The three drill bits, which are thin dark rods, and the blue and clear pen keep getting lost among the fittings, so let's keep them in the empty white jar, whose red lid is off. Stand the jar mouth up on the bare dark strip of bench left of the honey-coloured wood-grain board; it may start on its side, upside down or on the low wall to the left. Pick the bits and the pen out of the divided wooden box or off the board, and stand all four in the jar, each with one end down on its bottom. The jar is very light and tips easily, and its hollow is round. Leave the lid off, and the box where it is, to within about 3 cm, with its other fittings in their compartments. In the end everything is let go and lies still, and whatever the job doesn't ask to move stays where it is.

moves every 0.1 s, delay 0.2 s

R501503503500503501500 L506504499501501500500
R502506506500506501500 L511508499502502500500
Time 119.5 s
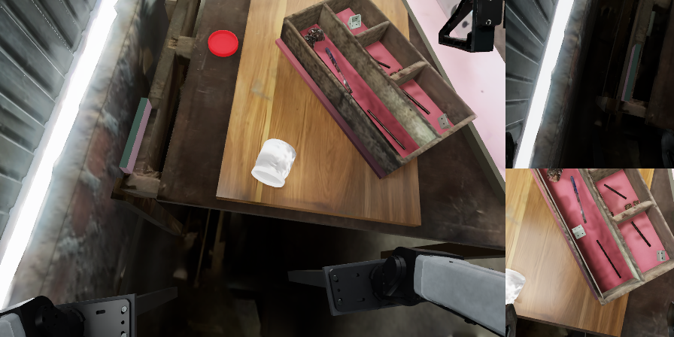C571 R573564318497589545599498511099 L415564296494587548599499513098

R504513513499515503494 L526517496505504499500
R506519519499522505494 L539521493508505499500
R508528525498530507491 L552528488510506499500
R509532528497536508494 L557534488511506498500
R510534529497540508491 L558540487511505498500
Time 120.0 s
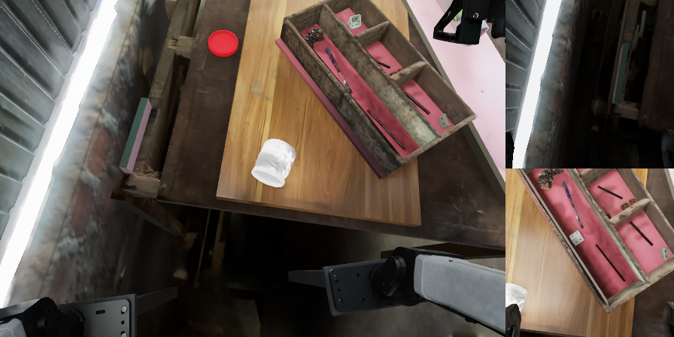C571 R575569323500589545600502498091 L425571297498585553600498506098

R511534530498543508493 L557542487510504497500
R512534530498544508491 L555543487510502498500
R512534530499545508494 L552542489511501498500
R512534531499545508491 L550543490511500498500
R511532531500544507494 L547542491512499498500
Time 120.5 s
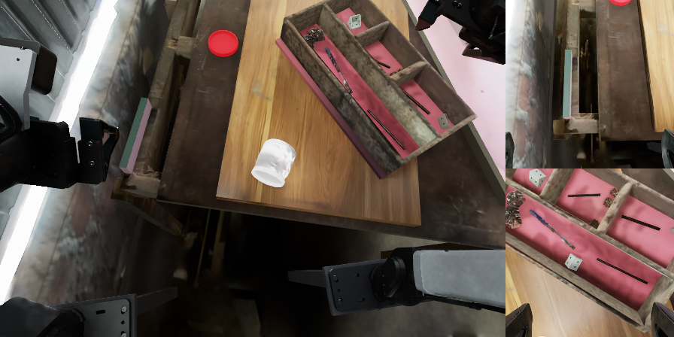C571 R578584335510592538587510451077 L455588293513574566599495486098

R511529533501544507491 L547542492512499499500
R511522538503544506493 L546543493512499500500
R511520539504544506491 L546545494511500501500
R511522538504544506494 L546545493512501501500
R511525535503545506491 L546545493512502502500
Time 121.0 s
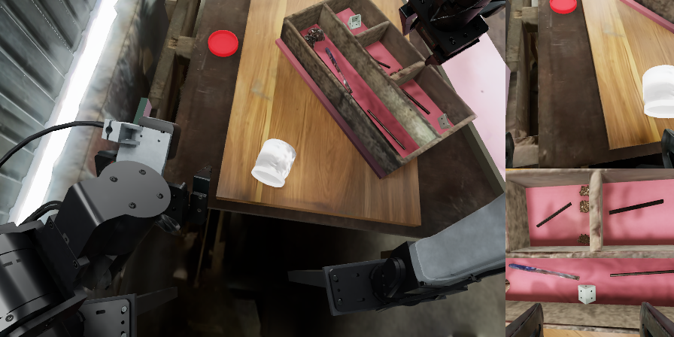C571 R582601347517596523548512413062 L482606289525561575596493473098

R513525535502545505494 L545547492512503503500
R513526536502545505491 L539544493511503505500
R514526537503545505494 L534539493510503505500
R515524533503542505491 L522528495508502506500
R514521529503539504494 L516517497507501505500
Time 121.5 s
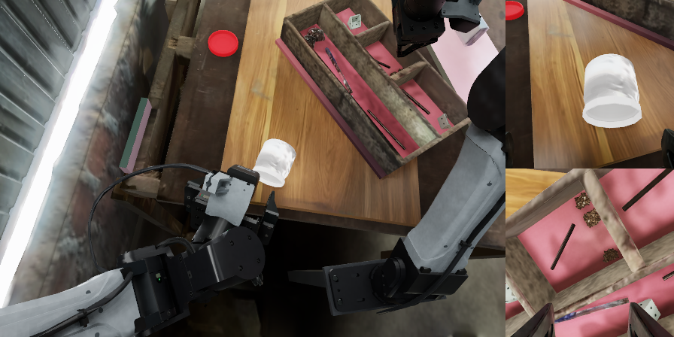C571 R583615360518598510498510401048 L507624286535548581593493464098

R510514523503530503500 L511502501506500502500
R506509518504522503500 L507495502505500501500
R504503511504514502500 L503494502504500501500
R504499507503508501500 L503495501503500501500
R504497504502505500500 L503496501
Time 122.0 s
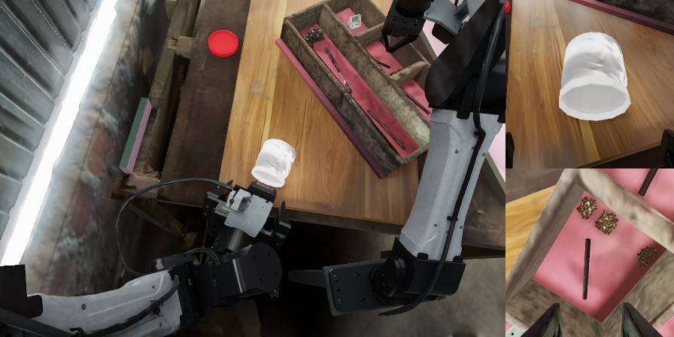C571 R586624369516599503459509409041 L512631285534545583593499462098

R504499504501503500500 L503496501
R504500503 L503497500
R504501503 L502499500
R503501501
R502500501
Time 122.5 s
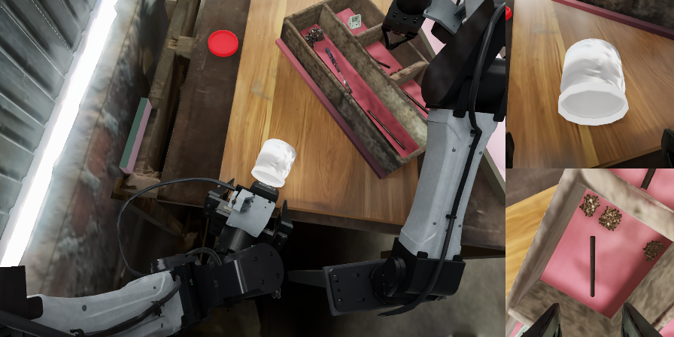C571 R586624370516599503456510411041 L512630286534543583593500462098

hold
hold
hold
hold
L502500503
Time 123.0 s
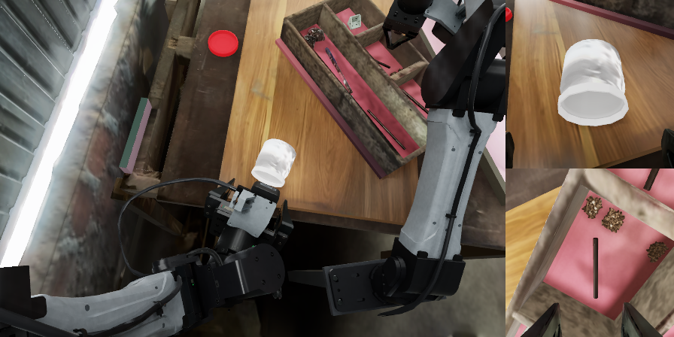C571 R587624370516599503455510411041 L513630286534543584593501462098

L503500506
L507501514
L509502520499502500500
L511506528
L512510530498503501500
L513517527498504502500
L512521524498504502500
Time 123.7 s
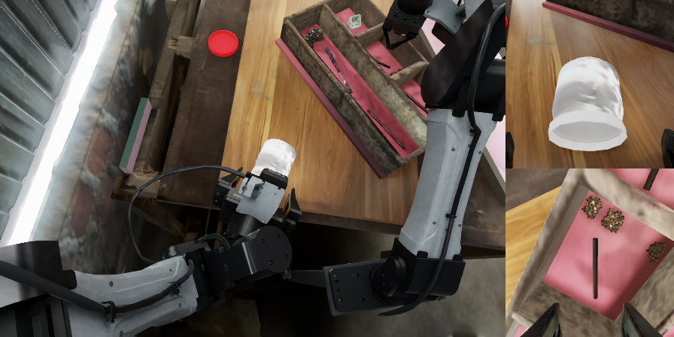C571 R587624370516599503455510411041 L517630292534541584593500463098

L508522517498504502500
L505521512498503501500
L503516507498502501500
L501512505
L500506504
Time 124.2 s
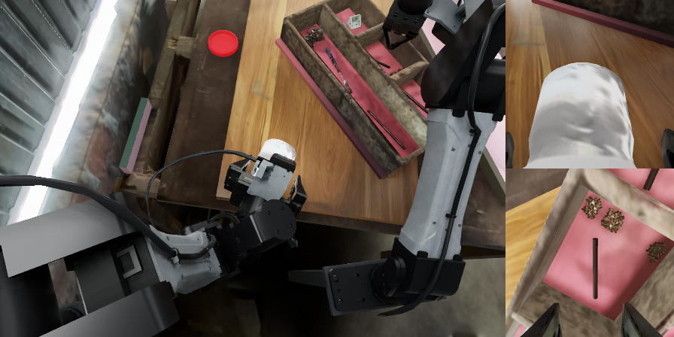C571 R587624370516599503455510411041 L521637300536542584592501461098

L499503504
L498503504
L498503504
L498503504
L499503502
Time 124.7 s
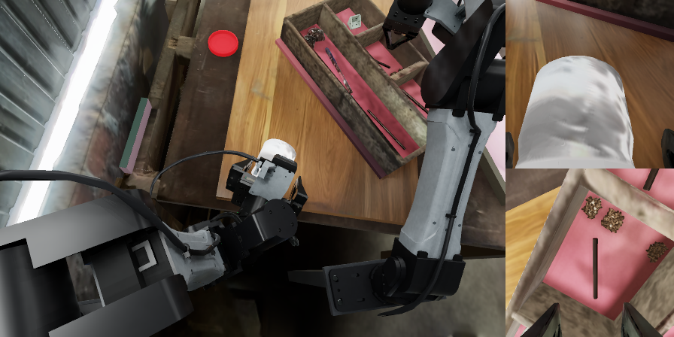C571 R587624370516599503455510411041 L521639300536542583592501460098

L500502501499501500460
L500501500499501500460
L499500500500500500482
L499500500500500500491
L499500500500500500491
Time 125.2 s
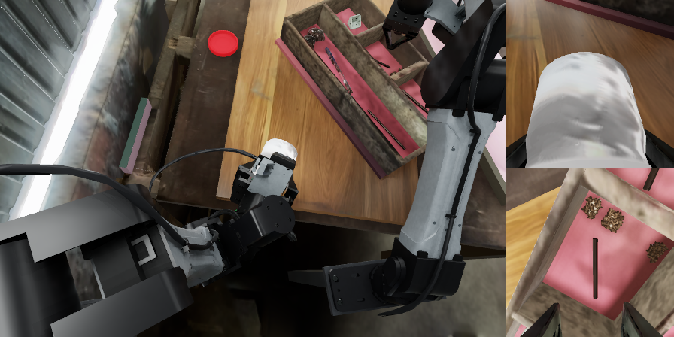C571 R587624370516599503455510411041 L521640301536543582591500460068

L499500500500500500491
L499495500
L499490500
L498478501499499499490
L497467502497498498490
L493461506493493494490
L493456510489488488490
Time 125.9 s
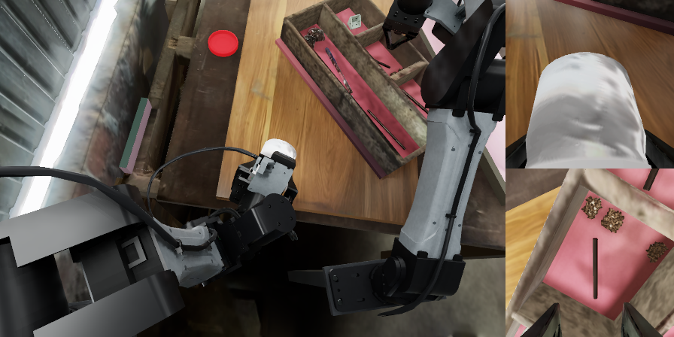C571 R587624370516599503455510411041 L520639301535547581591503459068

L491461516484482482490
L488468518480478479490
L485477519476475477490
L485480518475473476490
L487480518475473475490
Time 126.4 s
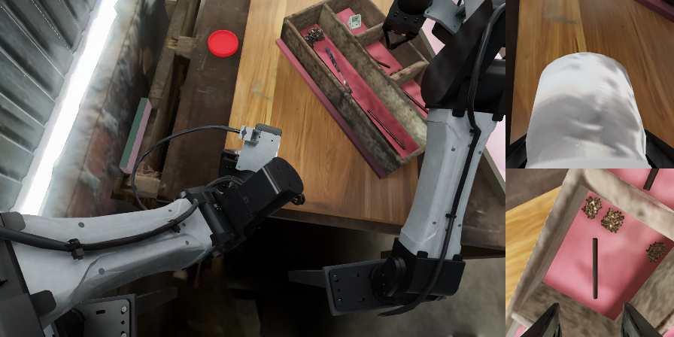C571 R587624370516599503455510411041 L511633304520566573597495478068

L488479517475473476490
L488480517474473477490
L489483516474473478490
L489488516473473479490
L488497513471474481490
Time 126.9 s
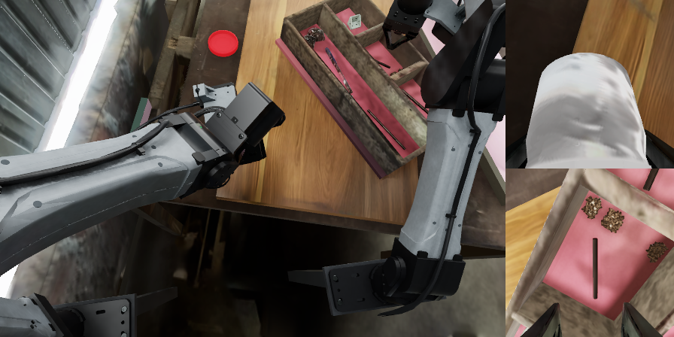C571 R587624370516599503455510411041 L500630311511587549595477521068

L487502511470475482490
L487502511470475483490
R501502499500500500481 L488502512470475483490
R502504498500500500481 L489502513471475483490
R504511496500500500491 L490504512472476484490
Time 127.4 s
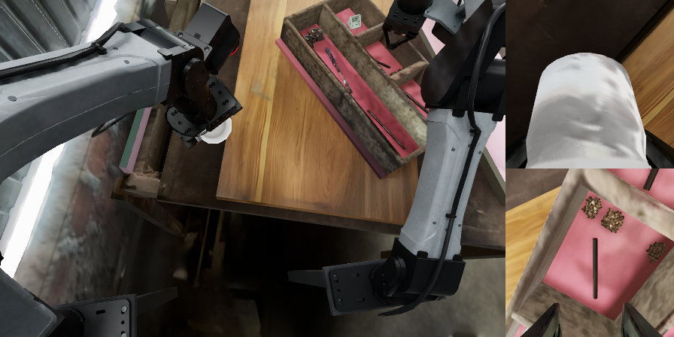C571 R587624370516599503455510411036 L490629318515598515575478562068

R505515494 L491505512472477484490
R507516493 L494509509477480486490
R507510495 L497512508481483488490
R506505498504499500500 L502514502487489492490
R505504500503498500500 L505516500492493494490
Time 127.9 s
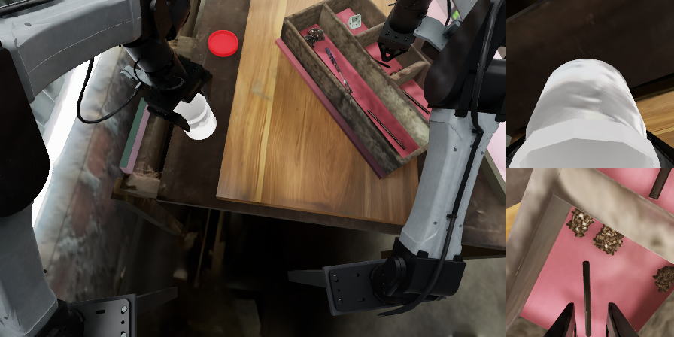C571 R589636369515599500453507412022 L482633324531594488550495587068

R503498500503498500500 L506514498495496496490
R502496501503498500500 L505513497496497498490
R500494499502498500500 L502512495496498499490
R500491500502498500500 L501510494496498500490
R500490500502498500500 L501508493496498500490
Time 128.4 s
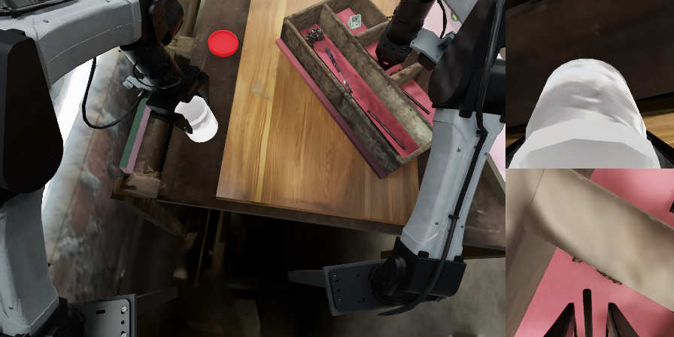C571 R591642369516599501453508412022 L482638326537591483544499590068

R500490500502498500500 L500507493496498500490
R500490500502498500500 L500507492496498500490
R500490500502498500500 L500507492496498500490
R500489501503498500500 L500506492496498500490
R500489502503499500500 L500504495497499500490
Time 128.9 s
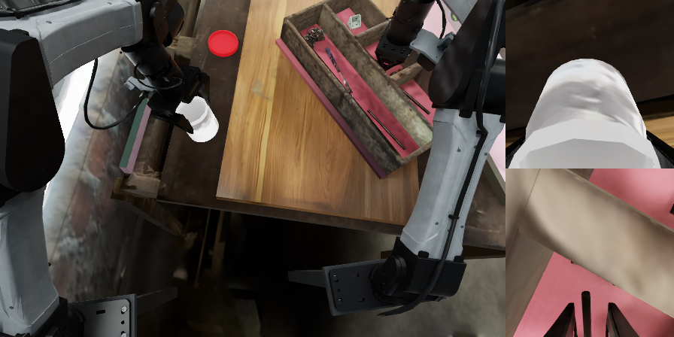C571 R591642368515599500453508412022 L483639326537591483544499590068

R500490502 L500503497
R499495501 L500503497
L500503497
R499502499 L500502497
L500502497
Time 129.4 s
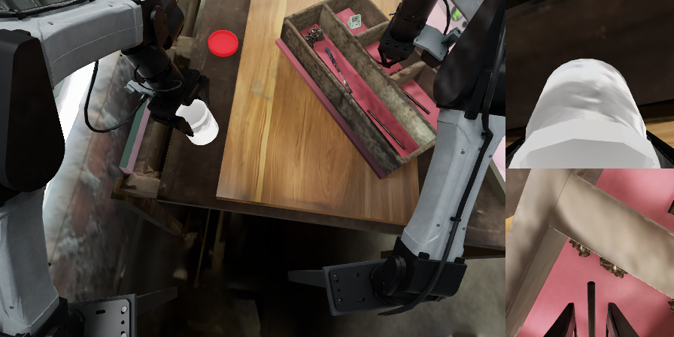C571 R591639369516599503455510412022 L483640325537591482543500590068

L500502498
L500502498
L500502498
L500502499
L500502498
L500502499
L500502499
L500502499
L500502499
L500502499
R500501500 L500501499499500500514
R500503501 L500499500499500500508
R500507501 L500498501500500501527
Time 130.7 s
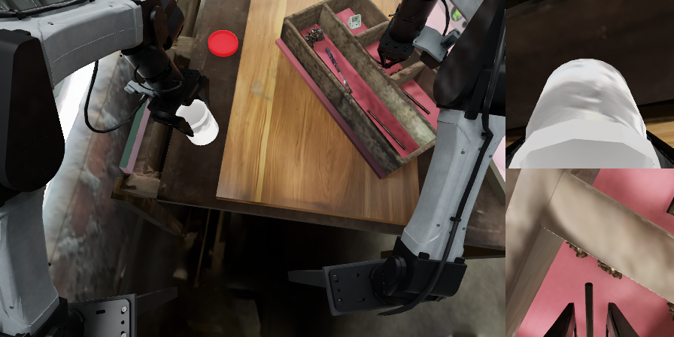C571 R591640369515599503455510411022 L483640325538591482543500590069

R500510501 L501490505503500500521
R500514499 L501483509504500499511
R500516497 L501479511504500499500
R500515496 L499468515506501501500
R500513496 L498458521510502502500
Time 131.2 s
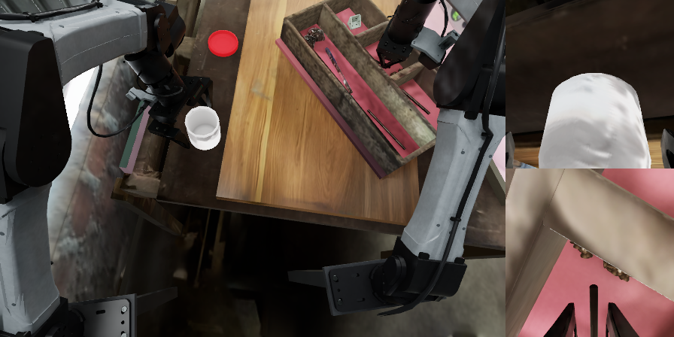C571 R591641370516599505455512412022 L482643322537590477542506590097

R500510497 L490447521516506506500
R500510497 L481440519520509511500
R500510497 L467434512527514516500
R500510497 L459426510534518520500
R500510497 L446431498536520523500
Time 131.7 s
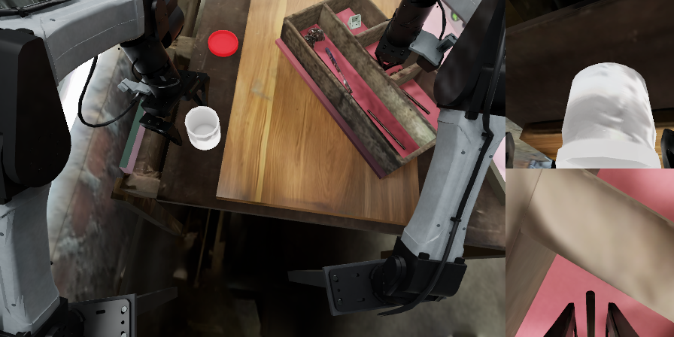C571 R591643369516599505455512412022 L478636322529593475546510588097

R500510497 L436444491535521526500
R500509497 L429455484532521528500
R500509497 L425458483531521530500
R500509497498500500487 L423457484531520531500
R500509497498500500487 L424455484531520531500
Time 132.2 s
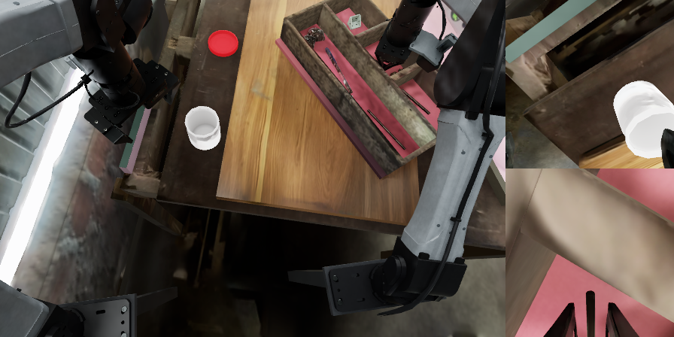C571 R591643369516599505455512412022 L459622314502600505565495576097

R501509498498500500486 L431457486527518529500
R501508498498500500492 L438460487523516527500
R501508498 L454465492518513523500
R501508498 L465469495514510518500
R501507498 L478472500511507513500
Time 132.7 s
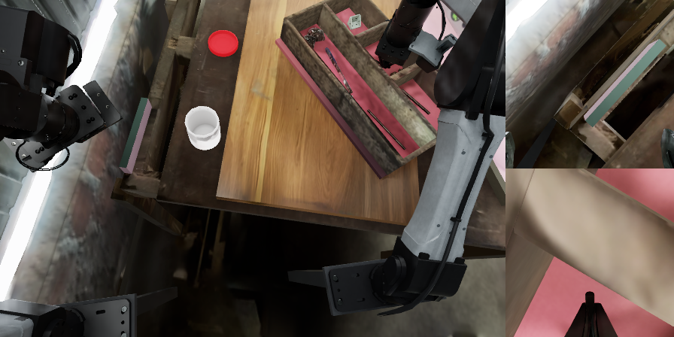C571 R591643369515599505455512412005 L435615306479591537581495559097

R501507498 L485474503509504509500
R501507498 L490475505508502507500
R501507498 L491475505509500505500
R501507498 L491475505509500505500
R501507498 L491475505509499504500
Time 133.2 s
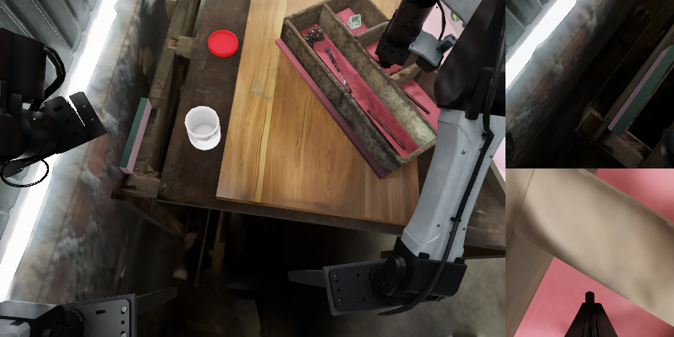C571 R591643369515599505455512412005 L430614304474587542586501551097

R501507498 L493478505508499503500
R501507498 L496485504505499502500
R500507498 L498490504503500501500
R501507498 L499493504
R501507498 L500493504
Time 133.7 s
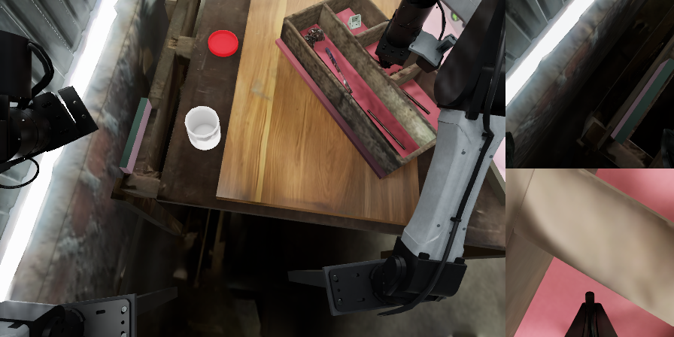C571 R591643369515599505455512412005 L428610304471584546586501552097

R501507498 L501494503
R501507498 L501497502
R501507498
R500507498
R501507498
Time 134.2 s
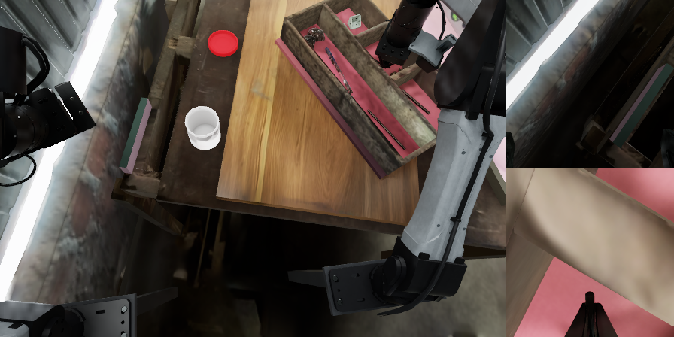C571 R591643369515599505455512412005 L427608305471583548586500552097

R501499500
R500491502
R500478503499499499496
R498465503501497499496
R497447505505491498496
R496432510509485497496
R493418510513476497496
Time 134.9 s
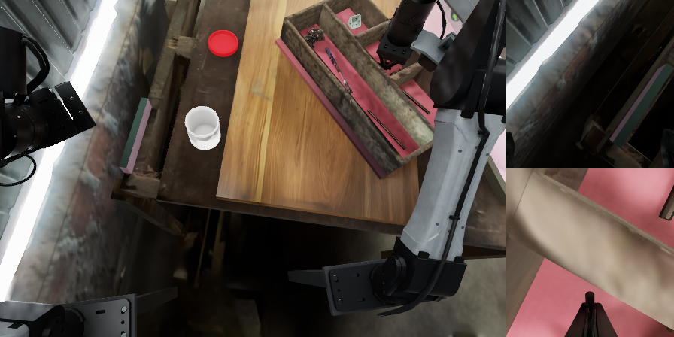C571 R591641367515599499455506411005 L427608305471583548586500552097

R491403512519469496496
R482403505520463496496
R473416496518459496496
R458437486515457496496
R446450481513456496496
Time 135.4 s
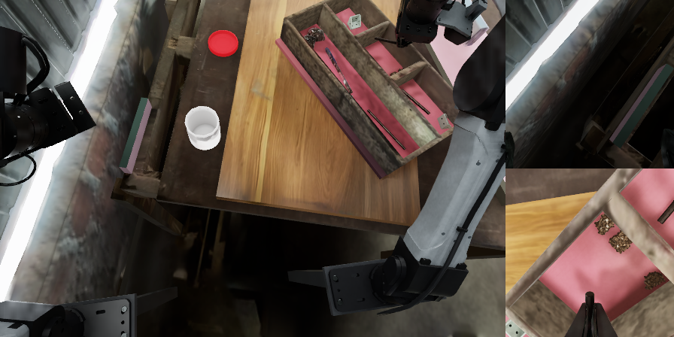C571 R590621368516598515483517403005 L427608305471583548586500552097

R439455476513455496496
R438454476514456496496
R440453475515456496496
R440453475516457496496
R440455474515457497496
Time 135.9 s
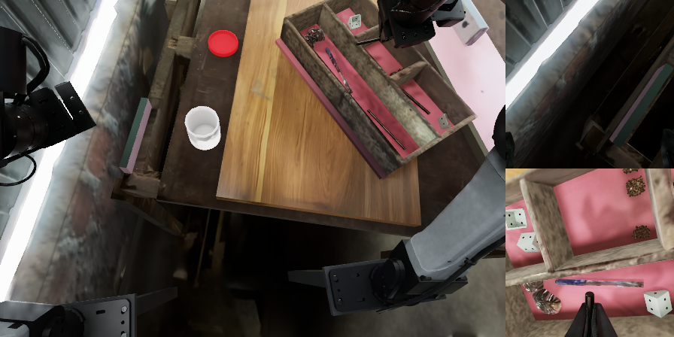C571 R572611360506594533533529410005 L428608305471583548586500552097

R440456473515457497496
R440458473516457497496
R439460472516456497496
R439466471516456498496
R440473470516456498496
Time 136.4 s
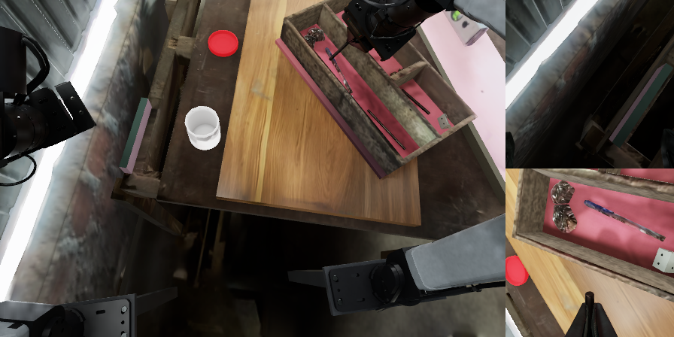C571 R551603350490589544573537443005 L428608305471583548586500552097

R441484469516457498496
R442491468516457498496
R443497467515457498496
R443499466515456498496
R443499466515456499496
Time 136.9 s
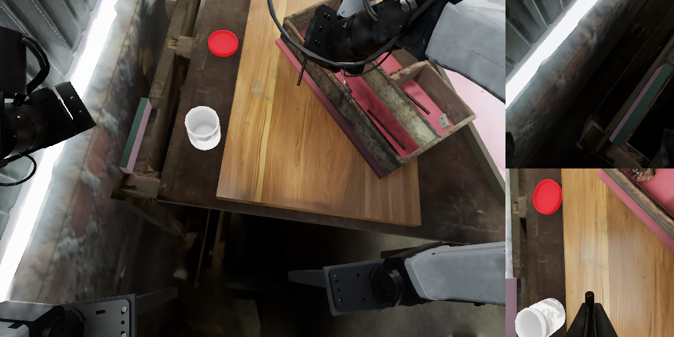C571 R530604340469583546592538493005 L428608305471583548586500552097

R443498466516456500496
R443499467515456500496
R443503466514456499496
R443508466514456499496
R444511465513457499496
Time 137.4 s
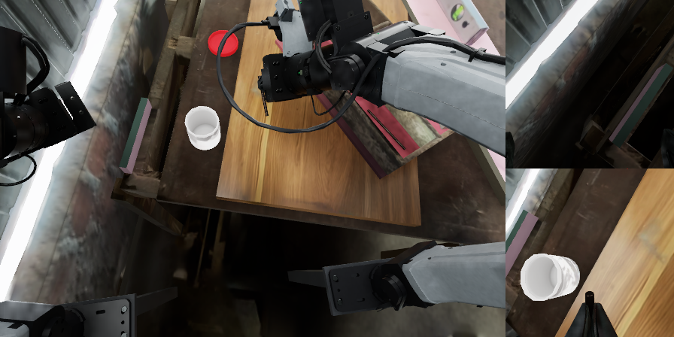C571 R510612330451579536584532545005 L428608305471583548586500552097

R450508467512460499496
R454504470511464500496
R463495479511471502496
R469486486510478504496
R476478494508485506496
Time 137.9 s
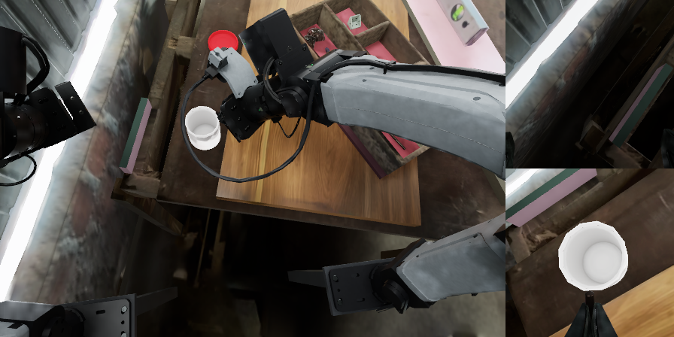C571 R493623318443580517555522580005 L428608305471583548586500552097

R480474498507490507496
R482473500506493507496
R483473500505494507496
R483473500505495507496
R483474500505495507496
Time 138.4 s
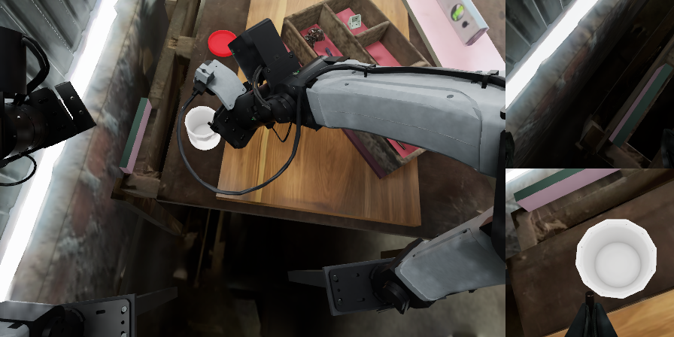C571 R490625316442581513545519587005 L428608305471583548586500552097

R486477499504496506496
R492482499503497504496
R496486500502499503496
R498489501
R499494500
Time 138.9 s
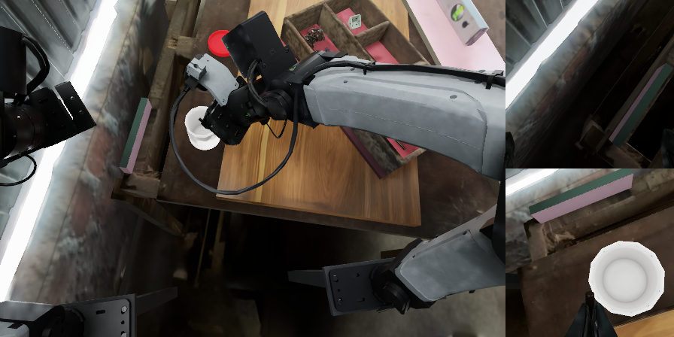C571 R486621316438578512541518589005 L428608305471583548586500552097

hold
hold
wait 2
R499499502502500502496
R497498504505500504496
R491497509511500510496
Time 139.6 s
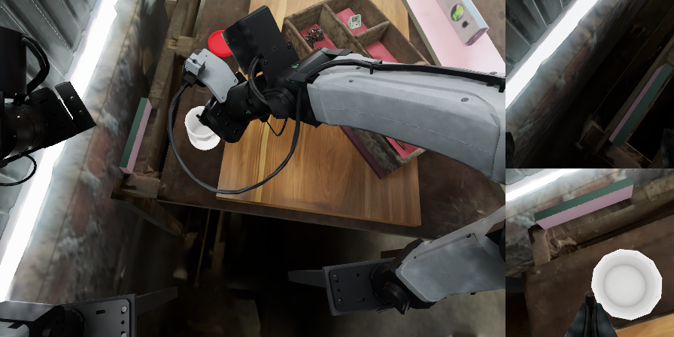C571 R486619316437576513540518590005 L428608305471583548586500552097

R490500510515500513496
R492509507514500512496
R493514506513501511496
R496523504508501507496
R500538501501501501496
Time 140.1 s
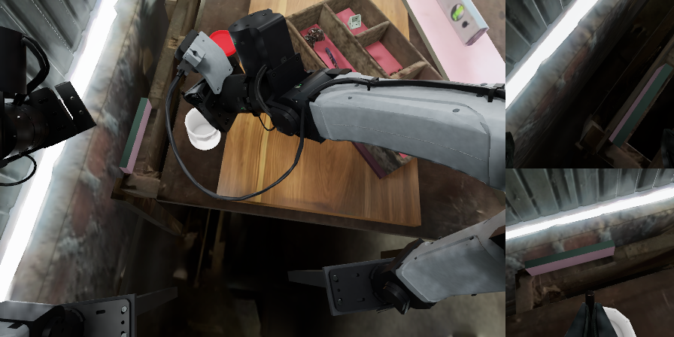C571 R479610323421554530537502593005 L428608305471583548586500552097

R506555498496501496496
R508559496494501495496
R510560494494501495496
R512559493494501495496
R513554493494501495496
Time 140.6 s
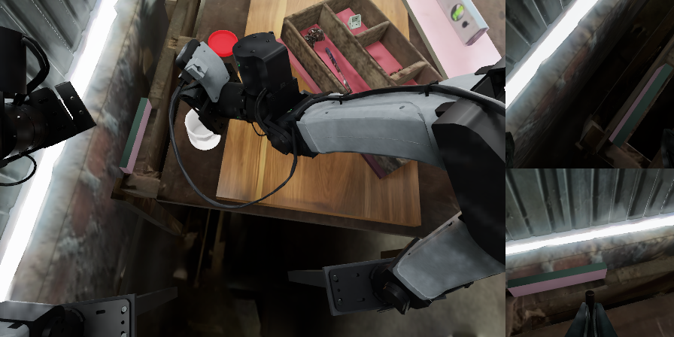C571 R476616326417544535537496593005 L428608305471583548586500552097

R513549493494501495496
R512540494494501495496
R512534494495502495496
R512529495495502496496
R512527495495502496496
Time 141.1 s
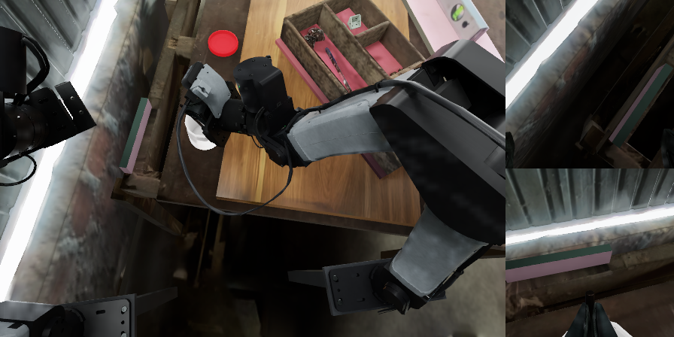C571 R476626325417545534536497593005 L428608305471583548586500552097

R512527496495502495496
R512527496495502495496
R512526496495502496496
R512526496495502495496
R510522496496501496496
R505512499498501498496
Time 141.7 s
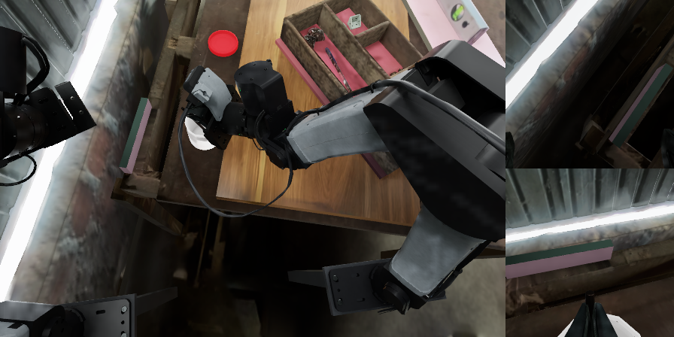C571 R477629324418546533536498593005 L428608305471583548586500552098

R503505500
R502502501
R502500502
R501499502
R501500502
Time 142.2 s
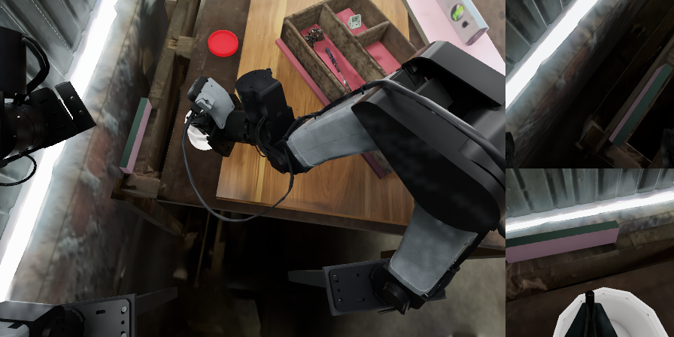C571 R479633322419549532536500593005 L428608305471583548586500552098

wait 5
R500500501500500500514
R500500501500500500512
R500500501500500500508
hold
hold
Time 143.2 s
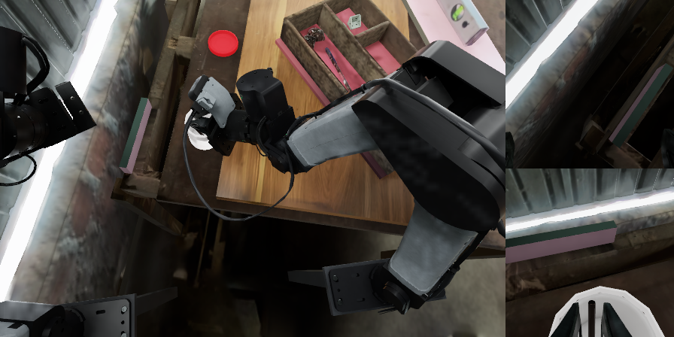C571 R479633323419549532537499593016 L428608305471583548586500552098

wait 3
R501495500
R503492499
R511482498499501498500
R518471497498502497500
R533462500499504495500
R542457504500505495500
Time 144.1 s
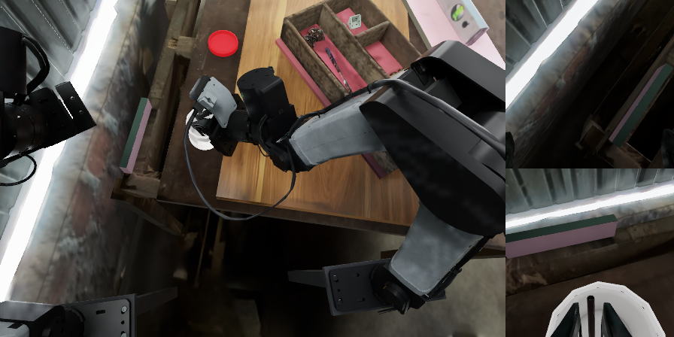C571 R481633322421553531538502593016 L428608305471583548586500552098

R555464509499505493500
R562473511498505492500
R565478512498504492500
R562476515500502493500
R560471519502501494500
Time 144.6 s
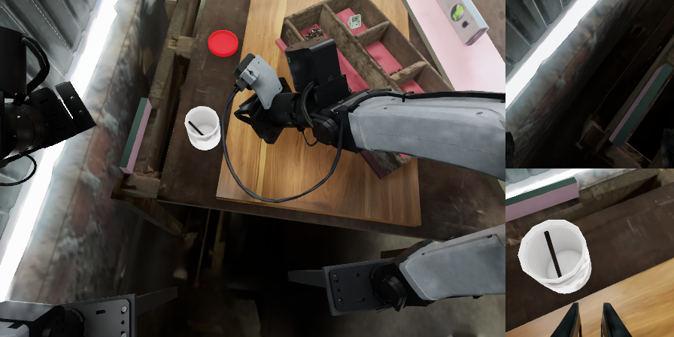C571 R506626325435568533550506586016 L428608305471583548586500552098

R560469521503500494500
R560470521504499493500
R561472521504499492500
R562474522503499491500
R564479522502500490500
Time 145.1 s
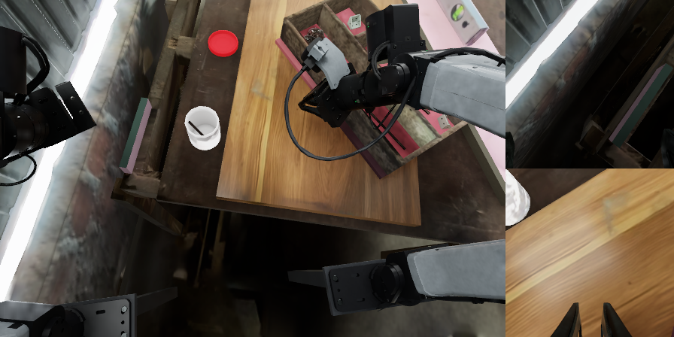C571 R536622330450581530561509579016 L428608305471583548586500552098

R566485521500500489500
R568488520499501488500
R570491520498501487500
R571494520498501486500
R571502519497502485513
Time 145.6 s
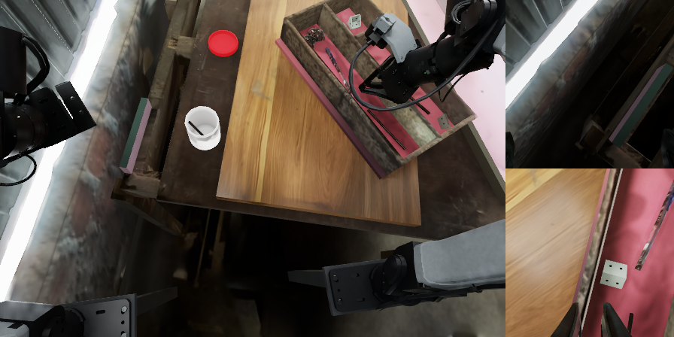C571 R565617338462588527568506573016 L428608305471583548586500552098

R570508517496502485513
R562512514495502486517
R556513512495502488512
R540508508497501491506
R529504506498500493500
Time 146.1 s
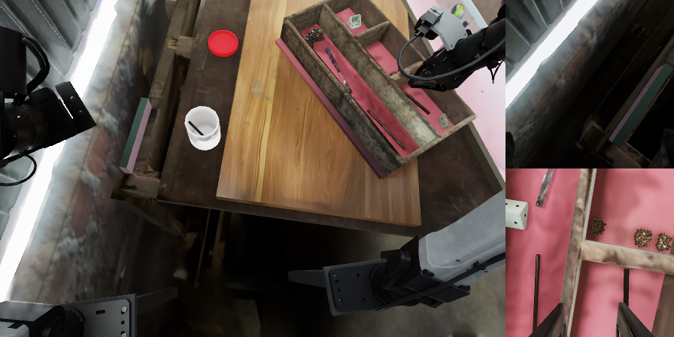C571 R594621345479595523573500568037 L428608305471583548586500552098

R515499504499499495500
R506496504500499497500
R502495502
R501495502
R500495502
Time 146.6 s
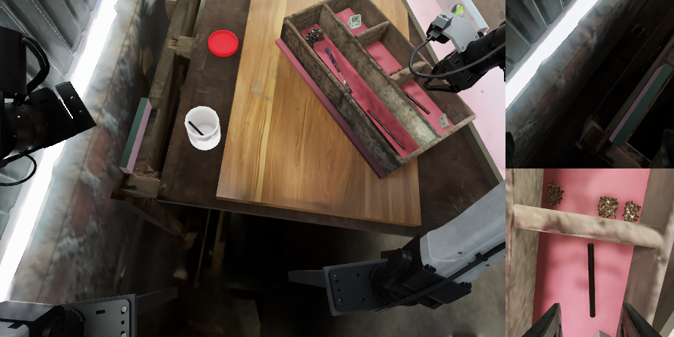C571 R603625347486597520574497567040 L428608305471583548586500552098

R500495502
R500495502
R499497502
R499498501
hold
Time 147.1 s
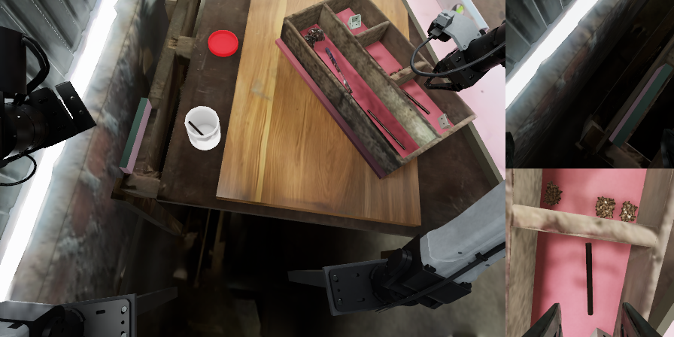C571 R604624347487597520574496567040 L428608305471583548586500552098

hold
R499502500500499500482
R499504501500499500482
R498511501500499500492
R497518502
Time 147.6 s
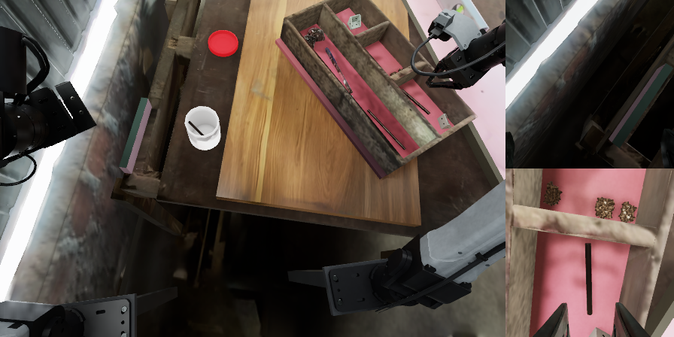C571 R604624347487597520574496567027 L428608305471583548586500552098

R495529502
R492538498497500502500
R489541497496500502500
R488537498496500502500
R487528497496500502500
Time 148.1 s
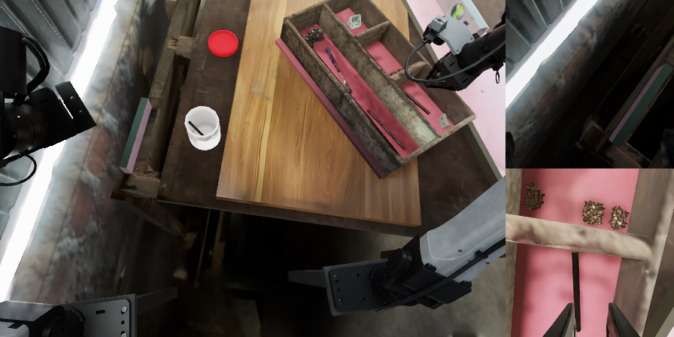C571 R605630350488597523573493567023 L428608305471583548586500552098

R489522496497501502500
R491516496497501502500
R491512495497501502500
R491511495497501502500
R492509495
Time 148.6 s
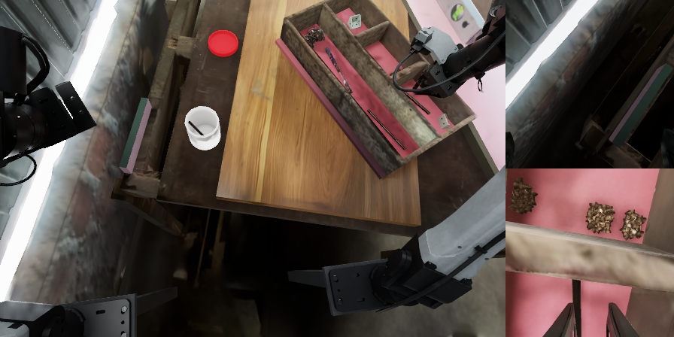C571 R604637351488597522573494568023 L428608305471583548586500552098

R492509495
R492509495
R493508496
R495506497
R498503499
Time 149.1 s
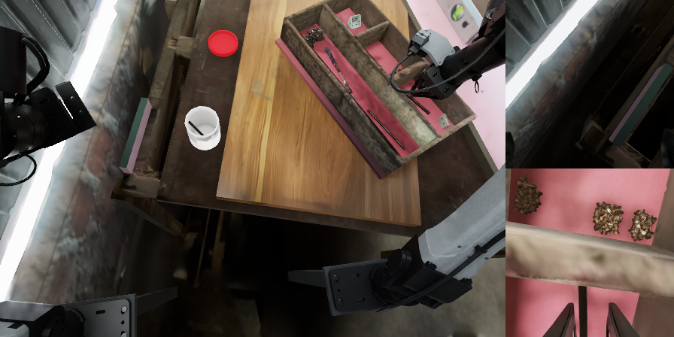C571 R602638350487597521573495568023 L428608305471583548586500552098

hold
hold
hold
R499501500
R499503499
R499506499
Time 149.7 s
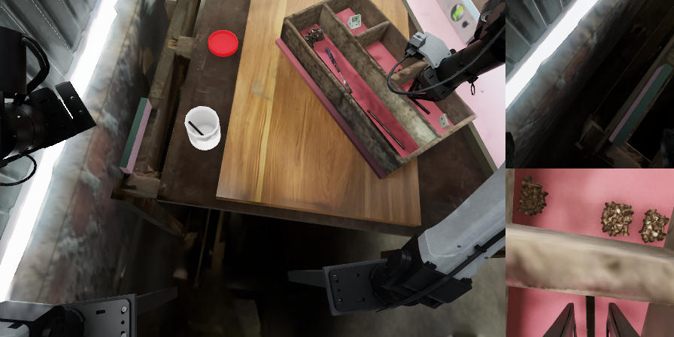C571 R602639349486597520574497568023 L428608305471583548586500552098

R498509499
R498511499
R497512499
R498509499
R498508498
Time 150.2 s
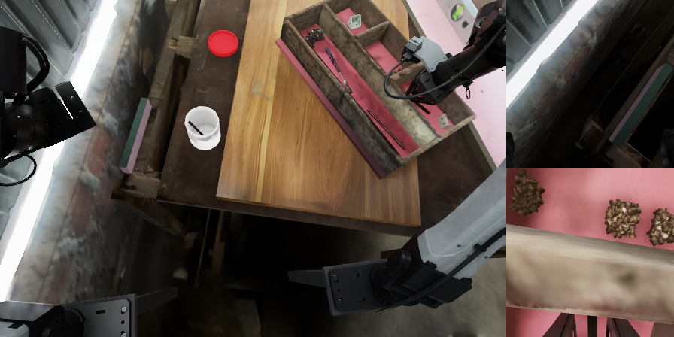C571 R601642349487597520574496568023 L428608305471583548586500552098

R498508498
R498508498
R498508498
R498508498
R498508498
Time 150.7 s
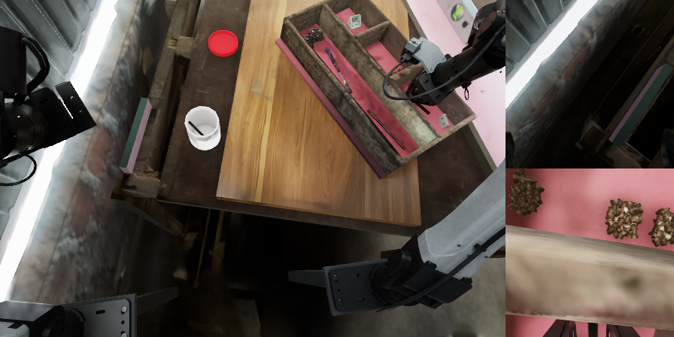C571 R601643349487597520574496568023 L428608305471583548586500552098

R498508498
R498508498
R498508498
R498508498499500500477
R498508498499500500477
R500507498499500499494
R500507497499500499495
R500508497499500499495
R501500498
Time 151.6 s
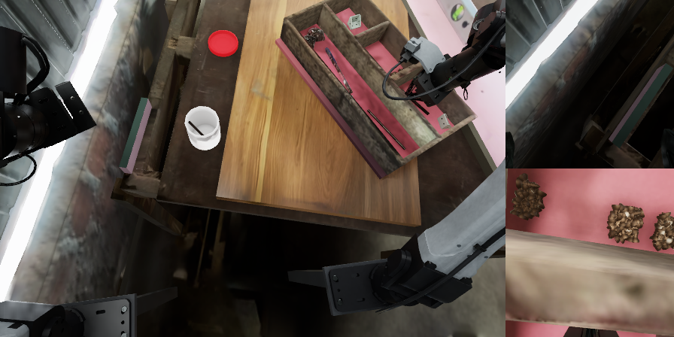C571 R601643349486597521574496567006 L428608305471583548586500552098

R502492500
R503478499498499500495
R505463498
R505444503504498501495
R505429505507497502495
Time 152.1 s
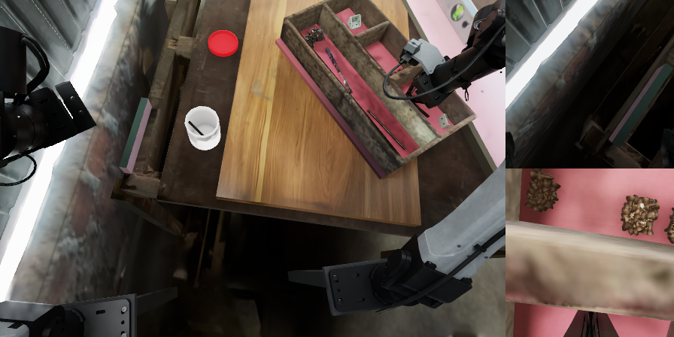C571 R600642347484597516574501567006 L428608305471583548586500552098

R492422503511495504495
R480420504514494506495
R461431497513494508495
R446442495512494509495
R431451489510493511495
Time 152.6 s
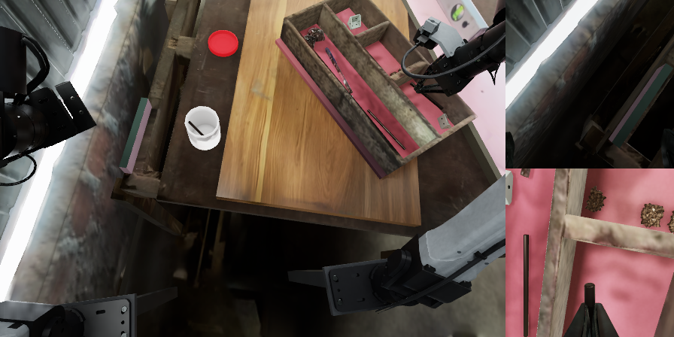C571 R594622343477596515571507570006 L428608305471583548586500552098

R425458482507494513495
R427460479505496514495
R427460479505498514495
R427463479505498514495
R427467478504498514495
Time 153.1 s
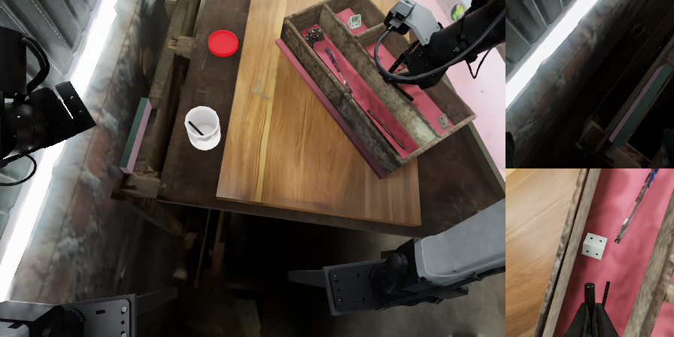C571 R569612337465592517563510577006 L428608305471583548586500552098

R428477479504499514495
R429485478503499515495
R430494476501499515495
R430500475500499515495
R431503474500499514495
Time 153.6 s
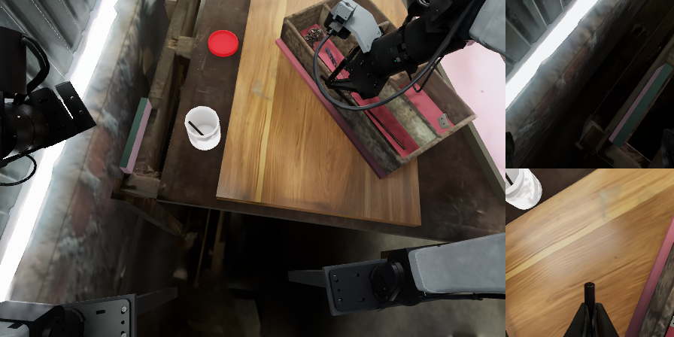C571 R538608329452586518555514582006 L428608305471583548586500552098

R432505473499499514495
R434504474498499514495
R435505474497500513495
R442505477497500512495
R450510480495500509495
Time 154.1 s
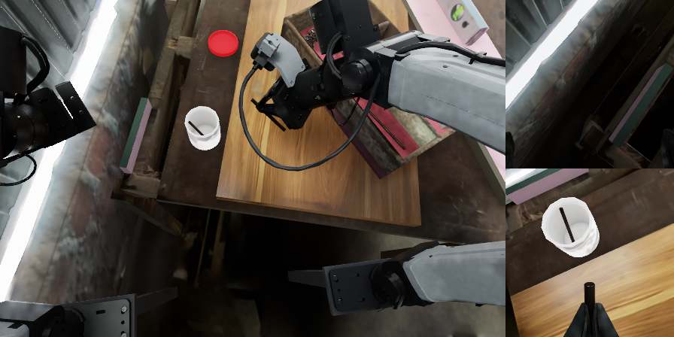C571 R508615320437576518546517587006 L428608305471583548586500552098

R467510486495502506495
R478505492496502503495
R490499498498503502495
R496495502500503501495
R499493504
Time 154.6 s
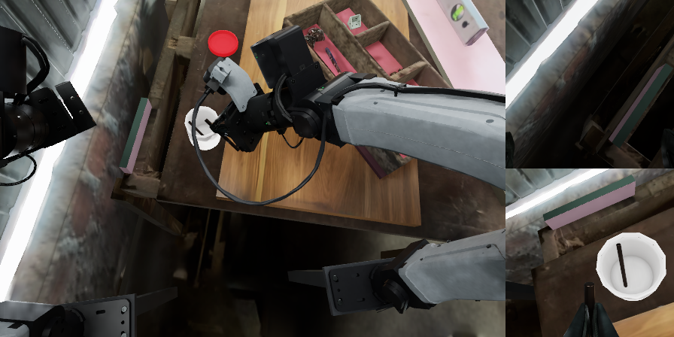C571 R490620313429570513541525588006 L428608305471583548586500552098

R500494503
R500493502
R500493502
R499493502
R499493502
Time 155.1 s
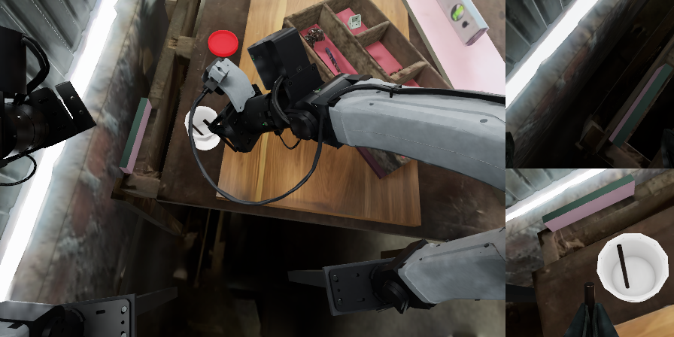C571 R490620313430570514543526587006 L428608305471583548586500552098

R499493501
R499493502
R499493501
R499494501
R499495501
R499497501
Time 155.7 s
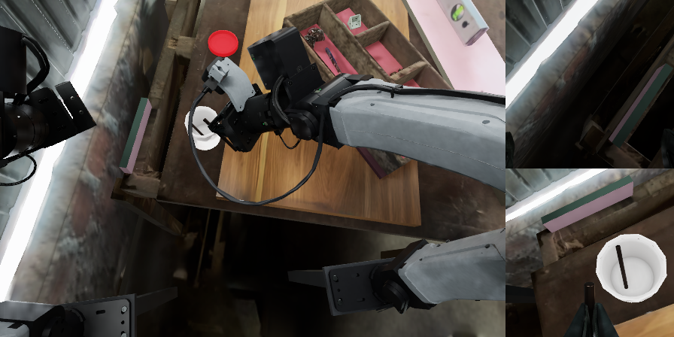C571 R490619313430570515543525587006 L428608305471583548586500552098

R499498501
R499498501
R499498501
hold
R499498501
R499498501
R499498501
R499498501
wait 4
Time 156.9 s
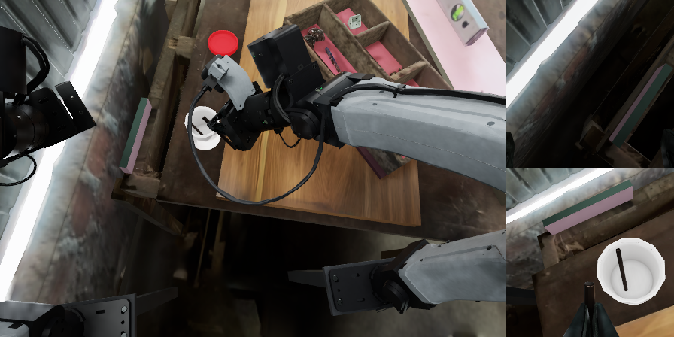C571 R490619313429569515543525587006 L428608305471583548586500552098

R499499503502500502495
R497499505505500504495
R492497510511500509495
R492501511513500511495
R492509511515500512495
R491515513517500513495
R493525511513499510495
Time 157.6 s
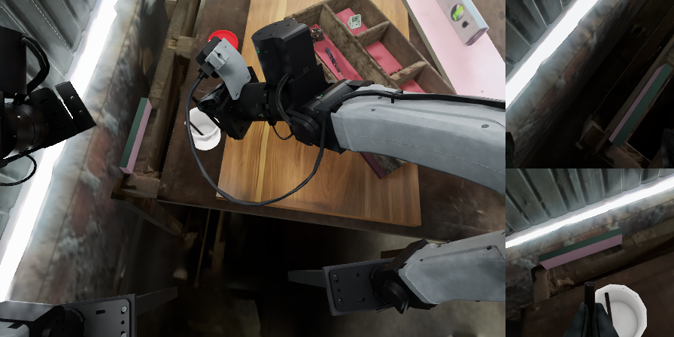C571 R484610320419552528540513591006 L428608305471583548586500552098

R495534508508499506495
R499538504503499503495
R502540502500499500495
R506548497496499497495
R509552495495500496495
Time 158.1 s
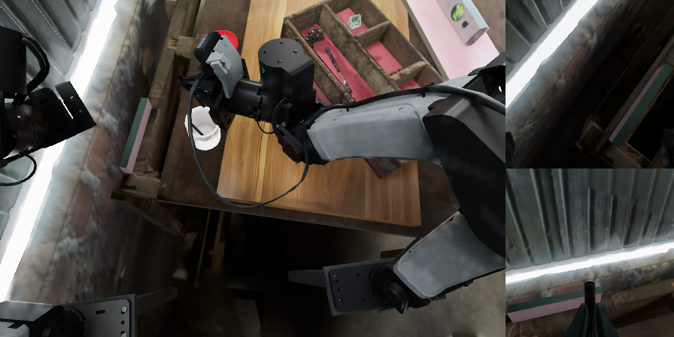C571 R478609328411525538539497592006 L428608305471583548586500552098

R511554493495500496495
R513555493494500496495
R513549493494500495495
R513544492494499495495
R511535492495499496495
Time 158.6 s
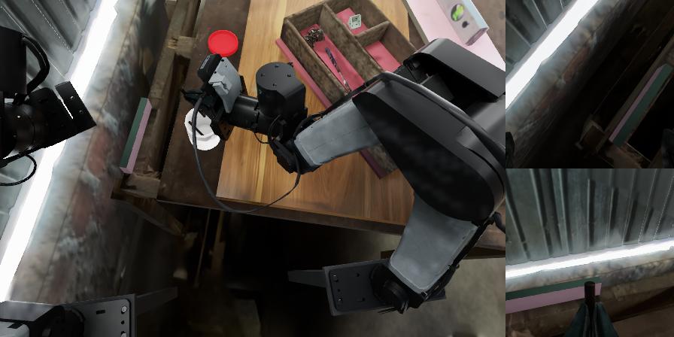C571 R478621327411525538538497592006 L428608305471583548586500552098

R511531492496499497495
R511527493496500496495
R511526493495500496495
R511524494495500496495
R511524494495500496495
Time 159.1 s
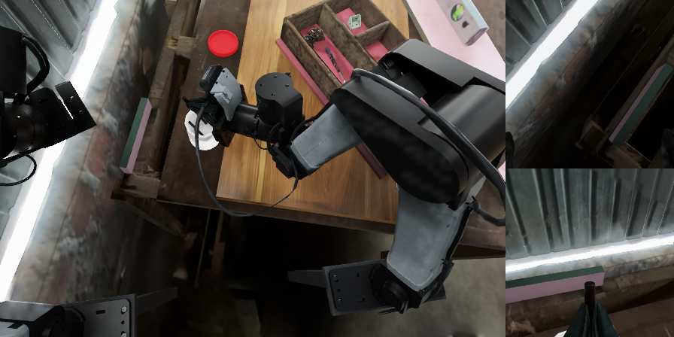C571 R478624327410524537538497593006 L428608305471583548586500552098

R511524494495500496495
R511524494495500496495
R509519495496500497495
R506510498
R502502499
hold
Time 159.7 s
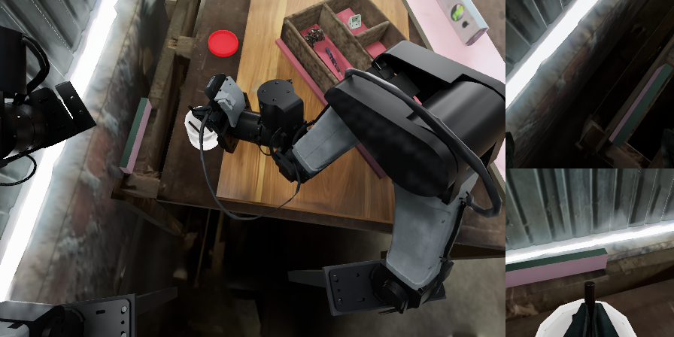C571 R481630325411529536538500593006 L428608305471583548586500552098

hold
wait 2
R500500500501500500514
R500500500501500500512
R500501500500500499508
hold
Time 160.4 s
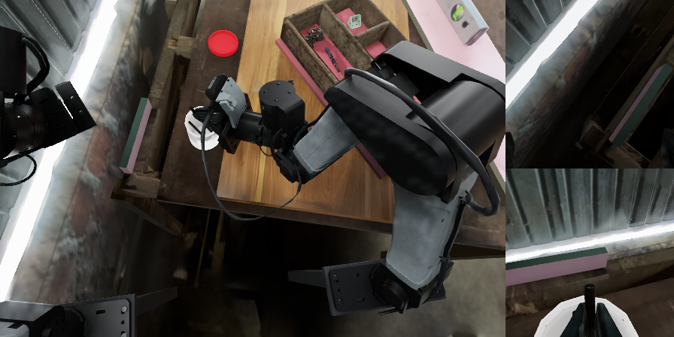C571 R481630325411529536538500593013 L428608305471583548586500552098

hold
hold
hold
hold
R502496500
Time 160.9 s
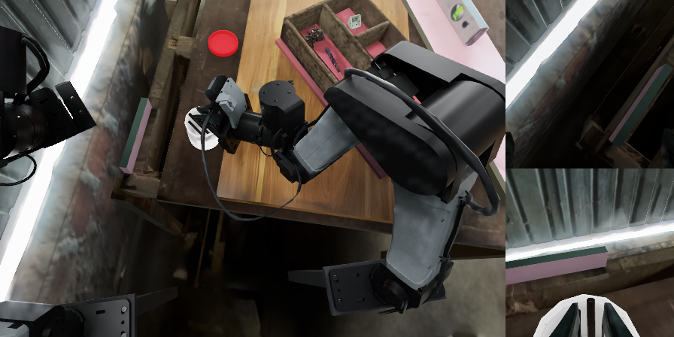C571 R481630325411529536537499593017 L428608305471583548586500552098

R503492499
R509482498
R513472497
R524464498499501498500
R532459500498502496500
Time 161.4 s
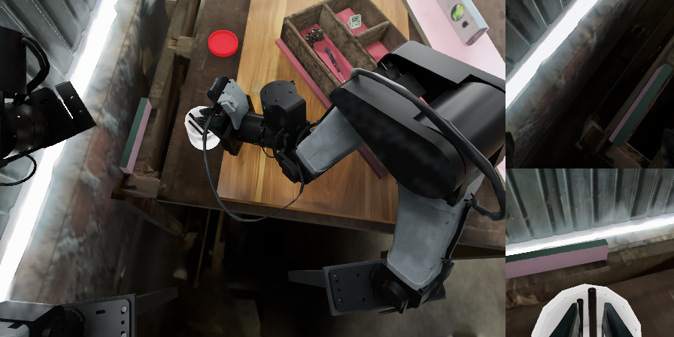C571 R483631324412533536538501592017 L428608305471583548586500552098

R546460504496504491500
R554465508494505487500
R561469512493506483500
R562467519494506482500
R562463525496505481500
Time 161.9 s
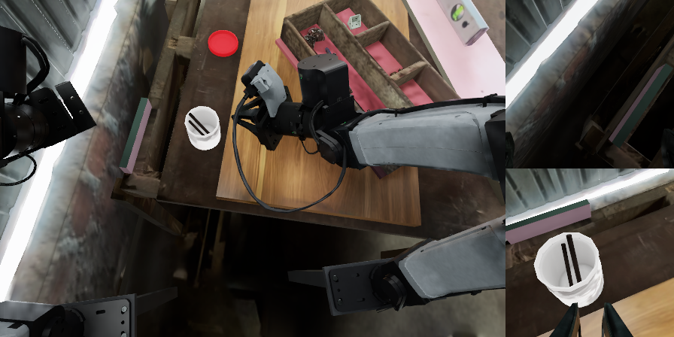C571 R504626322425557532547513587017 L428608305471583548586500552098

R564465527497505479500
R568470528497505477500
R571474529496505475500
R573482528493505473500
R575491526490505471500
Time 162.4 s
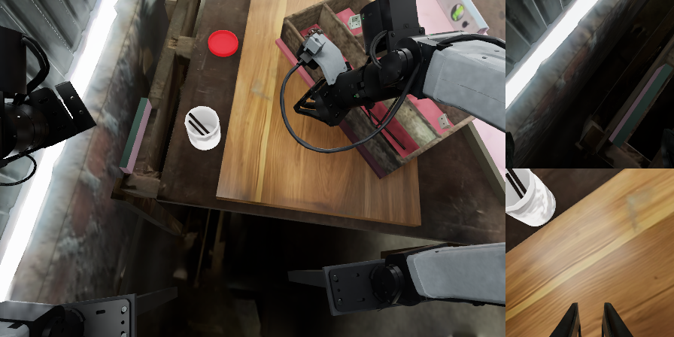C571 R536617326452586519563518575017 L428608305471583548586500552098

R576501524489506470500
R577509523488506469500
R571521519488506471506
R565529516489506473506
R550534511491504478500
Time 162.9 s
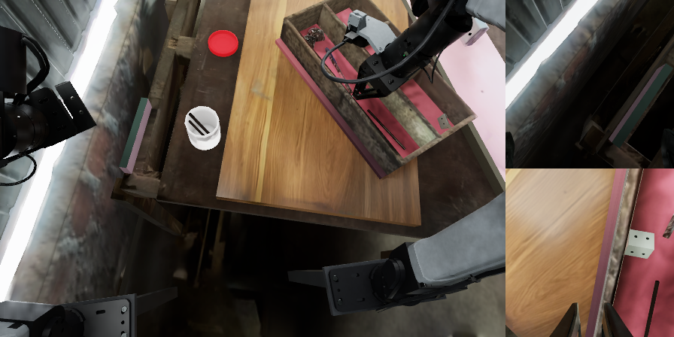C571 R561618333482598502574512566018 L428608305471583548586500552098

R539534507494503482500
R525530506498501488500
R516528504500501492500
R510523498498500495500
R507519496498500497500
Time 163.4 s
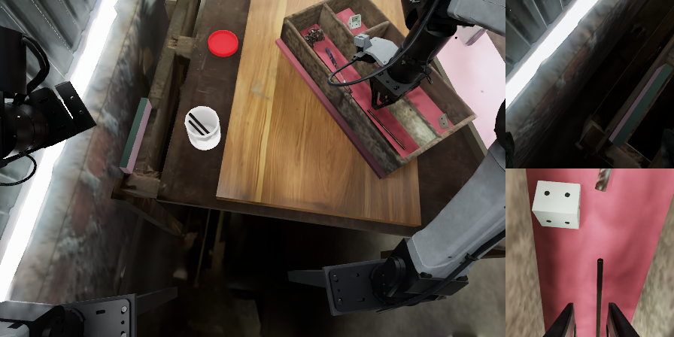C571 R576633336503600492579503562022 L428608305471583548586500552098

R505511498
R505505499
R504503500
R504503500
R504503500
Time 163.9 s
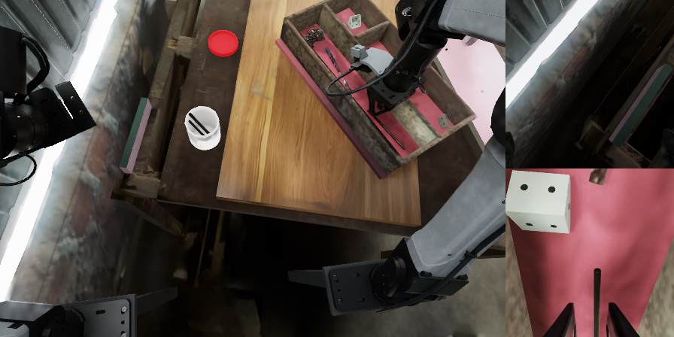C571 R577637335504600491579502562022 L428608305471583548586500552098

R504503500
R504503500
R503502500
R501502500
hold
hold
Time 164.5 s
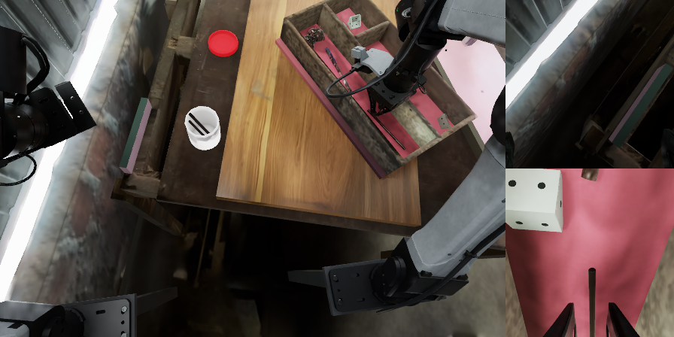C571 R578638335506599491579501562022 L428608305471583548586500552098

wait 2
R500502499500500500494
R500503499500500500494
R500508498
R501511497
R501513495
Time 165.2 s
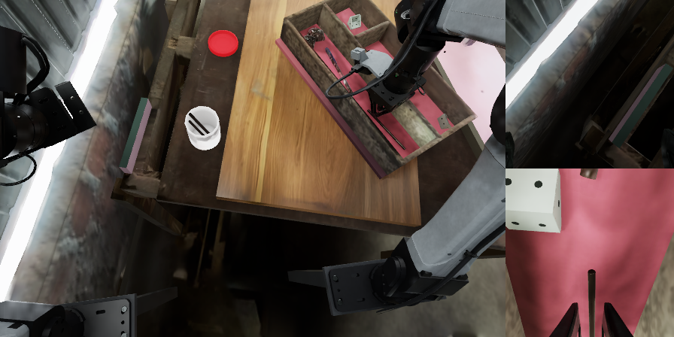C571 R579639335506599491579501562017 L428608305471583548586500552098

R501513495
R501510497
R501507497
R501506497
R501506497
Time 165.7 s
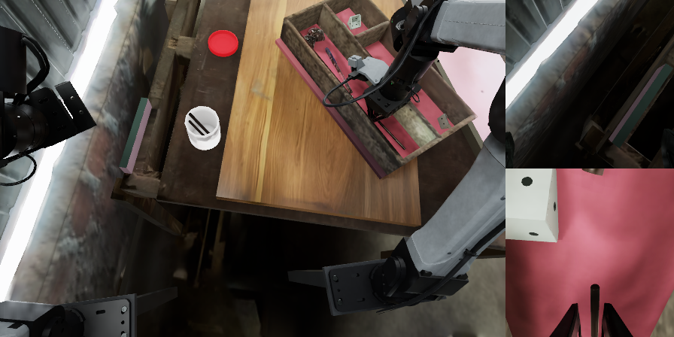C571 R579643334506599491579500562017 L428608305471583548586500552098

R501506497
R501506497
R501506497
R501506497
R501506497
R501506497
R501506497499500500483
R500506497499500500483
R499506495
R499504495
R498504495
R498496498
R499489500
R499475503
R499462509
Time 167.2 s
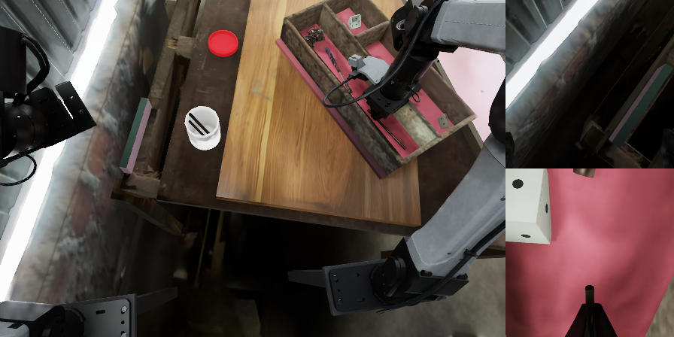C571 R579643334507599491579500562004 L428608305471583548586500552098

R497448514505500501496
R496437514506500501496
R485432513510499504496
R475433511514498507496
R456441501515496512496
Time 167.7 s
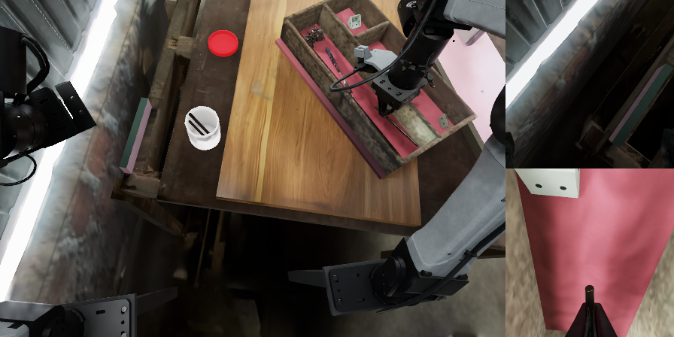C571 R579631332507598483579505562004 L428608305471583548586500552098

R438447495515494517496
R424453488515492521496
R419459479513492524496
R417463476512493526496
R417464477512493526496
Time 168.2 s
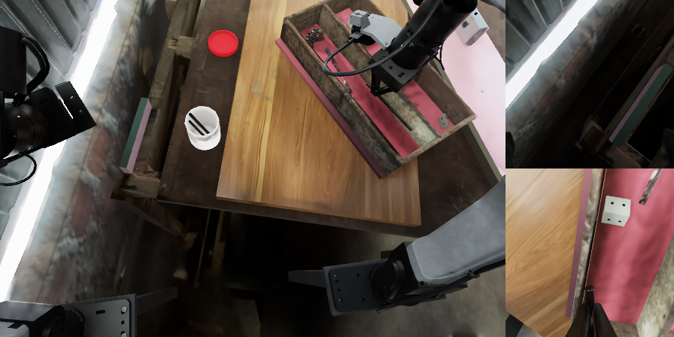C571 R563613330494600499572505569004 L428608305471583548586500552098

R416470475511493527496
R416476472510493527496
R416485469507493527496
R417491467506493526496
R419496465505493526496
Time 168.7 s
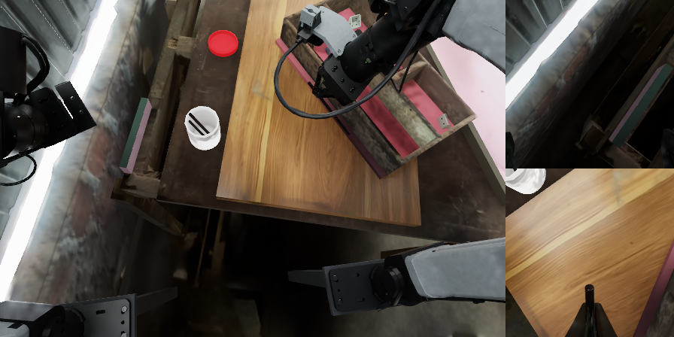C571 R532606323466593515559509580004 L428608305471583548586500552098

R421498463504493525496
R431498465502494522496
R439497467500494520496
R457495474499496515496
R469494479497497511496
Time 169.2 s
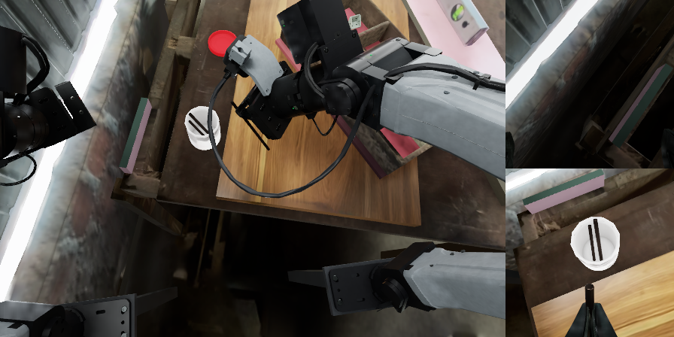C571 R500609314438576522545511589004 L428608305471583548586500552098

R483495485496499507496
R489495489496499505496
R493496490496499503496
R493494491497498503496
R493494491498498503496
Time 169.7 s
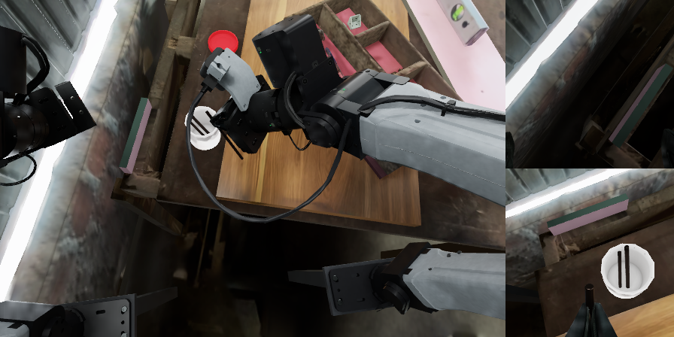C571 R492609310431570522542514590004 L428608305471583548586500552098

R493494491498498503496
R494494493498498503496
R496495496
R498495498
R499495499
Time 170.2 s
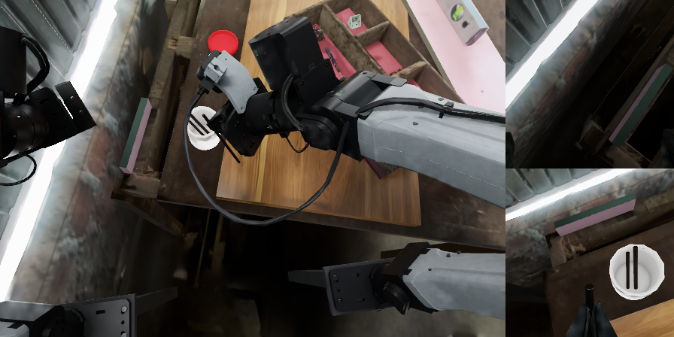C571 R490609308430569519541517590004 L428608305471583548586500552098

R499496500
R499496500
R500496501
R500496501
R500497501
R500497501
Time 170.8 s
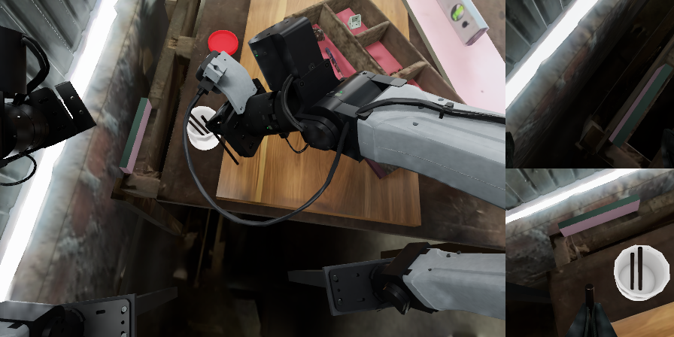C571 R490609308429569518540518590004 L428608305471583548586500552098

hold
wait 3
R496498505503500502496
R493497509505500504496
R485497517511501509496
R480501523514501512496
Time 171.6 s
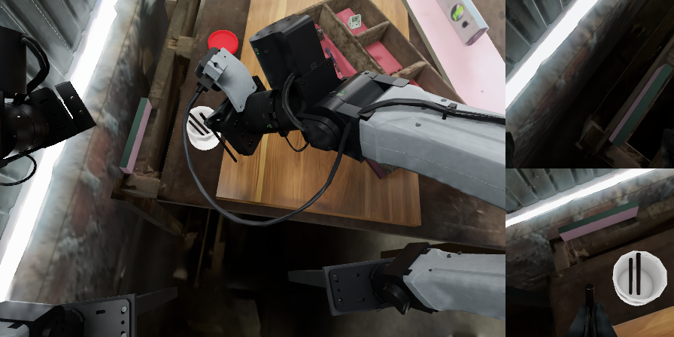C571 R489606309427566520540516590004 L428608305471583548586500552098

R479511525513501511496
R479522525510501509496
R484529519506501505496
R490533513503501502496
R497541506
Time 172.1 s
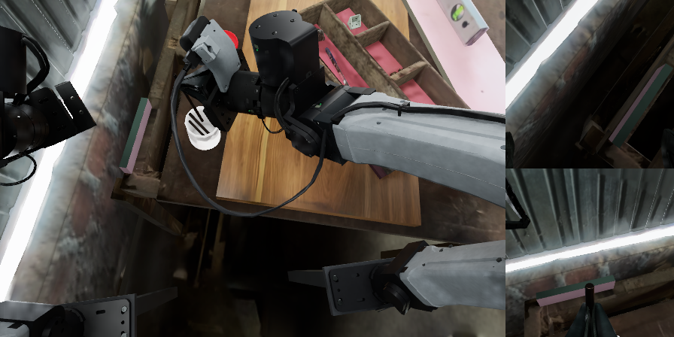C571 R478599321414538535538500593004 L428608305471583548586500552098

R501546502497501497496
R504554498495501495496
R506557496495501495496
R507556495495501495496
R507554495495501495496
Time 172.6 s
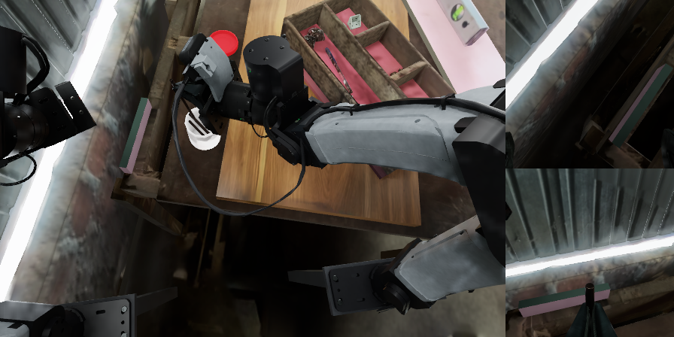C571 R476608323413532537538497593004 L428608305471583548586500552098

R506546495495501496496
R506540496496501496496
R506533496496501496496
R506528497496501496496
R505523497496501496496
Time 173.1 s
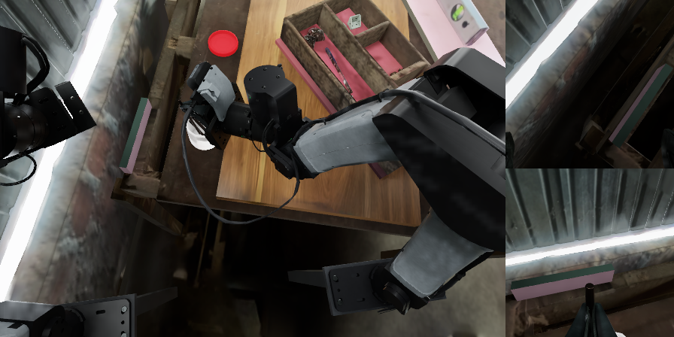C571 R477620322413533536538497593004 L428608305471583548586500552098

R505521497496501496496
R505519497496501496496
R505519497496501496496
R505519497496501496496
R505519498496501496496
R504517498497501497496
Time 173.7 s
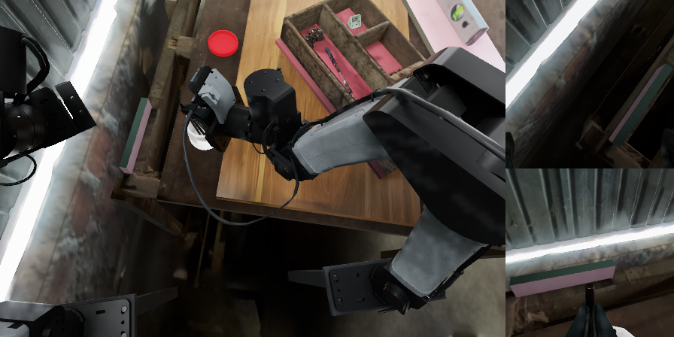C571 R477622322413534536538497593004 L428608305471583548586500552098

R503512499498501498496
R502506500
hold
R501499502
hold
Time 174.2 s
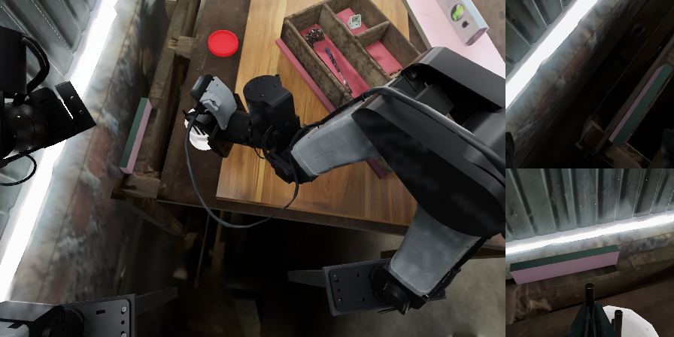C571 R478627321414538535538500593004 L428608305471583548586500552098

hold
hold
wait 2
R500500501500500500514
R500500501500500500512
R500500501500500500508
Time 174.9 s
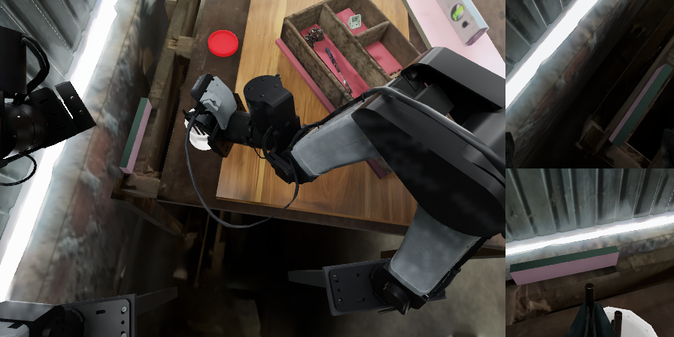C571 R478627321414537535538499593006 L428608305471583548586500552098

hold
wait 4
R502495499
R504491499
R513481499498503497500
R520468500497505495500
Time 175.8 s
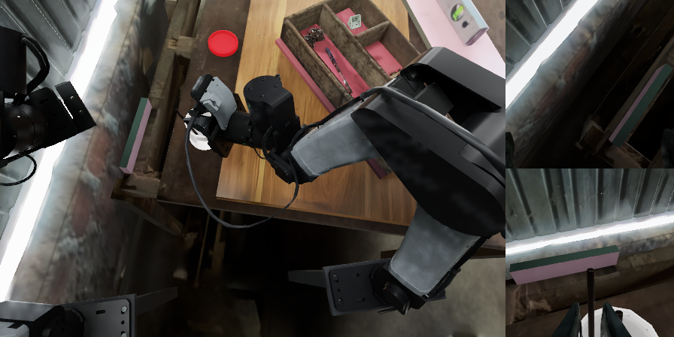C571 R478627321414538535538500593016 L428608305471583548586500552098

R534454512497511493500
R545451523497515491500
R555458537496518489500
R558460549497518488500
R561464554498517487500
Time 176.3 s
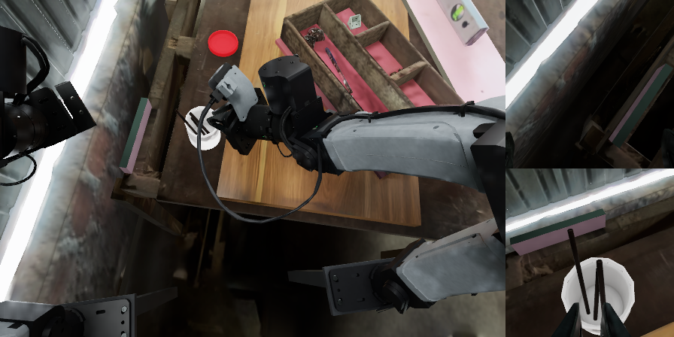C571 R492623321427558535548508587016 L428608305471583548586500552098

R562467553498516486500
R562467551498515485500
R562470551497515484500
R564479551496515482500
R566487550494515481500
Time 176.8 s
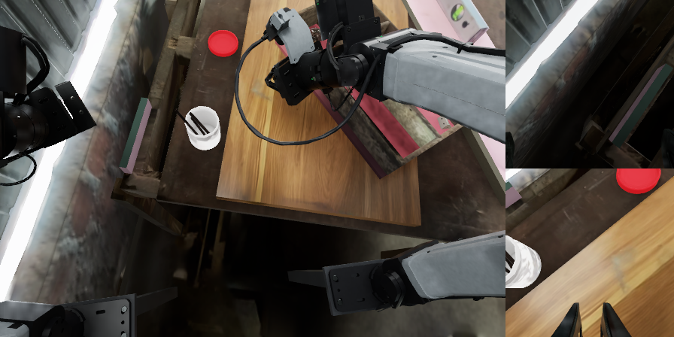C571 R519615339453579540572508569016 L428608305471583548586500552098

R565498547493515480500
R563507546493515480500
R557522540493515481510
R553532536492514481510
R542537529494511485506
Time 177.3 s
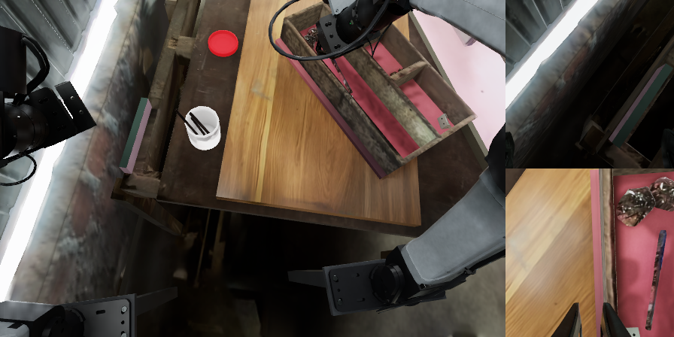C571 R544616357482593533587499550018 L428608305471583548586500552098

R533537526496509488500
R521530521499506493500
R512524520502504496500
R507514515503502498500
R505507512503502498500
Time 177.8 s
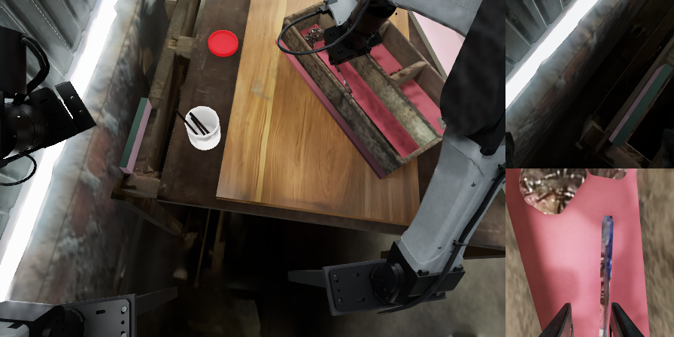C571 R557635366501597524591489541026 L428608305471583548586500552098

R505501508
R505498506
R504497505
R504497505
R503497505
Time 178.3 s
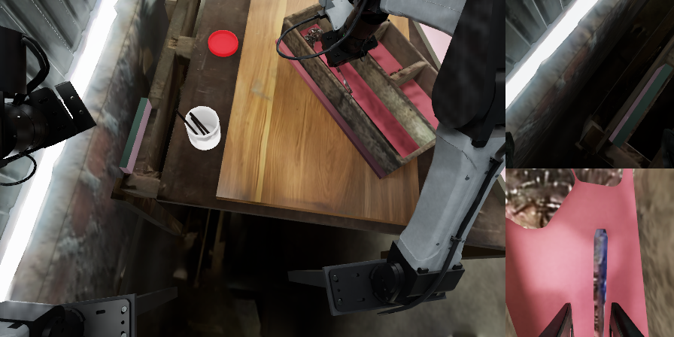C571 R558639368503597525591487540026 L428608305471583548586500552098

R503497505
R502497505
R501497504
R500498502
hold
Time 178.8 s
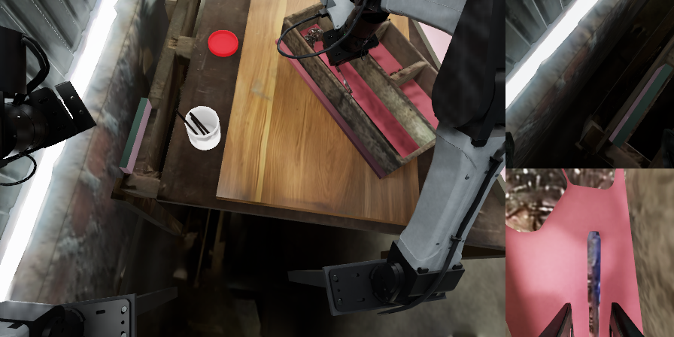C571 R559638369503597526591486539026 L428608305471583548586500552098

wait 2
R500502500500500501495
R501504501500500501495
R501509501
R501513500
R500515499
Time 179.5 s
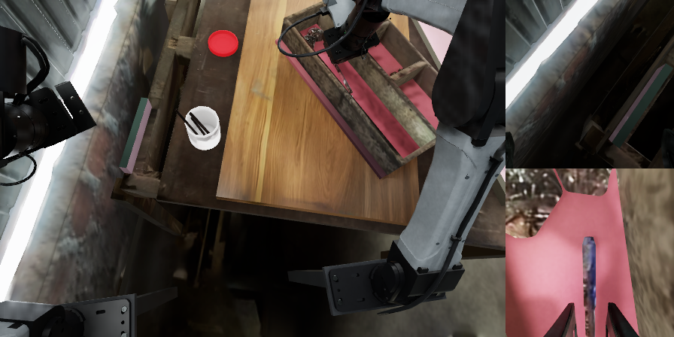C571 R559638370504596527591486538022 L428608305471583548586500552098

R500516497
R499515495
R499514492497500500500
R499512490496500500500
R499511490496500500500
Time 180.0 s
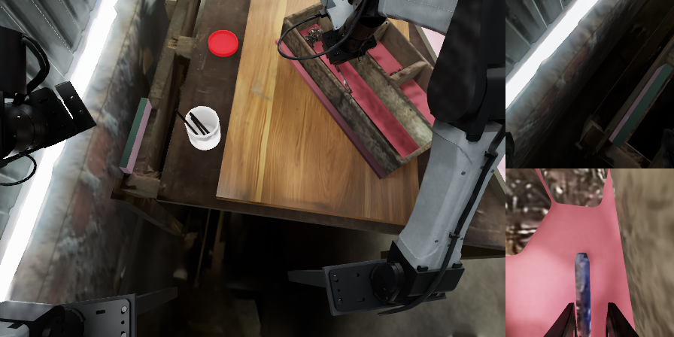C571 R559642372503596529592485537022 L428608305471583548586500552098

R499510490496500500500
R499509490497499500500
R499509490497499500500
R499509490496499500500
R499509490496500500500
R499509491497500500500
R499509491497499500489
R499509491497500500489
R501508491497500499495
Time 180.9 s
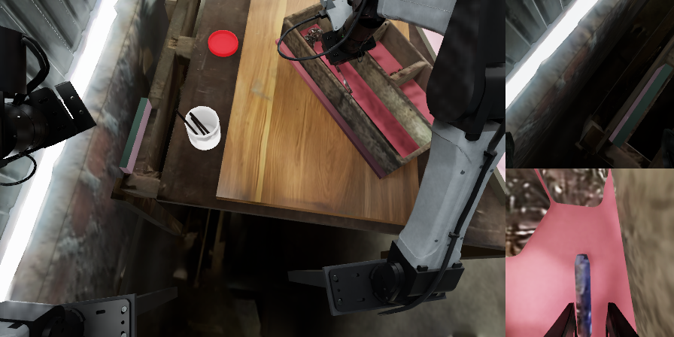C571 R559642372503596529592486537019 L428608305471583548586500552098

R503508491497500498500
R503508492497500498500
R503508492497500498500
R503508492497500498489
R503508492497500498489
R503508492497500498493
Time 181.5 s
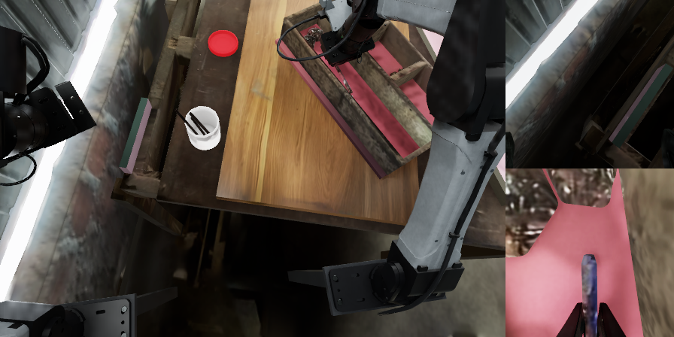C571 R558642372502596529592487538010 L428608305471583548586500552098

R503508492497500498493
R503508492497500498493
R503508492497500498493
R503508492497500498493
R503508492497500498493
R503508492497500498493
R503508492497500498493
R503508492497500498493
R503508492497500498493
R503508492497500498493
R503508492497500498493
R503508492497500498493
R503508492497500498493
R503508492497500498493
R503508492497500498493
R503500493497500498493
R503492494497500498493
R502477493497500498493
R502463493
R500445497
R498427503506500500493
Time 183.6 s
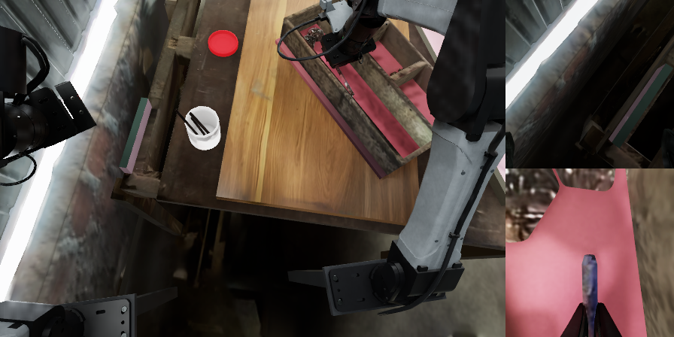C571 R559642369503597523592488538008 L428608305471583548586500552098

R493414509511499502493
R490408510513498504493
R479421499512496509493
R467436488511493514493
R449456473508488521493
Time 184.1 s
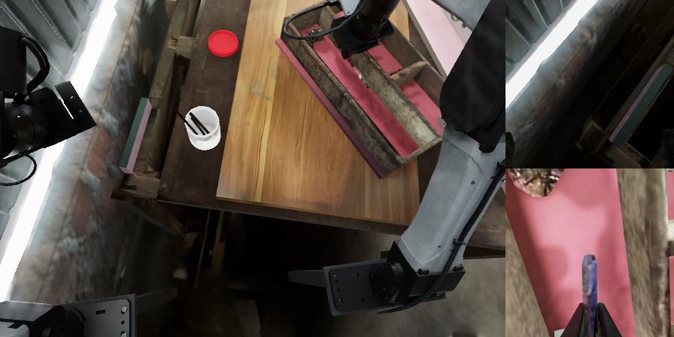C571 R560626364504598518592489539008 L428608305471583548586500552098

R433471459505484527493
R423480453504481531493
R420482450503480533493
R419480449503480534493
R419479448503479535493
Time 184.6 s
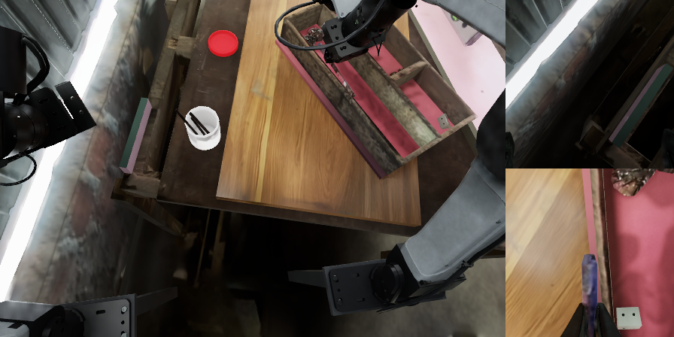C571 R544619351479595521587508549008 L428608305471583548586500552098

R419478446502479535493
R421478444501480536493
R422478443500480536493
R425477440498480535493
R432477443497481532493
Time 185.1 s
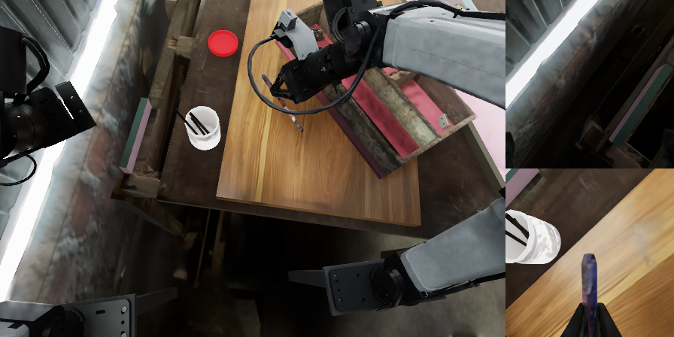C571 R516620332441580515564535568008 L428608305471583548586500552098

R440477446496482529493
R456477458496486523493
R468479466495489517493
R481480478496493511493
R488482485497494508493
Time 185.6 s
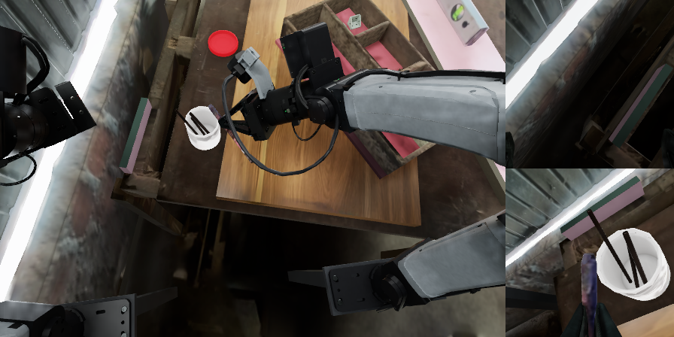C571 R494620315417556502536551578008 L428608305471583548586500552098

R491483490499495506493
R492483492501495506493
R492483493501496505493
R492484493501495505493
R493485494502496505493
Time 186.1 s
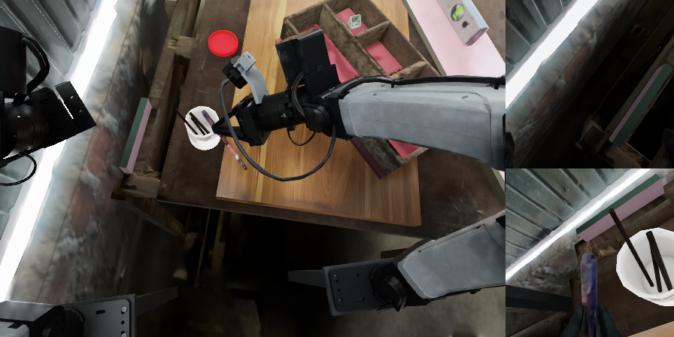C571 R492619312415553498533555577008 L428608305471583548586500552098

R495486497502497504493
R497489499502499503493
R498494500
R499497501
hold
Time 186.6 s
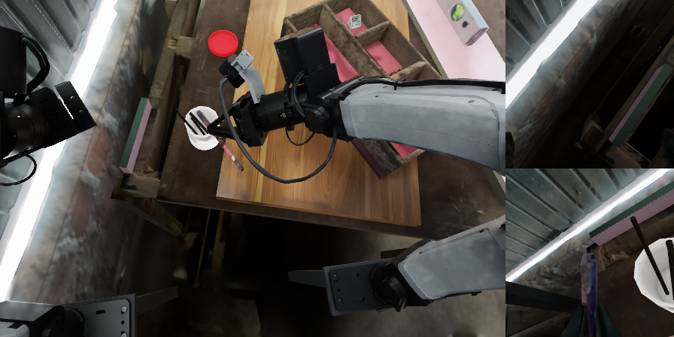C571 R490616310413549495527556578008 L428608305471583548586500552098

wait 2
R499499504503500501493
R497497506505500502493
R494495512510500505493
R491495516514500507493
R489496520517500510493
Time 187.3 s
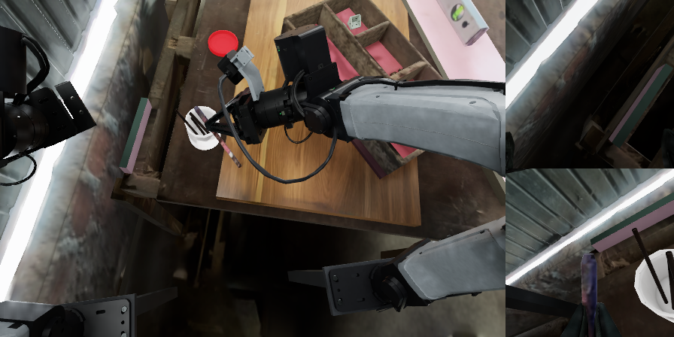C571 R489613312411546498526553581008 L428608305471583548586500552098

R488503522518500510493
R487510523518500510493
R487512523517500510493
R489513521515501508493
R490512520512501506493
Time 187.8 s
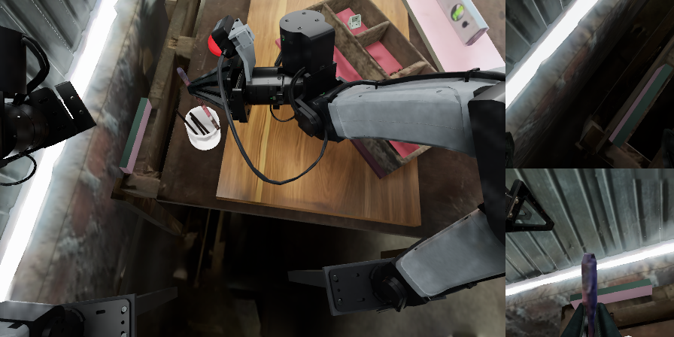C571 R481603324403520511516522596008 L428608305471583548586500552098

R492509517508501504493
R493507515506501503493
R496508511503501501493
R497510508
R498511506
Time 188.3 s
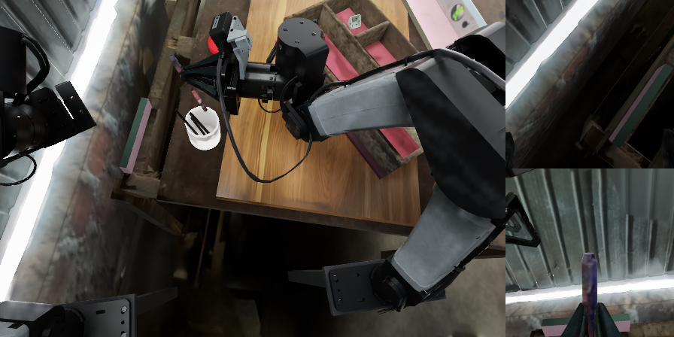C571 R478602328401510513514509599008 L428608305471583548586500552098

R498510506
R498510506
R498510506
R500512505
R501512504
R502519503
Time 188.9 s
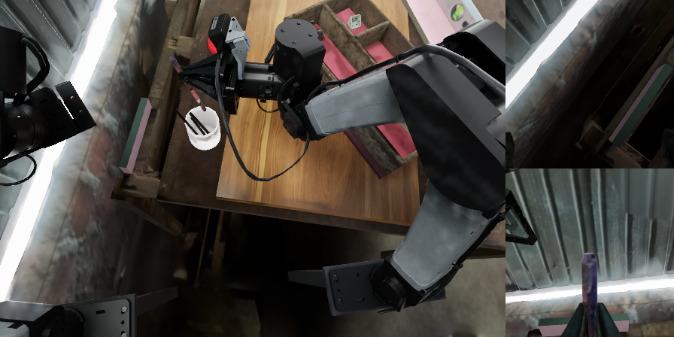C571 R478604329401510513514510599008 L428608305471583548586500552098

R504526503
R506537502
R508543501
R509544500498501498493
R510543498498501497493
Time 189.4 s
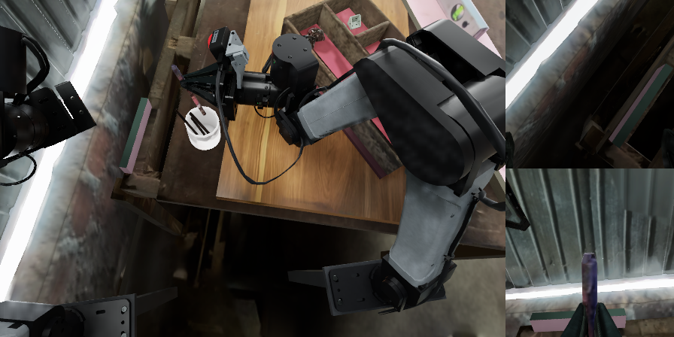C571 R477612330401508513514508599008 L428608305471583548586500552098

R510536498498501497493
R509530498498501498493
R509522499
R509518500498501498493
R509511501
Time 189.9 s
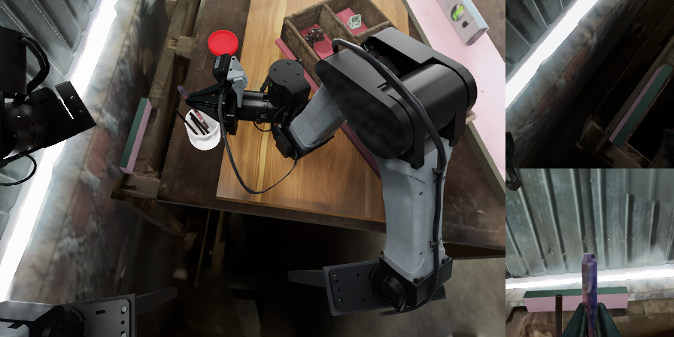C571 R478625329401509512513508599008 L428608305471583548586500552098

R508508502
R508507502
R508507502
R508507502
R508507502
R507506501
R505505499
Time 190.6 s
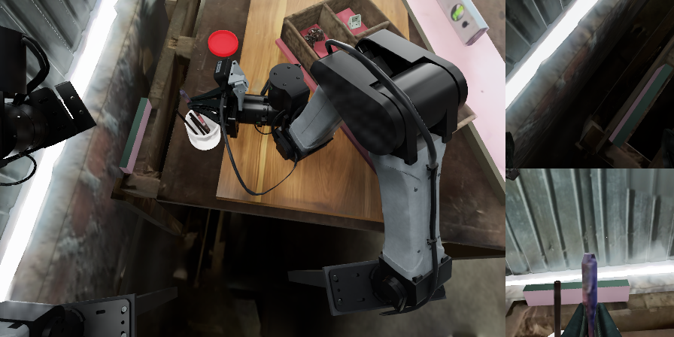C571 R479626329401509512513508599008 L428608305471583548586500552098

R502504498
R501502499
hold
hold
hold
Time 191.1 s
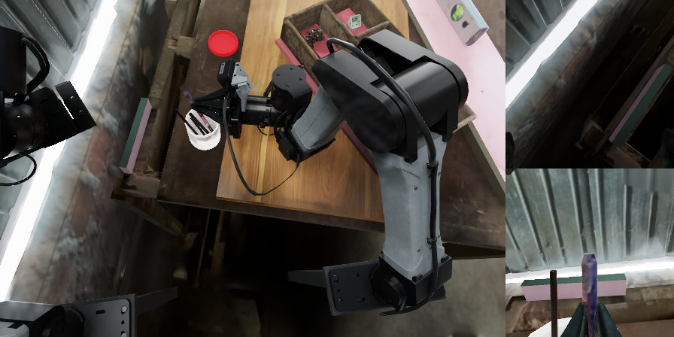C571 R480628329401510513514509599008 L428608305471583548586500552098

R500500500499500500514
R500500500500500500512
R500500500500500500508
hold
hold
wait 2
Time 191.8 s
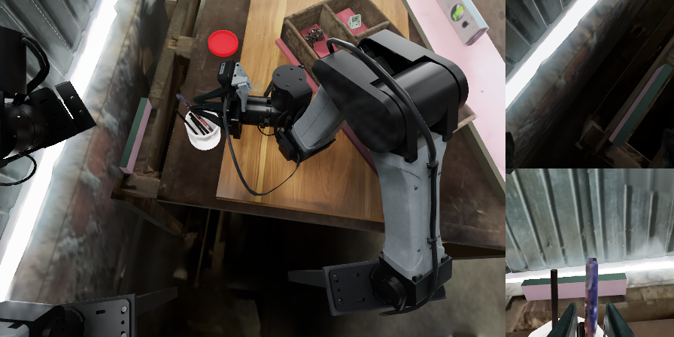C571 R480628329401510513514509599019 L428608305471583548586500552098

hold
R502497500
R504494499
R509486499499501495500
R512476499499502491500
R515462497502504484500
R515451498506505480500
R514444499511506475518
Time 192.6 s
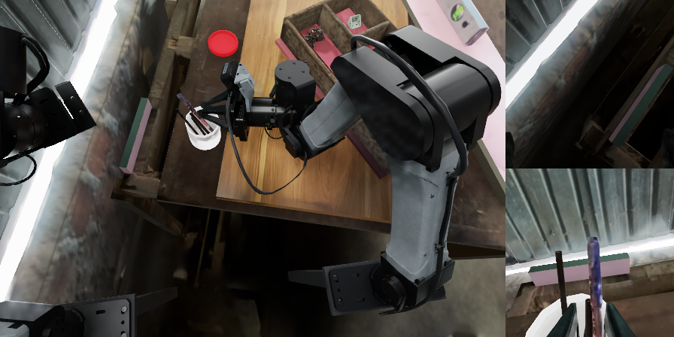C571 R484629327403523512517519597019 L428608305471583548586500552098

R513445501513506472518
R510446505514506470526
R506445503514505469518
R504450503514504471524
R505454505513505474516
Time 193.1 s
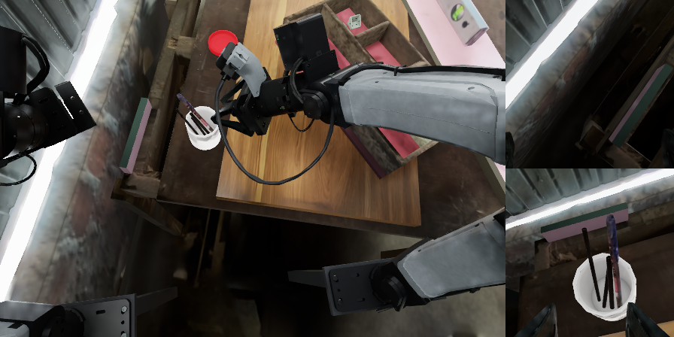C571 R493617320423563511530521593050 L428608305471583548586500552098

R504463507512504481507
R502469508511504487500
R500474508510502494500
R497478506509501498500
R496480504507500500500
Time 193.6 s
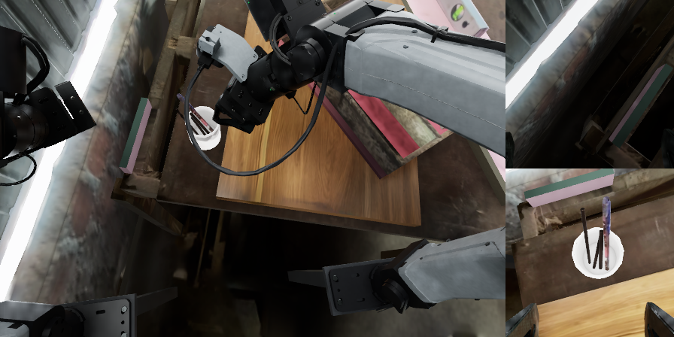C571 R496608318447583515537506593069 L428608305471583548586500552098

R495480502506500501500
R494479502506499501500
R493479501506499501500
R494481501506499502500
R497487501504500502500
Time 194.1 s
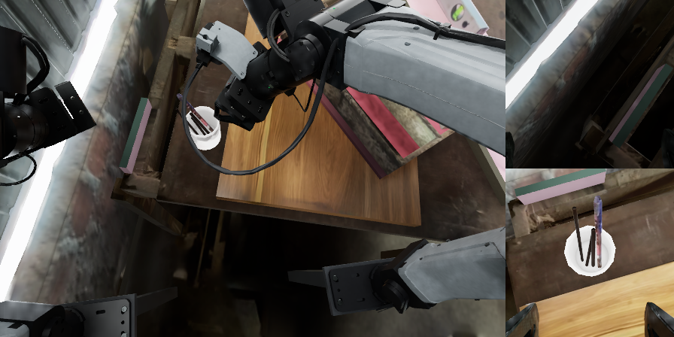C571 R496607319449584518538503593069 L428608305471583548586500552098

R500494501
R499498501
hold
hold
hold
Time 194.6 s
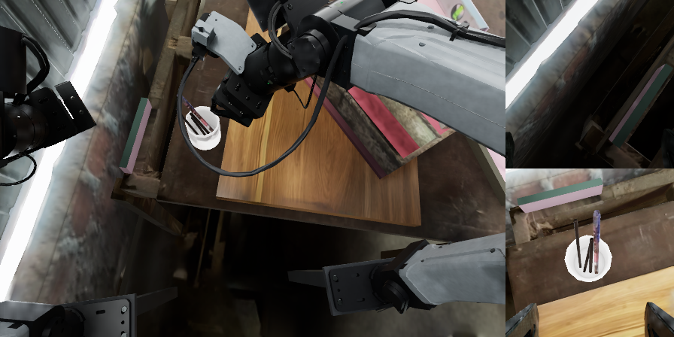C571 R495603320448583521537499593069 L428608305471583548586500552098

hold
hold
hold
hold
hold
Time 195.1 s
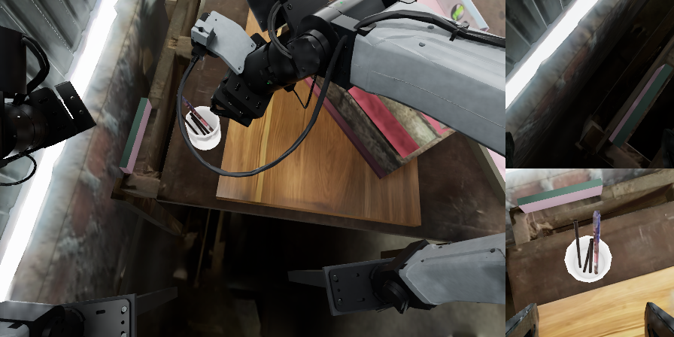C571 R495603320448583522537499593069 L428608305471583548586500552098

hold
hold
hold
hold
hold
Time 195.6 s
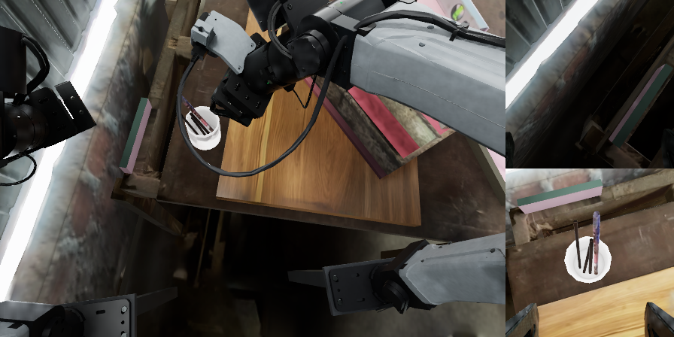C571 R495603320448583522537499593069 L428608305471583548586500552098

done
